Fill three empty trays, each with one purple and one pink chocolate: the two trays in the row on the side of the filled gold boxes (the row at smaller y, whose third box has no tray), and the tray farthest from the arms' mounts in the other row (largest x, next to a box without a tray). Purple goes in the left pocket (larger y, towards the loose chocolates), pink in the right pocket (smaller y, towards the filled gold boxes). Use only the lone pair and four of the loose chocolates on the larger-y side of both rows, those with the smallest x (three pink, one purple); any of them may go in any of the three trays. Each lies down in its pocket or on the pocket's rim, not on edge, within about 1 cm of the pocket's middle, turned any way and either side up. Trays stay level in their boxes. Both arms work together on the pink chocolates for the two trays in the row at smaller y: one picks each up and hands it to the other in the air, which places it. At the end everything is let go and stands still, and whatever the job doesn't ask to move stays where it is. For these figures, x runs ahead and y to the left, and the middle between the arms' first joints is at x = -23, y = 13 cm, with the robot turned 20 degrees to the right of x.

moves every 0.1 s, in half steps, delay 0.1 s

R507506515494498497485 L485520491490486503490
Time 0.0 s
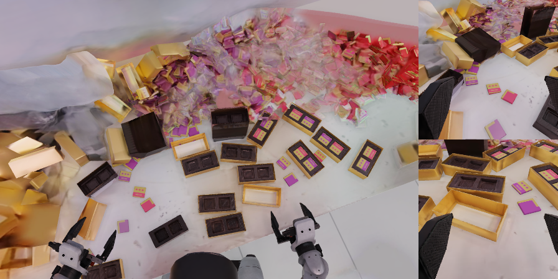C569 R544744290473532591596503527082e539728208 L423720278535525590593501464082e439728210

R513512531488494495485 L472540481481472506490
R523522550479490492477 L451568467465454509483
R531530557473490491484 L440582460457444510488e528484455
R534536562469490489491 L432592455451438507493e522484460
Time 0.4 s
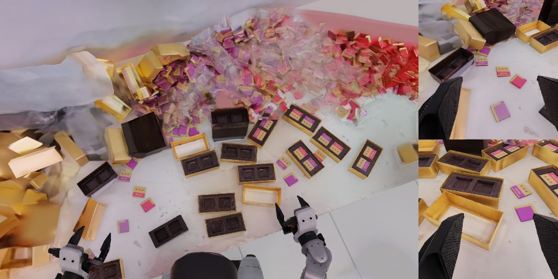C569 R546745298469540586594501533054e545728217 L416730273513542590599499486063e442727207

R534540562467490489500 L434594453451436503500
R536540562467490487500 L434592453452436497500
R536538562469488487500 L433594447448434493500
R531534549473492489500 L442580454457446492500
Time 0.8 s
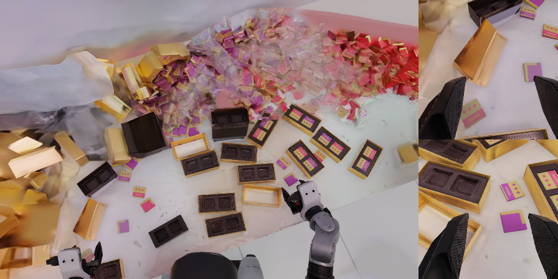C569 R550750309466554577592501540053e554727231 L406744266486563577598498519062e444726204

R528528539479494490500 L453564461465456493500
R518516520488498495500 L472538473480474496500
R515504509494500495500 L483516484490488499500
R510496505 L491502491496496502500
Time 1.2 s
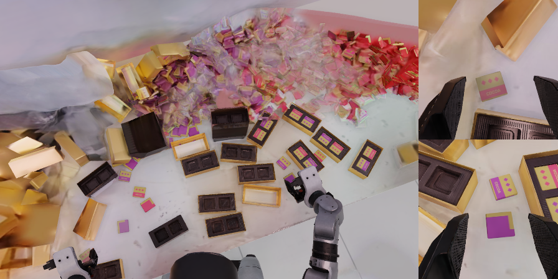C569 R553755314465564568590502544053e557723241 L400755260474576560591499541062e441727207

R509490507 L495500493
R509490509 L494498495
R509488509 L494496497
R507490507 L494496497
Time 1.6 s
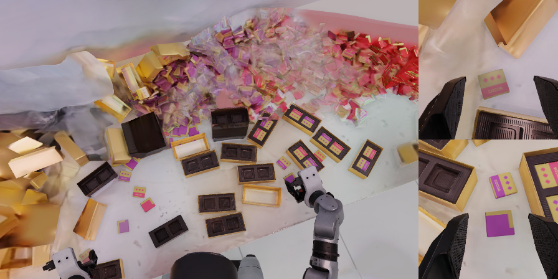C569 R554754314465565568590502544053e557723241 L400755260474577559591499541062e441727207

R506494503 L496498498
R504496502
R504496502
hold
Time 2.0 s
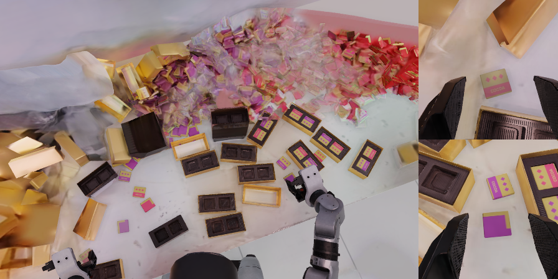C569 R554754315466565568590501544053e557722241 L399755259473577558591500542062e441727207

hold
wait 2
R500528500 L498528502496494498500
R500556498 L495558506490488495500
R500572496500498500500 L497576508489486493500
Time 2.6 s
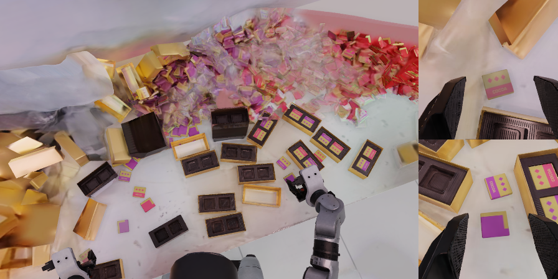C569 R555757315466564569590501543053e557723241 L398758260471578556590501545062e442728208

R497572494 L499576506487488493500
R496552496 L502556502490492495500
R492536497 L502538502494496495500
R492520499500496500469 L504520502498498498461
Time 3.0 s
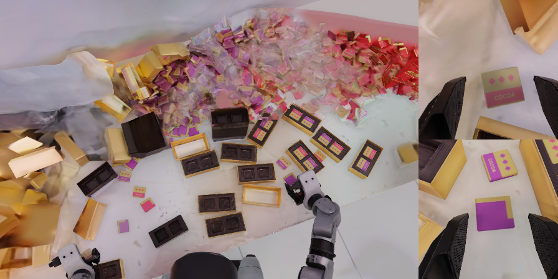C569 R555766314466564569590501544053e555724242 L397767260470581550587501550062e443731211

R490512499500496502469 L504510504500500498461
R492506499500498502481 L508506505500502496475
R492506497498498502487 L510506503500502496487
R492506497498498500487 L510506503500502496487
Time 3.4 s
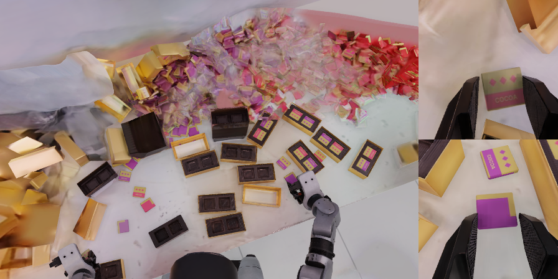C569 R556767315466564569590500544035e554724242 L397768260469581549586502550036e444731212

R492506497498500500487 L510506503500500496487
R492490497 L519482512510508501490
R494474495 L528458519520514506490
R496450498 L563452550527536511490
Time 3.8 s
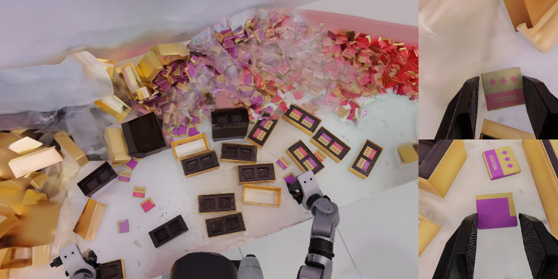C569 R555766314466565568590500544035e555724242 L400767260471580553588501548036e446731211

R502432500 L587452581531552513490
R496426504509506507490 L617466602521564508490
R490430501517512510490 L628470609514570503490
R472448501523518512490 L634476607506572503490
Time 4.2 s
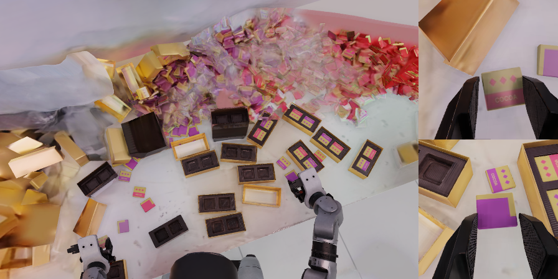C569 R554756314466562571590501543035e555725239 L416761276487571570598500517036e447731211

R456460502525520510490 L635480601504570500490
R444474501523520508490 L637484598502570500490
R442480500520520506490 L636486593500570498490
R440488500514522501490 L634490591498570500490
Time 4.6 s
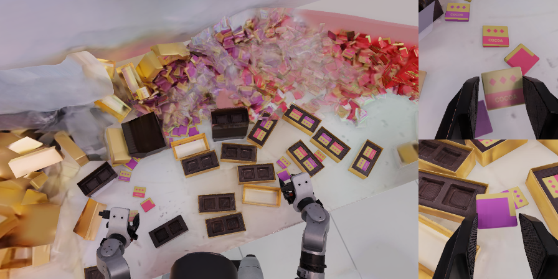C569 R544752314472550582595502532035e548730234 L439756295517568571597502475036e440732222

R434494498508520499490 L634494587496568498490
R432496495500520496490 L634496585496568498490
R432498494494520495490 L634496585496568498490
R432500494488520495490 L632494585498570500490
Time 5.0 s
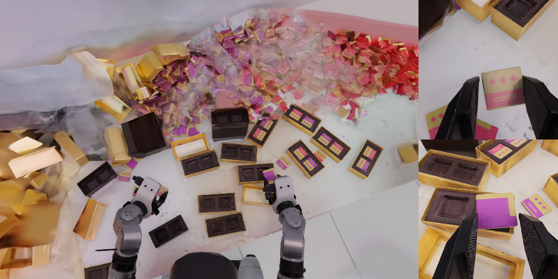C569 R533751314483549585598502519035e537734233 L462754312544568559580501439036e437729243

R430500493486518495490 L630494585498570500490
R442500492486514495490 L604496568498558500490
R453502491486510497490 L581498554498546500490
R472500495492506497490 L547498529498526498490
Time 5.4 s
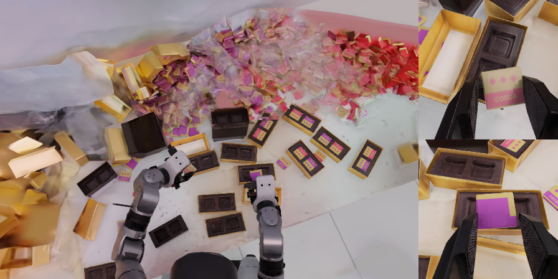C569 R525752313494556582600500507035e529735235 L481754324561569539554500416036e441723261

R480498496 L525494514500512498490
R488498499 L509490507
R488496499 L511482507506504497490
R488496499 L509480509506504497490
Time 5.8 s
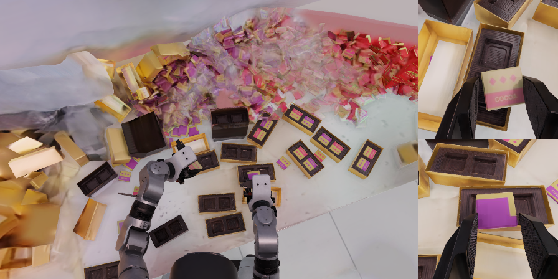C569 R524752312496558581600500505035e526735236 L483756325562570535550499414036e443721265

R488496499 L509478509506504497490
R492496499 L509480509
R494500499 L505488507
L502494502
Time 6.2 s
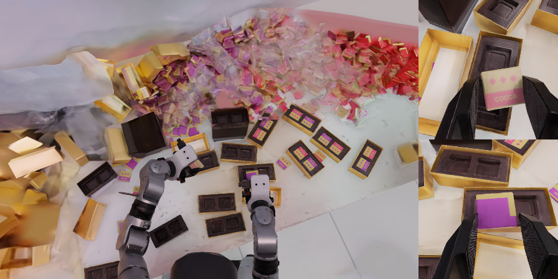C569 R523751312495558582600500507035e526735236 L484754326563569535549500413036e443720266

hold
hold
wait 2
R494512518 L513502509498500502490
R491524533500502500490 L527504517498502504490
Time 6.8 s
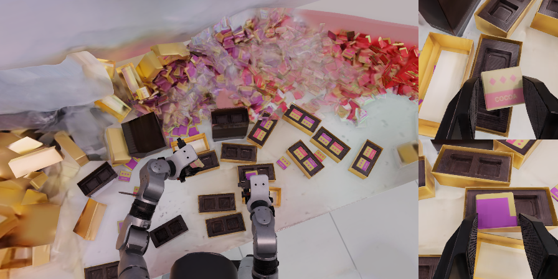C569 R522752313495557582600500507035e526734237 L485753327564568536549500413036e445719267

R491536533 L534514521497502506490
R498540522 L530526521497502508490
R503530510 L522534520497502508490
R501520506 L517538516497502508490
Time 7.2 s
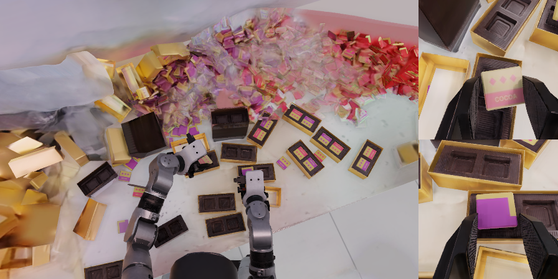C569 R520758317495558581600500507035e525734238 L492754330565569533546499411036e450717270

R502510502 L505532509499500506490
R502504502 L500524504
R504500500500502500514 L496512504502500504514
R504500500500502500509 L496508502500500504509
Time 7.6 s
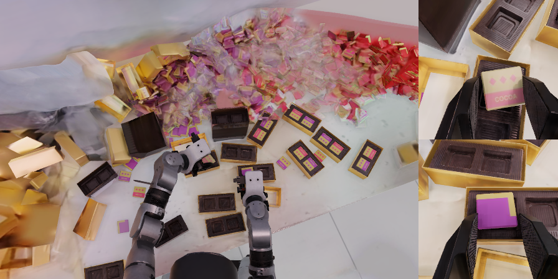C569 R520759317495558582600499507036e525734238 L493758331564570532546498411038e453715272

R502500500500502502506 L498504502502500504506
hold
hold
hold
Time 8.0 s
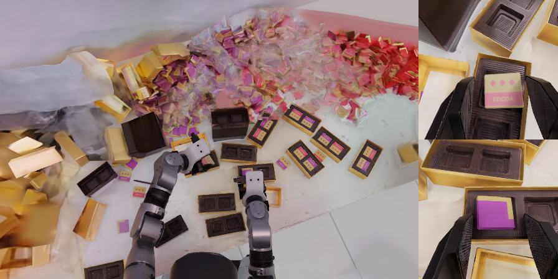C569 R520759317495558582600500506044e524734238 L492758331563570532546499411045e453715272

R500480502 L489476493
R502462502 L477450484500496502500
R527458513498508500500 L439454450500488500506
R552466519494516499500 L407474423500482498506
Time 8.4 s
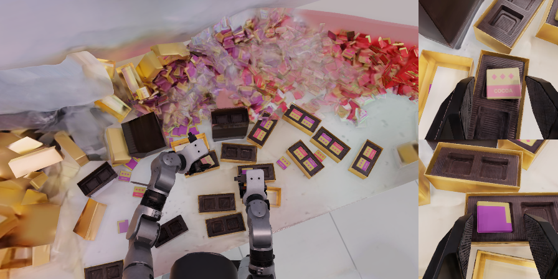C569 R521754318496557582600500505044e525734241 L487754328561572534549500413047e447719267

R570486525490526499510 L386484409504472496512
R574500523486532501510 L390478413509468495509
R570510521484536500509 L390480415509458493505
R567514518482538502500 L383482420511450495500
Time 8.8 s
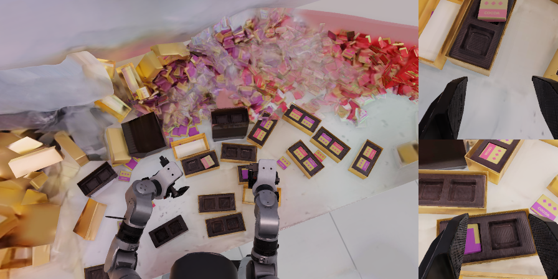C569 R531751323507561579600500491054e524732248 L470755312555572542562498422059e435726251

R561512516482540502500 L381484424510442497500
R557512514482540502500 L376486428510438499500
R553512511483540504500 L380488428510434499500
R549512511483540504500 L380492428510432501500
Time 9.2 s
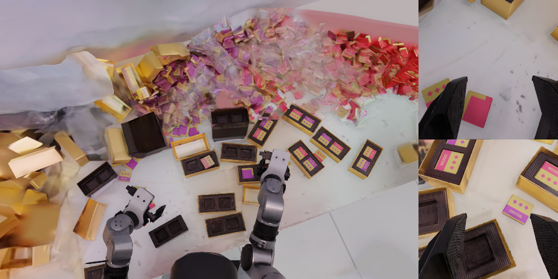C569 R541753326523568570595501468057e522727256 L450755297540569560584498446059e433730228

R545510510485540507500 L384494429510430503500
R543508510485540507500 L386496429510428505500
R533506507487534505500 L407498439506440505500
R525506506490526503500 L426498451504452504500
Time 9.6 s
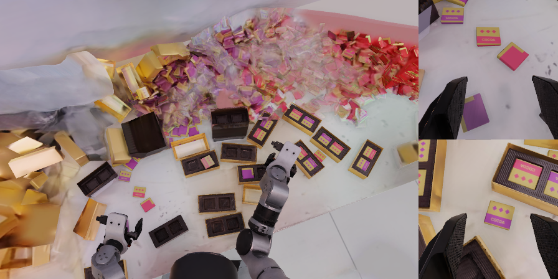C569 R548754329534575557584502446057e519722264 L432755286512565575599498485059e443731213

R518500506494514499500 L457500470500474504500
R509496507 L478504478498488504500
R505490507 L489504485496496504500
R503486508 L493504487
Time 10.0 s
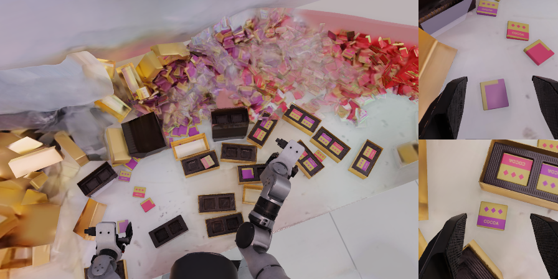C569 R550756328538578549579500439057e519719267 L425754282499563578600500501059e447731210

R503486508 L495506487
R503486508 L495506487
R501488508 L497504490
R499490506 L499502494
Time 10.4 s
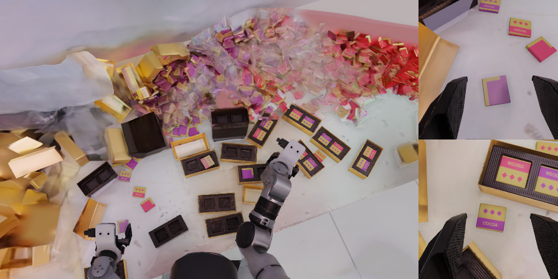C569 R550755329538578550579500439057e519719267 L425754281499564577600500501059e447730209

R500494504 L498502496
hold
hold
hold
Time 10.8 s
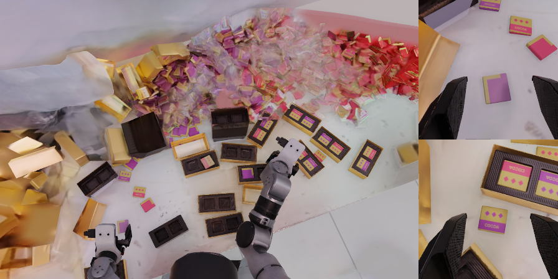C569 R550754329539577551580500439057e521717268 L425754281498564576600501502059e448730209

hold
R499522506487500511500 L500530502500498500494
R499542510476500520500 L498558504500494500494
R497566506474500522500 L502574504500494498500
R486584499480498520500 L502572504500494500500
R484568496491498513500 L504552504
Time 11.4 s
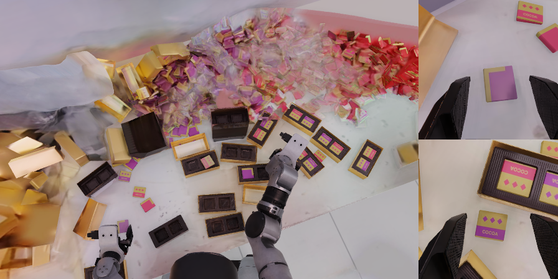C569 R552762331533585541580498440057e526713272 L424765281495564576600500506054e452731209

R488544501497500508500 L504534504
R488522501501502506465 L504514504500502500469
R492514499499502506465 L506510503500500498469
R494506499502502504478 L508508501498500498481
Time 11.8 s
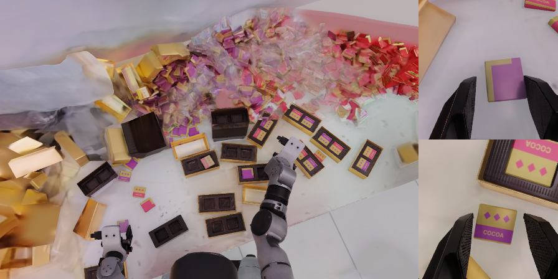C569 R551766331532586540580498440036e528712273 L424768282494563577600502507032e453731209

R492506497499500506486 L508508499498500498491
R492506499499502506486 L506508499496502498491
R492506497499500506486 L506506499498502498491
R494480499506500499490 L515482508498510498490
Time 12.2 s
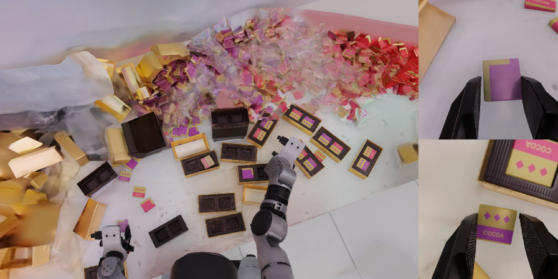C569 R551766331531586539580499440036e527713272 L424768282493563577600502507032e452731209

R494454499513500493490 L525458514498516498490
R494422501522490484490 L558450546498540498490
R501398506530482477490 L579450572502556500490
R467418507524466480490 L600464586502568500490
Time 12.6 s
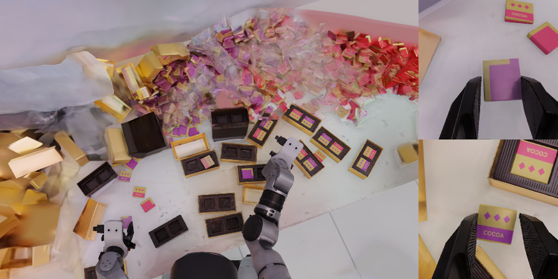C569 R549760330532582547581502442036e523716270 L429763286505565576600501493032e448732212

R431442509517454486490 L604474584500568498490
R403472509511446491490 L607480583498568500490
R395488508511444493490 L605484580496568500490
R391494510511442495490 L603484578496568500490
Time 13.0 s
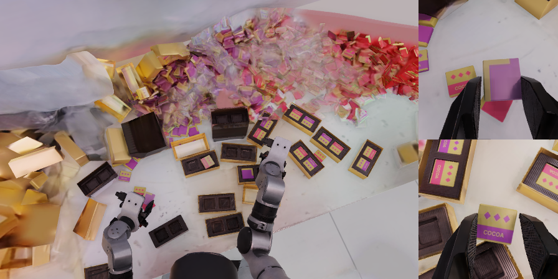C569 R536752331521574564595500468036e520721264 L450757305538564567586501450032e438732231

R387496509510442497490 L601486578498570500490
R383498509510442499490 L603484578498570498490
R387498507510444499490 L601484578498570498490
R407500505508454499490 L582486562498558500490
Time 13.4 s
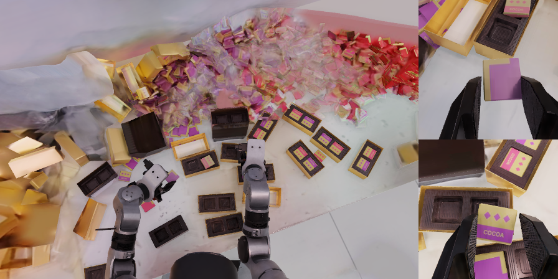C569 R518752333499570571600500502036e520724261 L468753320562564546559501419032e436726251

R425504503506462501490 L560492548498546500490
R460504500502480500490 L536494524500526498490
R484502500502492500490 L515492511502512498490
R496502500 L506488505504504498490
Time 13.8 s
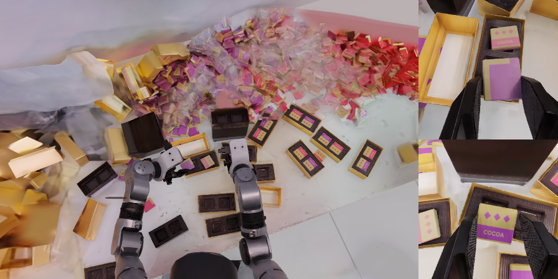C569 R509752333488569572599500517036e521724261 L475755324568566531543498410032e440720264

L505482509506504499490
L505480511506504499490
L505480511506502497490
L503482508
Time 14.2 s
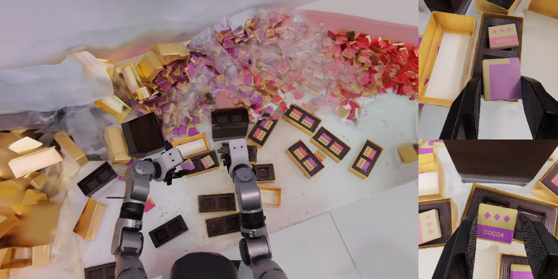C569 R509752333488568572598500517036e521724261 L476754324569566531542499409032e440720264

L501486506
L502490504
L502494502
L502496502
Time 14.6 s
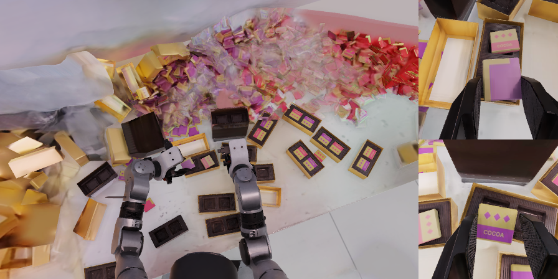C569 R509752333488568572598500517036e521724261 L476753325569564532542500409032e440720264

hold
hold
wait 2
R496512516480506498490 L519514510
R495526534460512494490 L538528520
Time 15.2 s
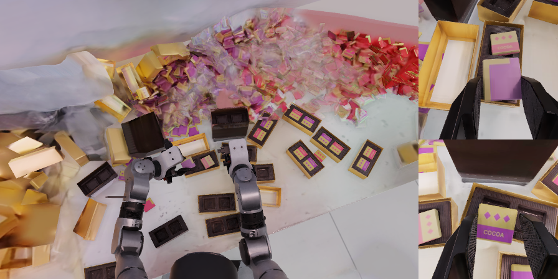C569 R508752334488569571598500518036e520721263 L477752326570564532542500409032e441720265

R497542528458514494490 L536544518
R503562508466510497490 L519556510497498506490
R508552497484508498490 L506546503497498506490
R506528503494504499490 L502532500
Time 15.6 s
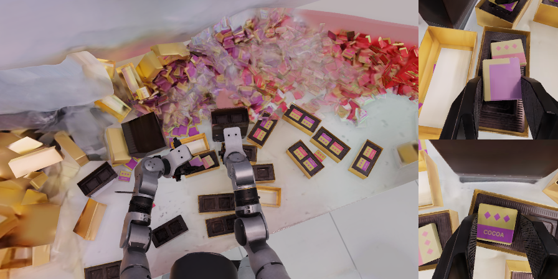C569 R507759338493583556599500512036e517712272 L482759328570563532542499409032e446719267

R502506504500502500514 L498518498500500504514
R502506498498500500509 L500510498500500502509
R504502498498500500506 L500508498500500502505
R504496502 L500508498
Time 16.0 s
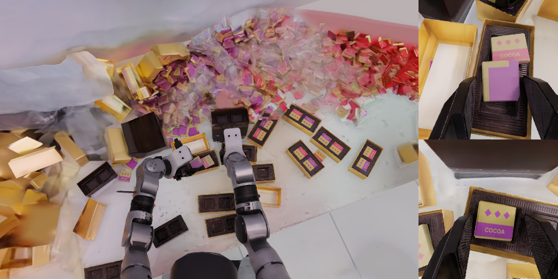C569 R507760338493582556599500512045e518711272 L482760328570564532543499410042e447719268

R504498500 L500508498
R504498502 L500508498
R504498502 L500506498
R500474498510492501500 L496484496
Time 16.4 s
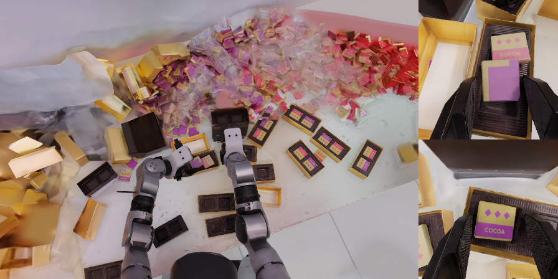C569 R507760338493583556599500512045e519712271 L482761328570564533543499410041e446719267

R499452494518482504500 L493460493
R491440471530456505500 L467456471502494498500
R479440452535434507500 L440464450502490496500
R472450431528418505507 L426472439505486492507
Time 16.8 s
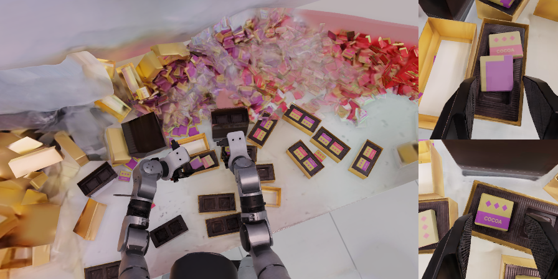C569 R510755333480576562596502528045e525719266 L476758323568565534546499411041e441722262

R454454419516408506507 L427472441507488491507
R448468409506406505506 L423478440509488491505
R455478401501408506500 L419480440509486493500
R461480404501410506500 L417480440509486493500
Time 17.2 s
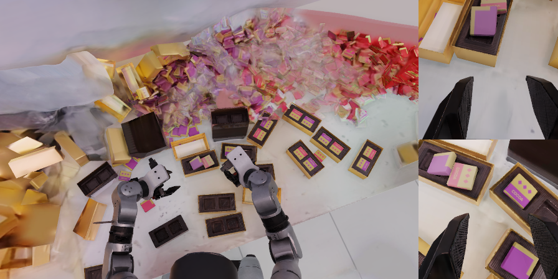C569 R506750321453572551573499568052e540722261 L465757313567562540552498415047e433726248

R465478404501412506500 L417482440509486493500
R469480405499412506500 L415484440509486493500
R475480405499412506500 L413486439509486495500
R481482422499428506500 L426486451508490497500
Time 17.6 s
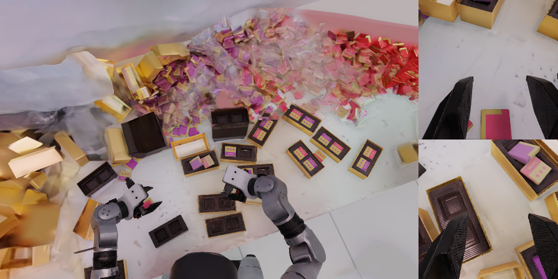C569 R500747302431571514521501598053e551718258 L449756300565558548560498420048e428727233

R487484443501444506500 L439486462508492497500
R495488471502470504500 L464490478506496499500
R501492492502488504500 L477496488
R504492502 L488496495
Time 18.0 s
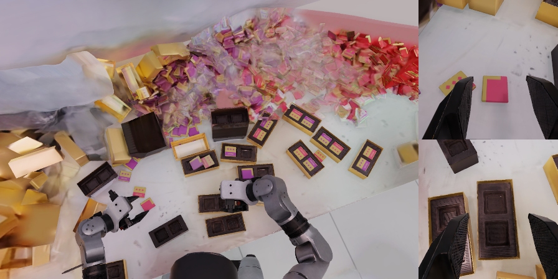C569 R498745294428570496496501600053e554716258 L443755296565555552562501422048e427726227

R505494507 L489500493
R505494507 L491500493
R505494507 L491500493
R505494507 L492500495
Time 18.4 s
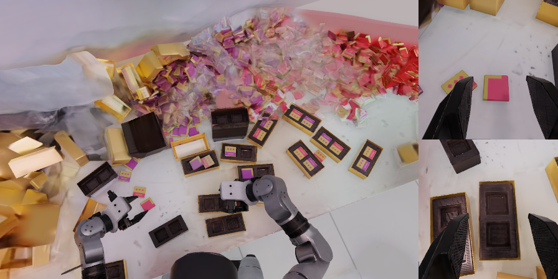C569 R498745295428569496496501600053e554716258 L442755295565556552563500422048e427726227

R503496506 L494500497
hold
hold
hold
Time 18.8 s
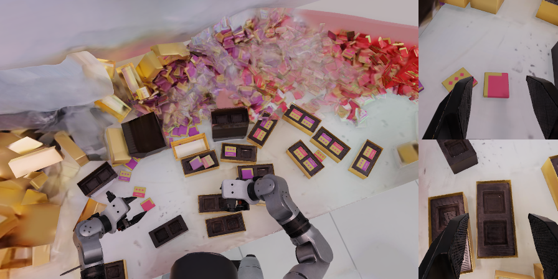C569 R499745295428569497497501600053e554716258 L442755295564556552563500422048e427726227

hold
L502530502498498500500
L504558502
L506576503500496500500
L506576503
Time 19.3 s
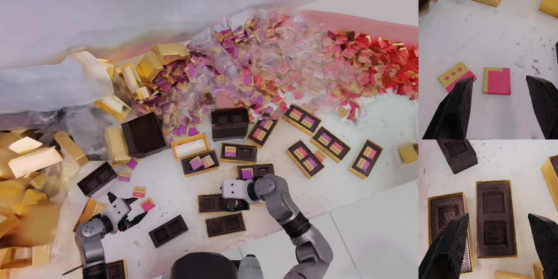C569 R499745295427569497497501600053e554716258 L442760295564556552564499423048e428727227

L506554503
L506538503
L506520501498500502475
L506512501498500500475
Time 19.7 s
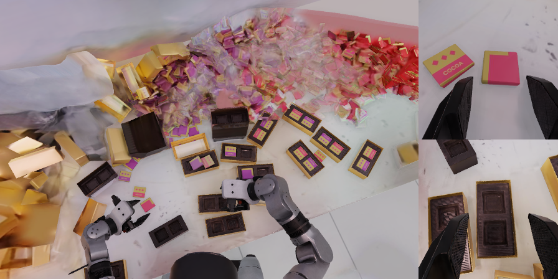C569 R499745295427569497497501600053e554716258 L441768296563555554565501424038e430728229

L508510497496500500485
L509510495496500500490
L509510495496500500490
L509510495496500500490
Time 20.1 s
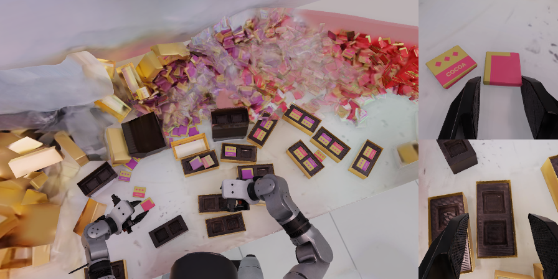C569 R499745295427569497497501600053e554716258 L442768296563555554565501424033e430728230

L518484496496506500490
L531456495496512500490
L575436497498530500490
L610424507504544498490
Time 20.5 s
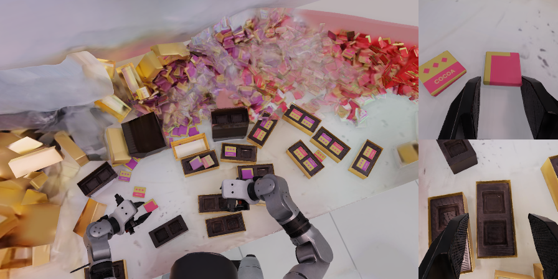C569 R499745295427569497497501600053e554716258 L445765295565557550562498421033e430728229

L638430507504552498490
L642438504504554500490
L645442500502554500490
L647446498500554500490e516490588
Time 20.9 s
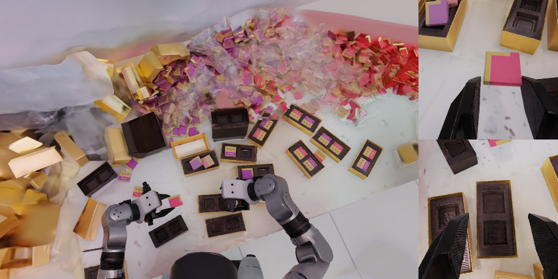C569 R499745295427569497497501600053e554716258 L468754297577556530537499407033e431729236

Re506492503 L621456496500546500490e514484580
Re506492503 L595468491498538500490
L553482495500520498490
L524490498500508498490
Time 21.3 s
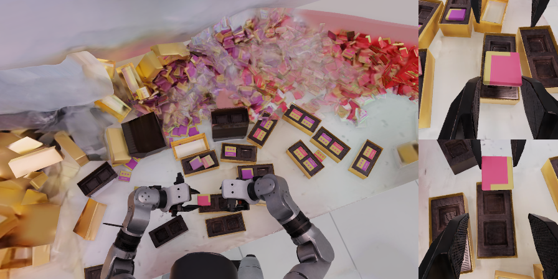C569 R499744295427569496496501600053e554715258 L488747296582556508511499401033e434727249

L506492501
L506490503
L506488505
L506488505504502496490
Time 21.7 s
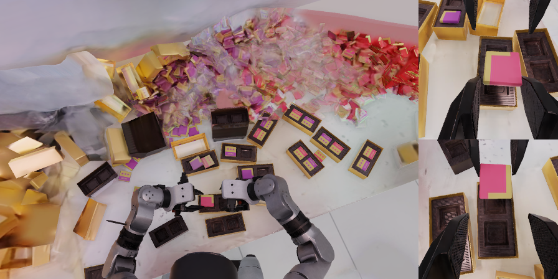C569 R499745295427569496497501600053e554715258 L489748296582557507511497401033e435727250

L504488504504502498490
L504492504
L502494502
hold
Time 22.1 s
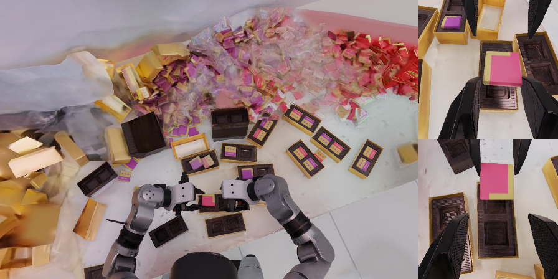C569 R499745295427569497497501600053e554715258 L489746296583556507510499400033e435727250

hold
hold
hold
R486506499
R472512497
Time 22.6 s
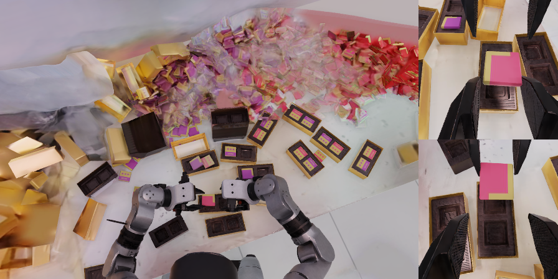C569 R499745295427569497497501600053e554715259 L489746296583556507510499400033e435727251

R462512496
R464508499
R472506499
R478504500
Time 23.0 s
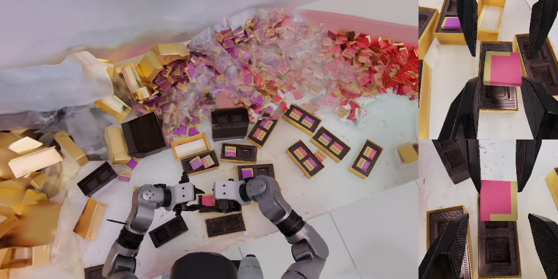C569 R493746295427568496496502600053e551716260 L489746296583556508510499400033e435727251

R488502499502500498469
R494502499502500498469
R496500500502500498481
R498502498500500498490
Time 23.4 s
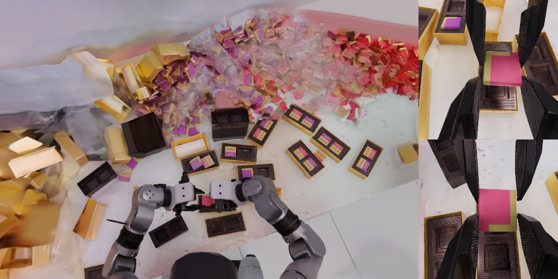C569 R491746295427568497497502600032e550717261 L489746296583556507510499400033e435727251

R498502498500500498490
R496500498500500498490
hold
hold
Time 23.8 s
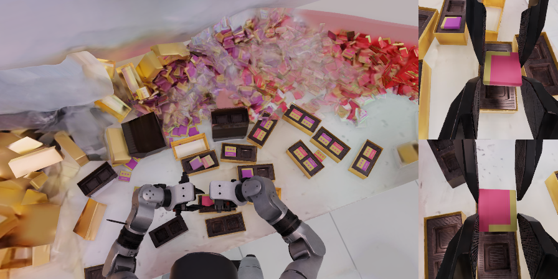C569 R491746295428569497498501600032e550717261 L489746296583556507510499400033e435727251

hold
hold
L500500502500500498518
L500500500500500498518
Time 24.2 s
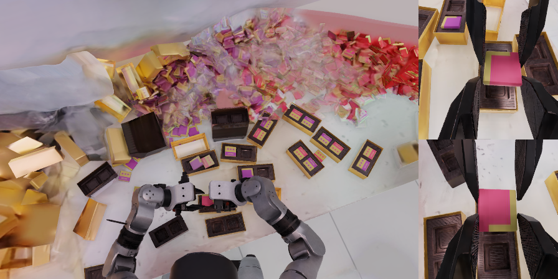C569 R491746295428569497498501600032e550717261 L489746296583556508510499400037e435727251

L500500500500500500513
R504500502
R504500502
R504500502
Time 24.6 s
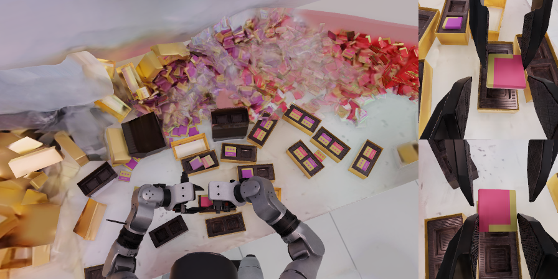C569 R490746294428569497497501600032e550717260 L489746296583556508510499400050e434727250

R504500502
R528500505500512502490 L474502498500492500500
R552500505500524502490 L448502497500482500500
R564500520502550504490 L419504502500458502500
R561496536503570506490 L409502509502440502500
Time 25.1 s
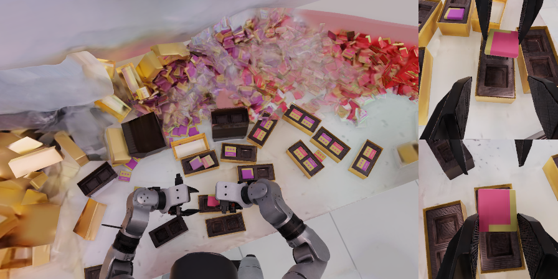C569 R497748295428570504507502600032e552718257 L484747295582556513517498401050e433727246

R555498556503584506490 L402508515502428504506
R552500567504588504490 L400510520504424504506
R547504571504588504490 L399514524501422506505
R549510573502588502490 L395520524501422506500
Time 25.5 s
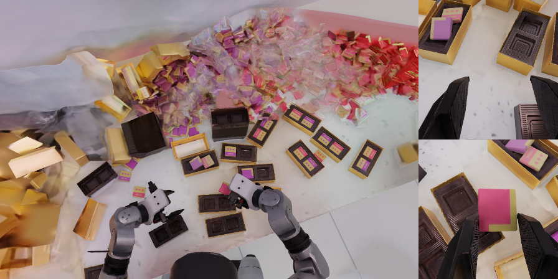C569 R505748304436566538552501585032e551723250 L468750297569557544555498416056e431729233

R553512573504588500490 L393522522499422506500
R555516572502590498490 L392526516497422506500
R557518572502590498490 L392526514495422506500
R556520570500590496490 L390530512493424505500
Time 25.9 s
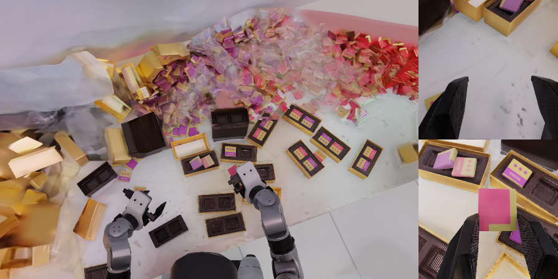C569 R511749317462563567588502548032e538729249 L451753301541558570587498450057e437732226

R549518555501572494490 L407526507493436505500
R538514542501556494490 L425522503493450505500
R522508522503530494490 L456516498493472505500
R503502510502512496490 L476512494496486504500
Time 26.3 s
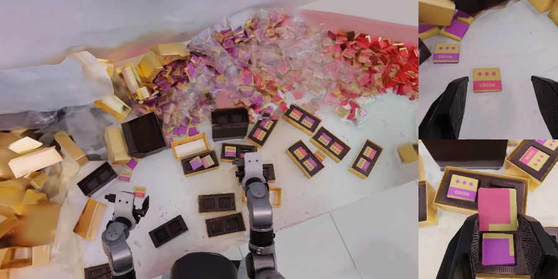C569 R519752327495564577600502505032e524730252 L436756303512560579599499485057e443734226

R496496504 L491510493
R488496501 L494508495
R484496500 L496508496
R484496500 L497506494
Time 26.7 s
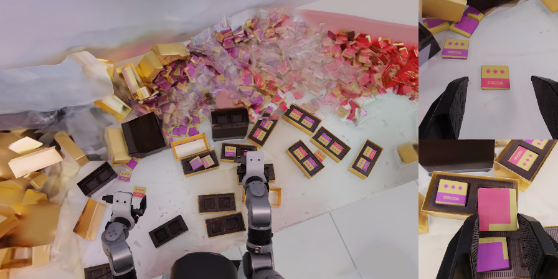C569 R521752327498564577600501502032e523730252 L435757303511561579599499487057e443734226

R488496501 L498506496
R490496501 L500504498
R494498501
R496498500
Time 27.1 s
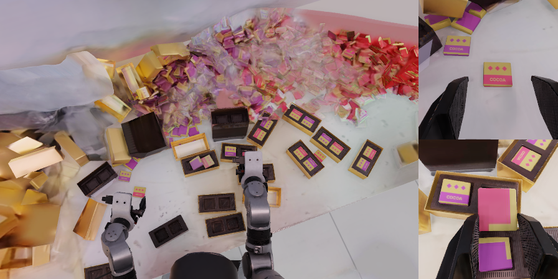C569 R520752327498563577600500503032e522730252 L434757303510562578599500488057e443734226

hold
hold
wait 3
R500510520498504500490 L501524506
R500520538498510500490 L503548514500502500500
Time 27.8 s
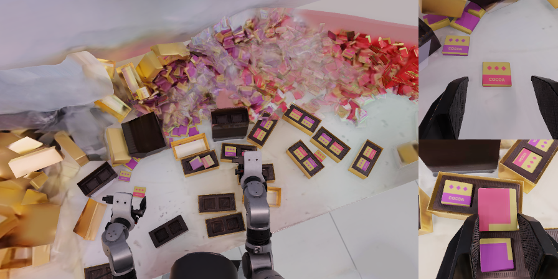C569 R519752327497563578600500504032e522730253 L435758303510562578599500487057e443734226

R504530539498510502490 L502560518
R508538523498508502490 L502556518
R507528511 L503538514
R505516507 L505524509
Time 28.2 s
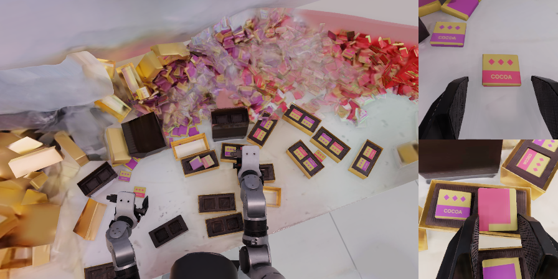C569 R519756332500564577600500500032e521728255 L435767305510562578599500487057e445735227

R502506504502502500514 L504512504500502500465
R502502502502502500509 L504510498496500498465
R504500500500502500505 L507510495496500496478
L507510493494500495488
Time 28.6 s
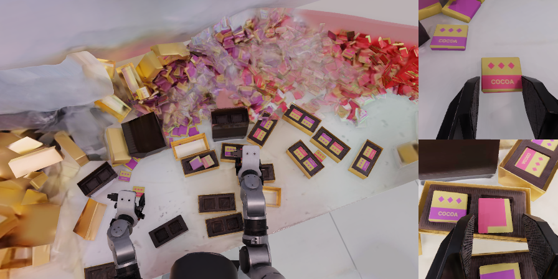C569 R519757333501563578600500499041e521728255 L434768307509560579599503487035e445735227

L507510495494502495488
L507510493494502495488
R498480498500490500500 L513486493496508496490
R496458496498482500500 L519464492496516498490
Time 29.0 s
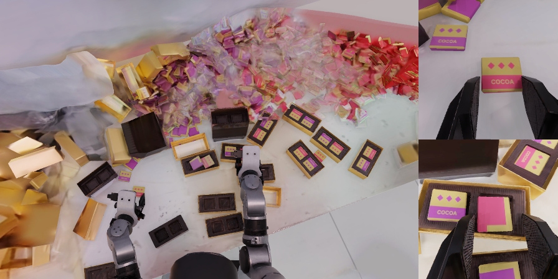C569 R520757333501564577600500499041e523728255 L434768307510561578599501486035e444735227

R482452476498456500500 L545452490498536500490
R466460457496436502500 L567442494504554500490
R454474439496422500508 L587446494506566501490
R444484432494418501508 L593454491506570499490
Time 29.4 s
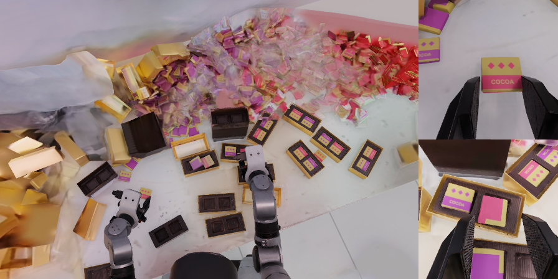C569 R518750328479565573596498529043e532727256 L444762304531564570592499460035e439733228

R445490428494418501510 L597456491506570499490
R447492429494420503506 L597456491508570499490
R452490431496420502500 L595456489506570499490
R454490431496422502500 L596458487506570499490
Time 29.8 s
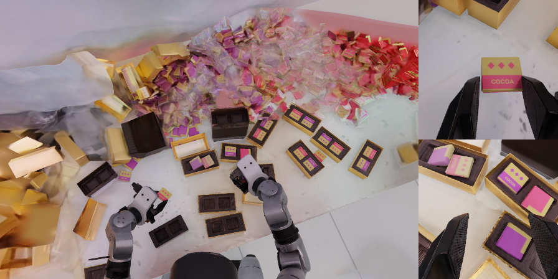C569 R509748316448567553570499571053e546724254 L461756301558563552568499427035e433730233

R458490432496422502500 L592462485504570498490
R460488432496422502500 L590466483504568498490
R468490435498424500500 L588466482504568498490
R470488435498424498500 L588466482504568498490
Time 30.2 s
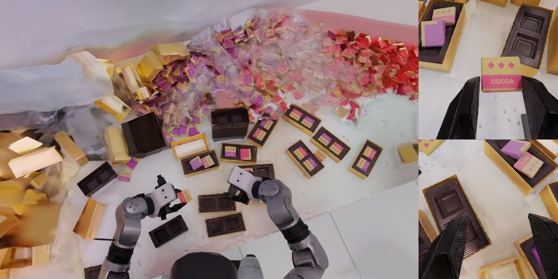C569 R502747304430569521529500596053e552719256 L478750298575562525533499406035e432727244

R477490448498438500500 L572472487504558500490
R484492460498452500500 L555478489502546500490
R496494482500476500500 L531484495502526498490
R504494498502492500500 L514488499504512496490e497488514
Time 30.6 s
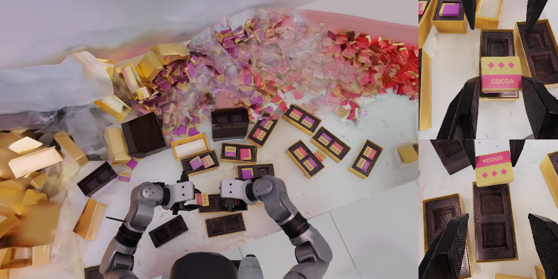C569 R498746295428569498498501600053e553716258 L487748296578562504507498400035e434725252

R509494509 L504488504506502497490e491492505
R509492511 L503486510506500497490
R511494511 L503482512508500497490
R511494511 L501482514508500497490
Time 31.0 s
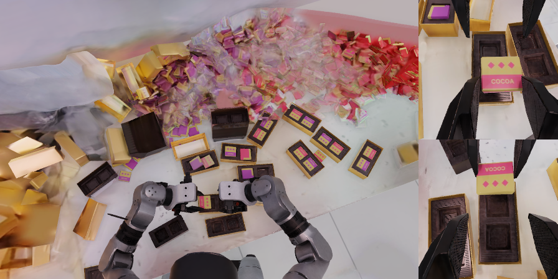C569 R497746294428569495495501600053e553716259 L489748294578562500503496400035e433724253

R507494511 L499486510506500499490
R505496509 L499490508
R504498504 L499496506
hold
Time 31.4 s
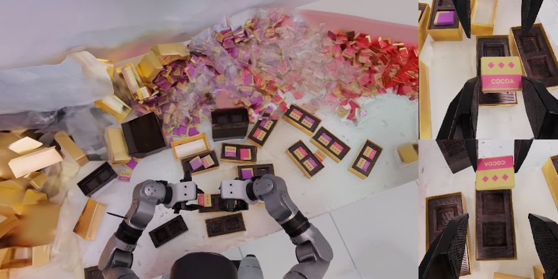C569 R498746296428569497497501600053e554716259 L489746296579561502503499400035e433724254

hold
hold
hold
R484500496498496500500
R469502493498492500500
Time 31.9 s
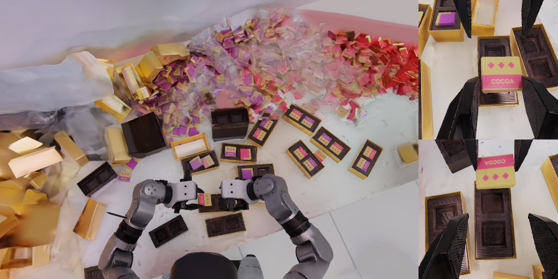C569 R498745296428569497497500600053e553716259 L489746296579561502503499400035e433724254

R457504492498492500500
R453506491
R462504494
R472502497
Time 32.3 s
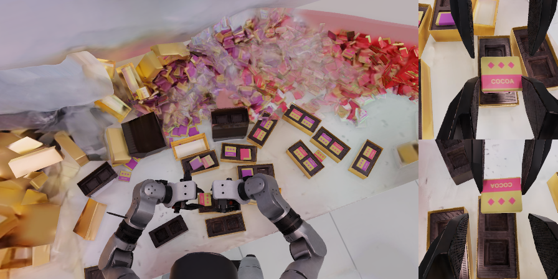C569 R491746294427568493493502600053e550717261 L489746296579561502503499400035e433724254

R484502498502498498468
R490500497502498498468
R494500497502498498481
R492500495500498500488
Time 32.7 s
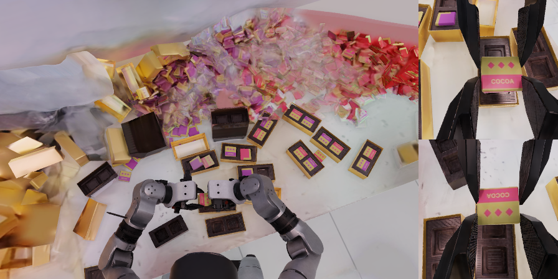C569 R490746295428569495494501600035e549717262 L489746296579561502503499400035e433724254

R492500495500496500488
R492500495500496500488
R494500495
R494500495
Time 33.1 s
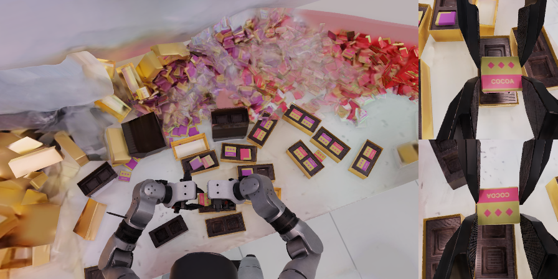C569 R490746295428569495494501600035e549717262 L489746296579561502503499400035e433724254

R494500495
R496500496
hold
hold
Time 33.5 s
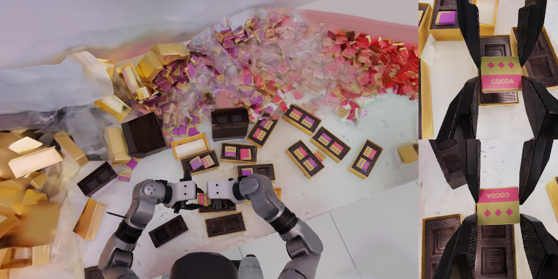C569 R490746295428570495494501600035e548717262 L488746296579562502503499400035e433724254

hold
L502498500502500498517
L502498500502500498517
L502498500502500498512
R507500507
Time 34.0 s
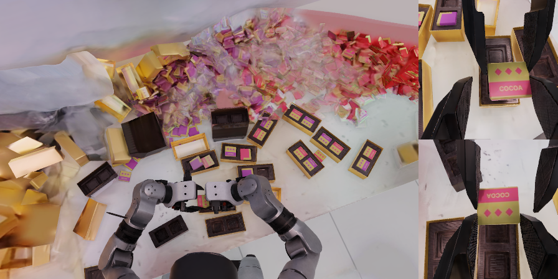C569 R488746294428569493491501600035e548717262 L489746296579561503503500400050e433724254

R507500507
R505500507
R503500506
R527500507500514500490 L488500497
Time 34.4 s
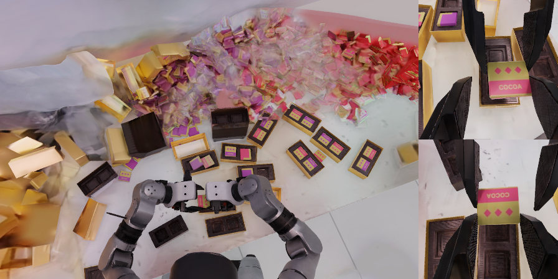C569 R489746294428569493492501600035e549717261 L489746296579561503503500400050e433724254

R551500509500522500490 L476500498
R569498515502546502490 L460500498498496500500
R570496523503564506490 L450500499498490498500
R576498529503576506490 L446498497498486498509e463486468
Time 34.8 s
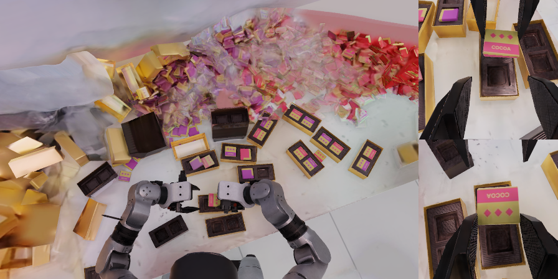C569 R499748295428569509516503599035e554719254 L483746296579561505506500400050e430723251

R579496540506580505490 L446494497500484496509e461482466
R580498544508580503490 L448490495503484494523
R578502544508580503490 L452490493503484492519
R580506542506580503490 L448488495505484494516
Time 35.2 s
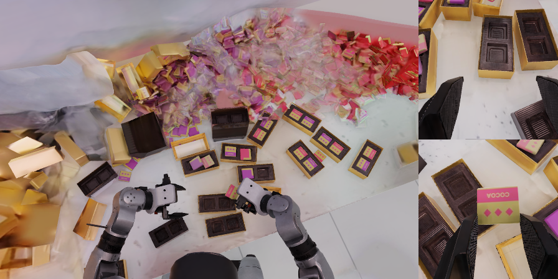C569 R512749301439566543559502580035e554724244 L474746294580559511515498401076e425721245

R584508542506582501490 L446488495504484496507
R587510538504582498490 L446490493504484496500
R589512537504582496490 L446490493502484496500
R576512527502568496490 L454490494502486498500e479480470
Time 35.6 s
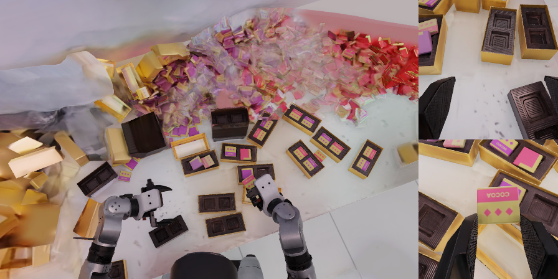C569 R525750308464563569590503543035e547730239 L466745292580556520525499403082e422720238

R562512520501554494490 L462490496502490498500e480480476
R537508510501530494490 L478494498502494498500
R516504504500512496490 L490496501
R504504498 L492500501
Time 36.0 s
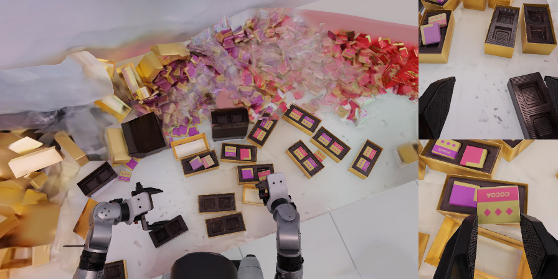C569 R533751311482563576598502521035e541732239 L462744292580555523528500404082e420718235

R498504498 L492502501
R496504498 L492502501
R496504498 L494502501
R494504497
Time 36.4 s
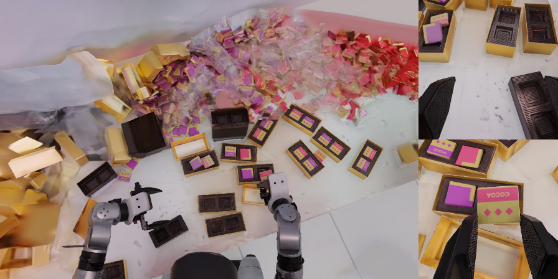C569 R533751311483563576598501521035e541732238 L461744292580555524529500404082e420718235

R494502499
hold
hold
hold
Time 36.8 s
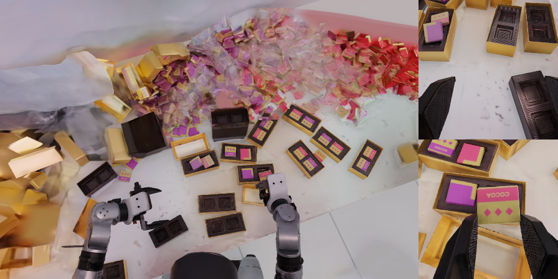C569 R532752311483563575598501521035e540733239 L461744292580555524529499404082e419718235

hold
R500510520500506500490
R500520540500514500490
R500532540500514500490
R503536526498510498490
R505528511
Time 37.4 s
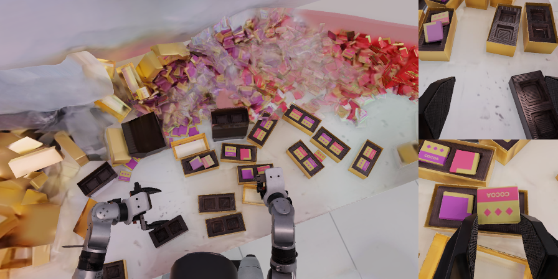C569 R532756316488564576599501515035e537733241 L461744292580555524529499404082e419718235

R499518506
R498506504502500500514
R498504500500500500509
R500500500500500500506
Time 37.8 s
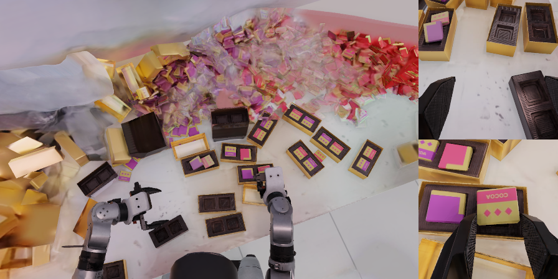C569 R533758317489563577599501513044e536733241 L461744292580555524529499404082e419718235

hold
hold
hold
R502476498
R508454499502500500500
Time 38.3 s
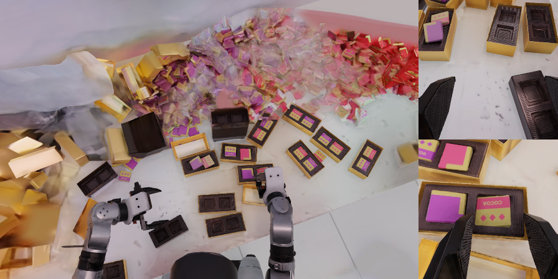C569 R533758317489564576599501513044e537733241 L461744292580555524529499404082e419718235

R543440490506498501527
R578442481510500503527 Le492490499
R601450476512500503527 Le492490499
R603456476512500505513 L502502496
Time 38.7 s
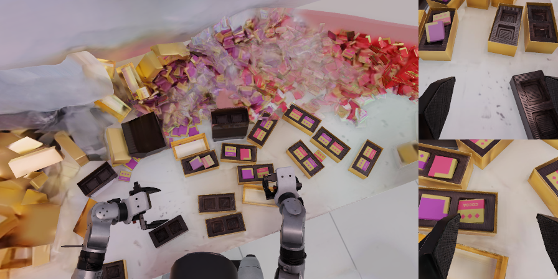C569 R542750315490562578599498513072e542731241 L461744292580555524529500404082e419717235

R588462482512500505507 L504502496
R572468487512500505500
R541480494508502505500
R524488498
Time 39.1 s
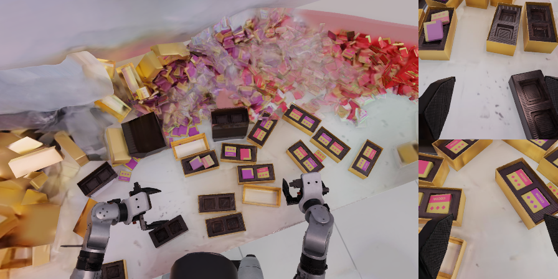C569 R556744311489557581599500514081e550728237 L461744292580555524529499404082e419717234

R510492501
R508494501
R506494501
R506494501
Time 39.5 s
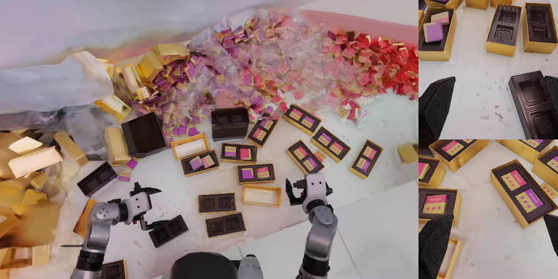C569 R557744311489557582599500513081e551728236 L461744292580555524529499404082e419717234

R504496500
R504496500
hold
hold
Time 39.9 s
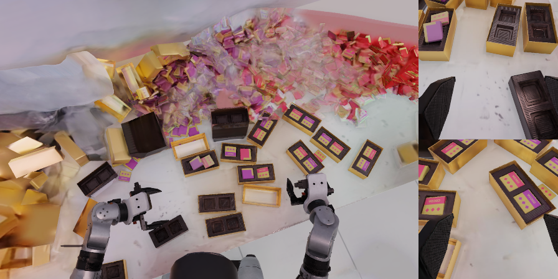C569 R557743312489556582599500513081e551728236 L461744292580555524529499404082e419717234

hold
hold
R469502505506494501486
R437504510514488501486
R390506518522480502468
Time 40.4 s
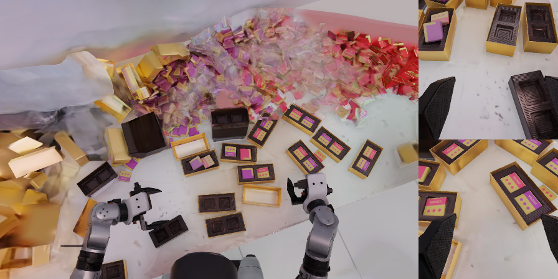C569 R553744312486553583599502516069e549729236 L461744292580555524529499404082e419717234

R365506521526478502475
R351504526520476502482
R345504525514474499494
R343506525499472494500
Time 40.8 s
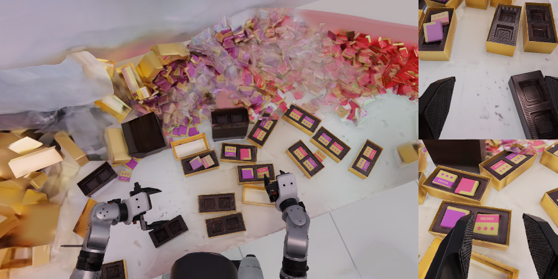C569 R533745316475544586596502527041e540733235 L461744292580555524529499404082e419717234

R341512521487472493500
R346518517469474485500
R350526512458474480500
R359530507448476473500
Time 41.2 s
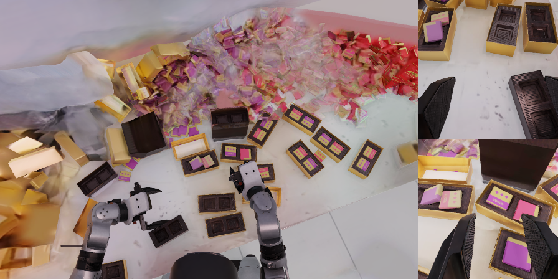C569 R507744322464550579591501541040e531731247 L461744292580555524529499404082e419717234

R367536501445476469500
R396534496451482471500
R424534493458486474500
R461526490476492482500
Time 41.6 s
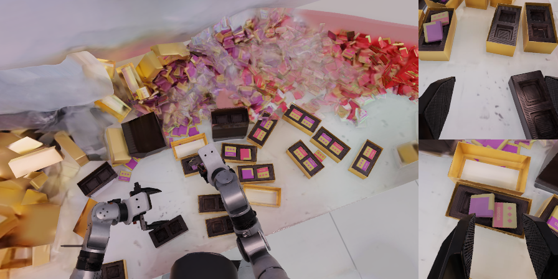C569 R484747324464576554584502554040e518720265 L461744292580555524529499404082e419717234

R484516494489498489500
R496506496
R494496499
R492494499
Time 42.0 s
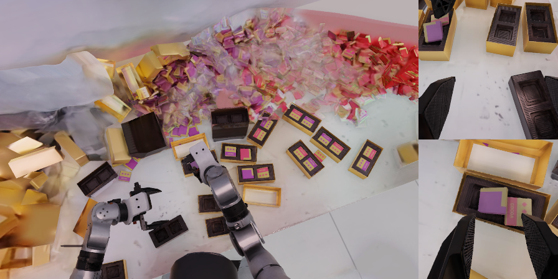C569 R483750323467581549585502553040e515717267 L461744292580555524529499404082e419717234

R492494499
R492494501
R494494501
R496496502
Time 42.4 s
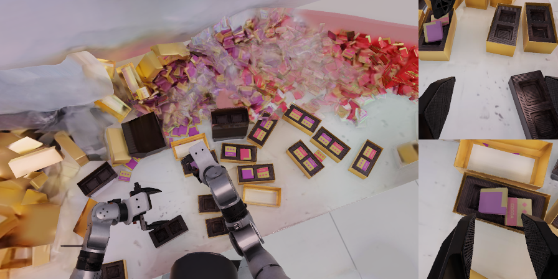C569 R483749323468581550585501553040e514717267 L461744292580555524529499404082e419717234

hold
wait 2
R495518506500502500500
R493538511500504500500
R493546509
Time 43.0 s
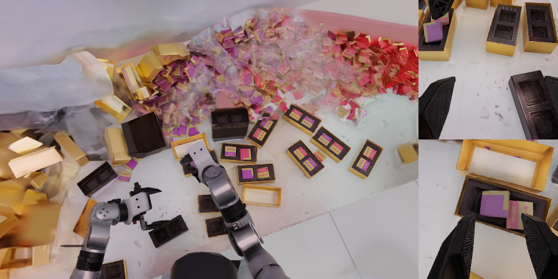C569 R481750324468580550584500554040e514717267 L461744292580555524529499404082e419717234

R497546508
R500532504
R500522500
R498512498
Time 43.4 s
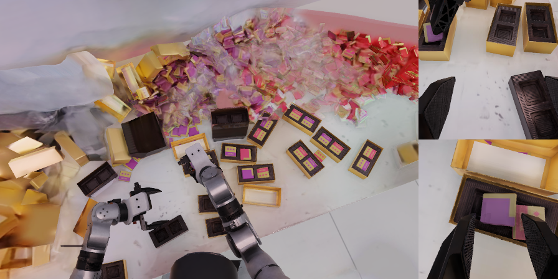C569 R480756325468580551585500553040e513717266 L461744292580555524529499404082e419717234

R494510495
R493508493
R492506495
R492508495
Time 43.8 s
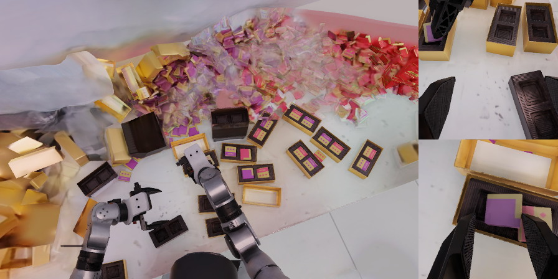C569 R478757324468580551585500553040e512717266 L461744292580555524529499404082e419717234

R492512495
R492510497
R494510497
R498508498
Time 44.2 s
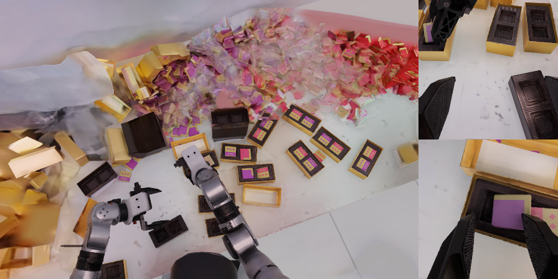C569 R477758324468580550585500553040e511717265 L461744292580555524529499404082e419717234

hold
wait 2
R504496500
R504488500
R512488503
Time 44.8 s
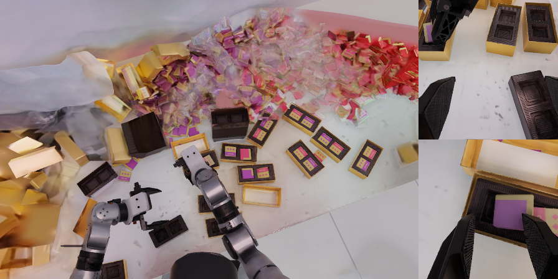C569 R477758324469580550585500553040e511717265 L461744292580555524529499404082e419717234

R521490508
R521498510
R517504510
R510514505
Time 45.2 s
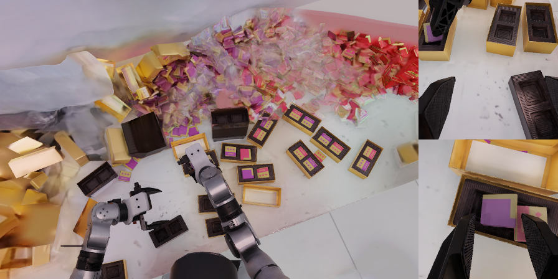C569 R480757325469580551585500552040e512717266 L461744292580555524529499404082e419717234

R504518500
R504512500
R502508498
R502504498
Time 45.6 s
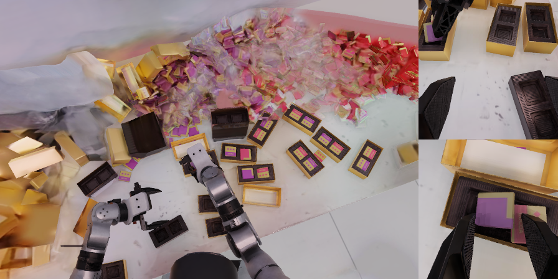C569 R481759326469580551585500552040e513717266 L461744292580555524529499404082e419717234

R502504498
R500504498
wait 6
R498502500
R494504499
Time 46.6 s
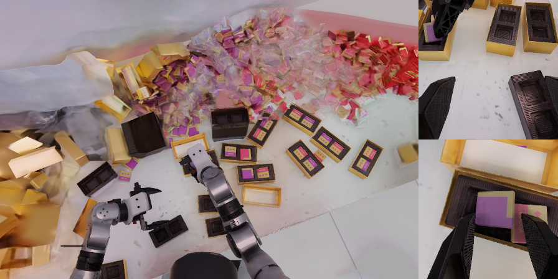C569 R481759326469580551585500552040e513717266 L461744292580555524529499404082e419717234

R492502497
R490500497
R486500495
R486500495
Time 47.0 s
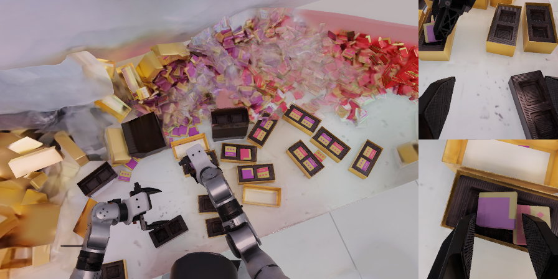C569 R480760325469580551585500552040e513717266 L461744292580555524529499404082e419717234

R486502497
R486502497
R488504497
R490506495
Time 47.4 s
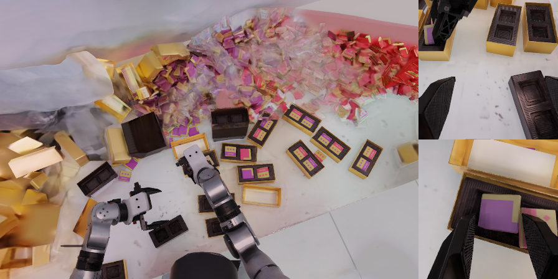C569 R478760325469580551585499553040e511717266 L461744292580555524529499404082e419717234

R492504495
R494504495
R494504495
R494504495
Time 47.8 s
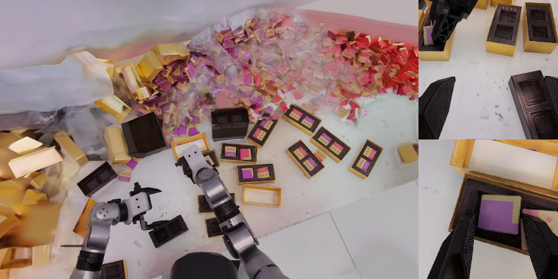C569 R478760325470580552585498552040e511716266 L461744292580555524529499404082e419717234

R495504493
R497502494
R497504494
R499504494
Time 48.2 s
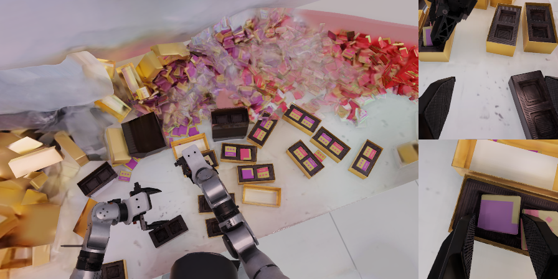C569 R477760325469580552585499552040e511716266 L461744292580555524529499404082e419717234

R500502496
R500502496
R500502498
hold
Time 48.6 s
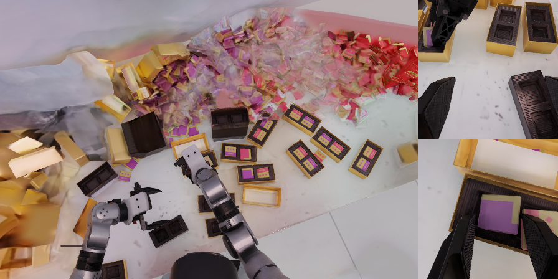C569 R477760325469580551585499552040e511716266 L461744292580555524529499404082e419717234

hold
R500492498
R500482498
R500470500
R501462506
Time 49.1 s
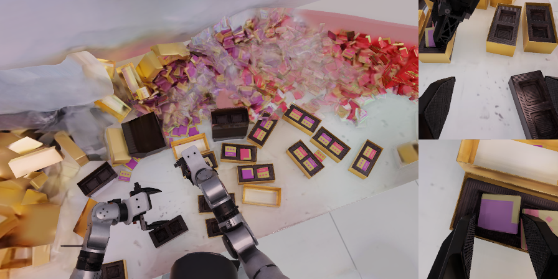C569 R477760323469582548585501553040e511716266 L461744292580555524529499404082e419717234

R509430511512504505505
R517402512517508508505
R574412499527514513540
R634440487533520513538
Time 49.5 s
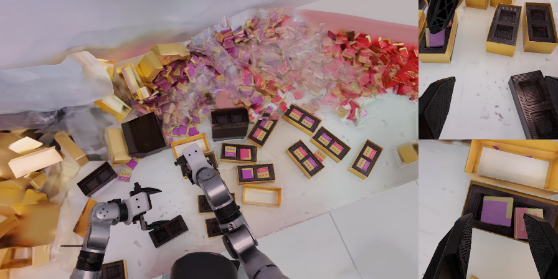C569 R481749322467578553587503550057e515720262 L461744292580555524529499404082e419717234

R667456476543522514524
R657446475549518515506
R622448482543512514500
R597450493537510512500
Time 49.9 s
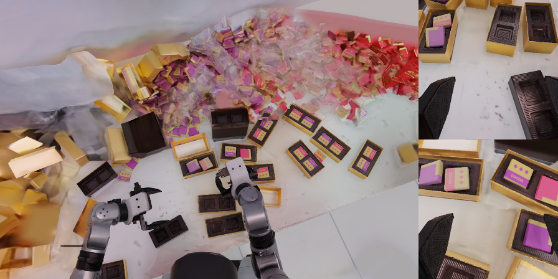C569 R511748316472566570593501536081e530730252 L461744292580555524529499404082e419717234

R552462505525506506500
R527472509518504502500
R507478511510500501500
R507486509508502499500
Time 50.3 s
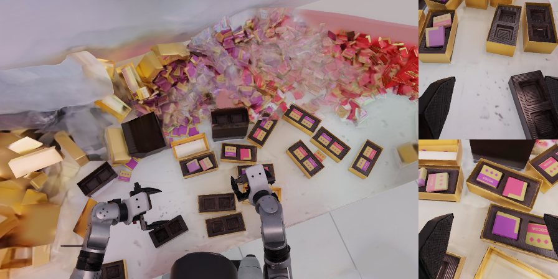C569 R516745315471558576594501535081e535732246 L461744292580555524529499404082e419717234

R507488507506502499500
R507488507506502499500
R506492505
R504494504
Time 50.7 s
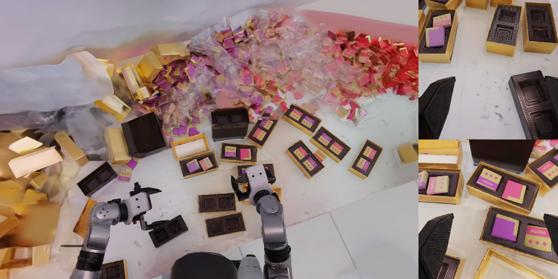C569 R517743316471557577594501535081e535732246 L461744292580555524529499404082e419717234

R504496502
hold
hold
hold
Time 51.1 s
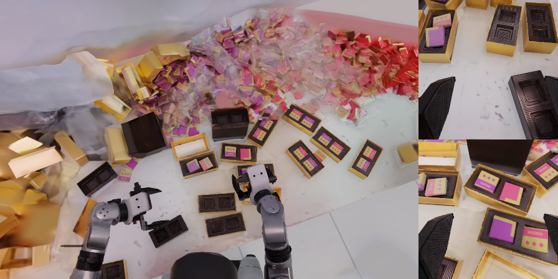C569 R517743316471556577594501534081e535732246 L461744292580555524529499404082e419717234

hold
hold
hold
hold
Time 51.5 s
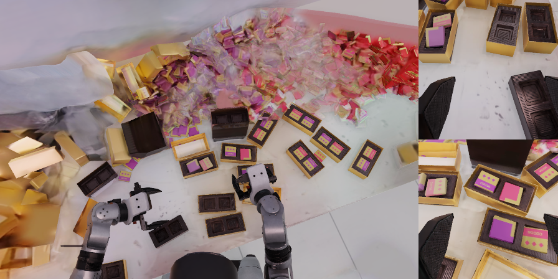C569 R517743316471556577594500534081e535732246 L461744292580555524529499404082e419717234

hold
hold
hold
hold
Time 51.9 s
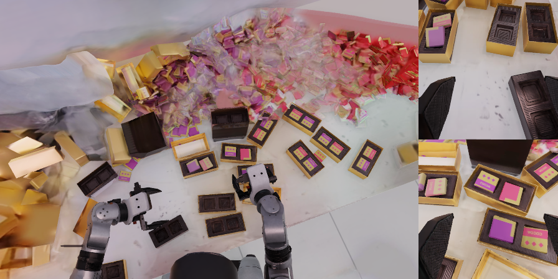C569 R517743316471556577594500534081e535732246 L461744292580555524529499404082e419717234

hold
hold
hold
hold
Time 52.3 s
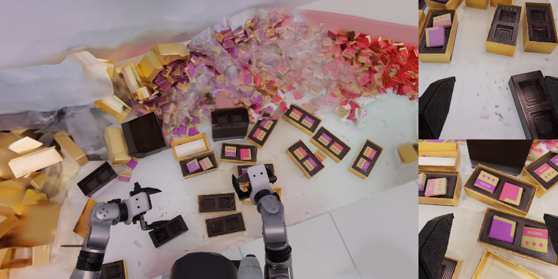C569 R517743316471556577594500534081e535732246 L461744292580555524529499404082e419717234

done
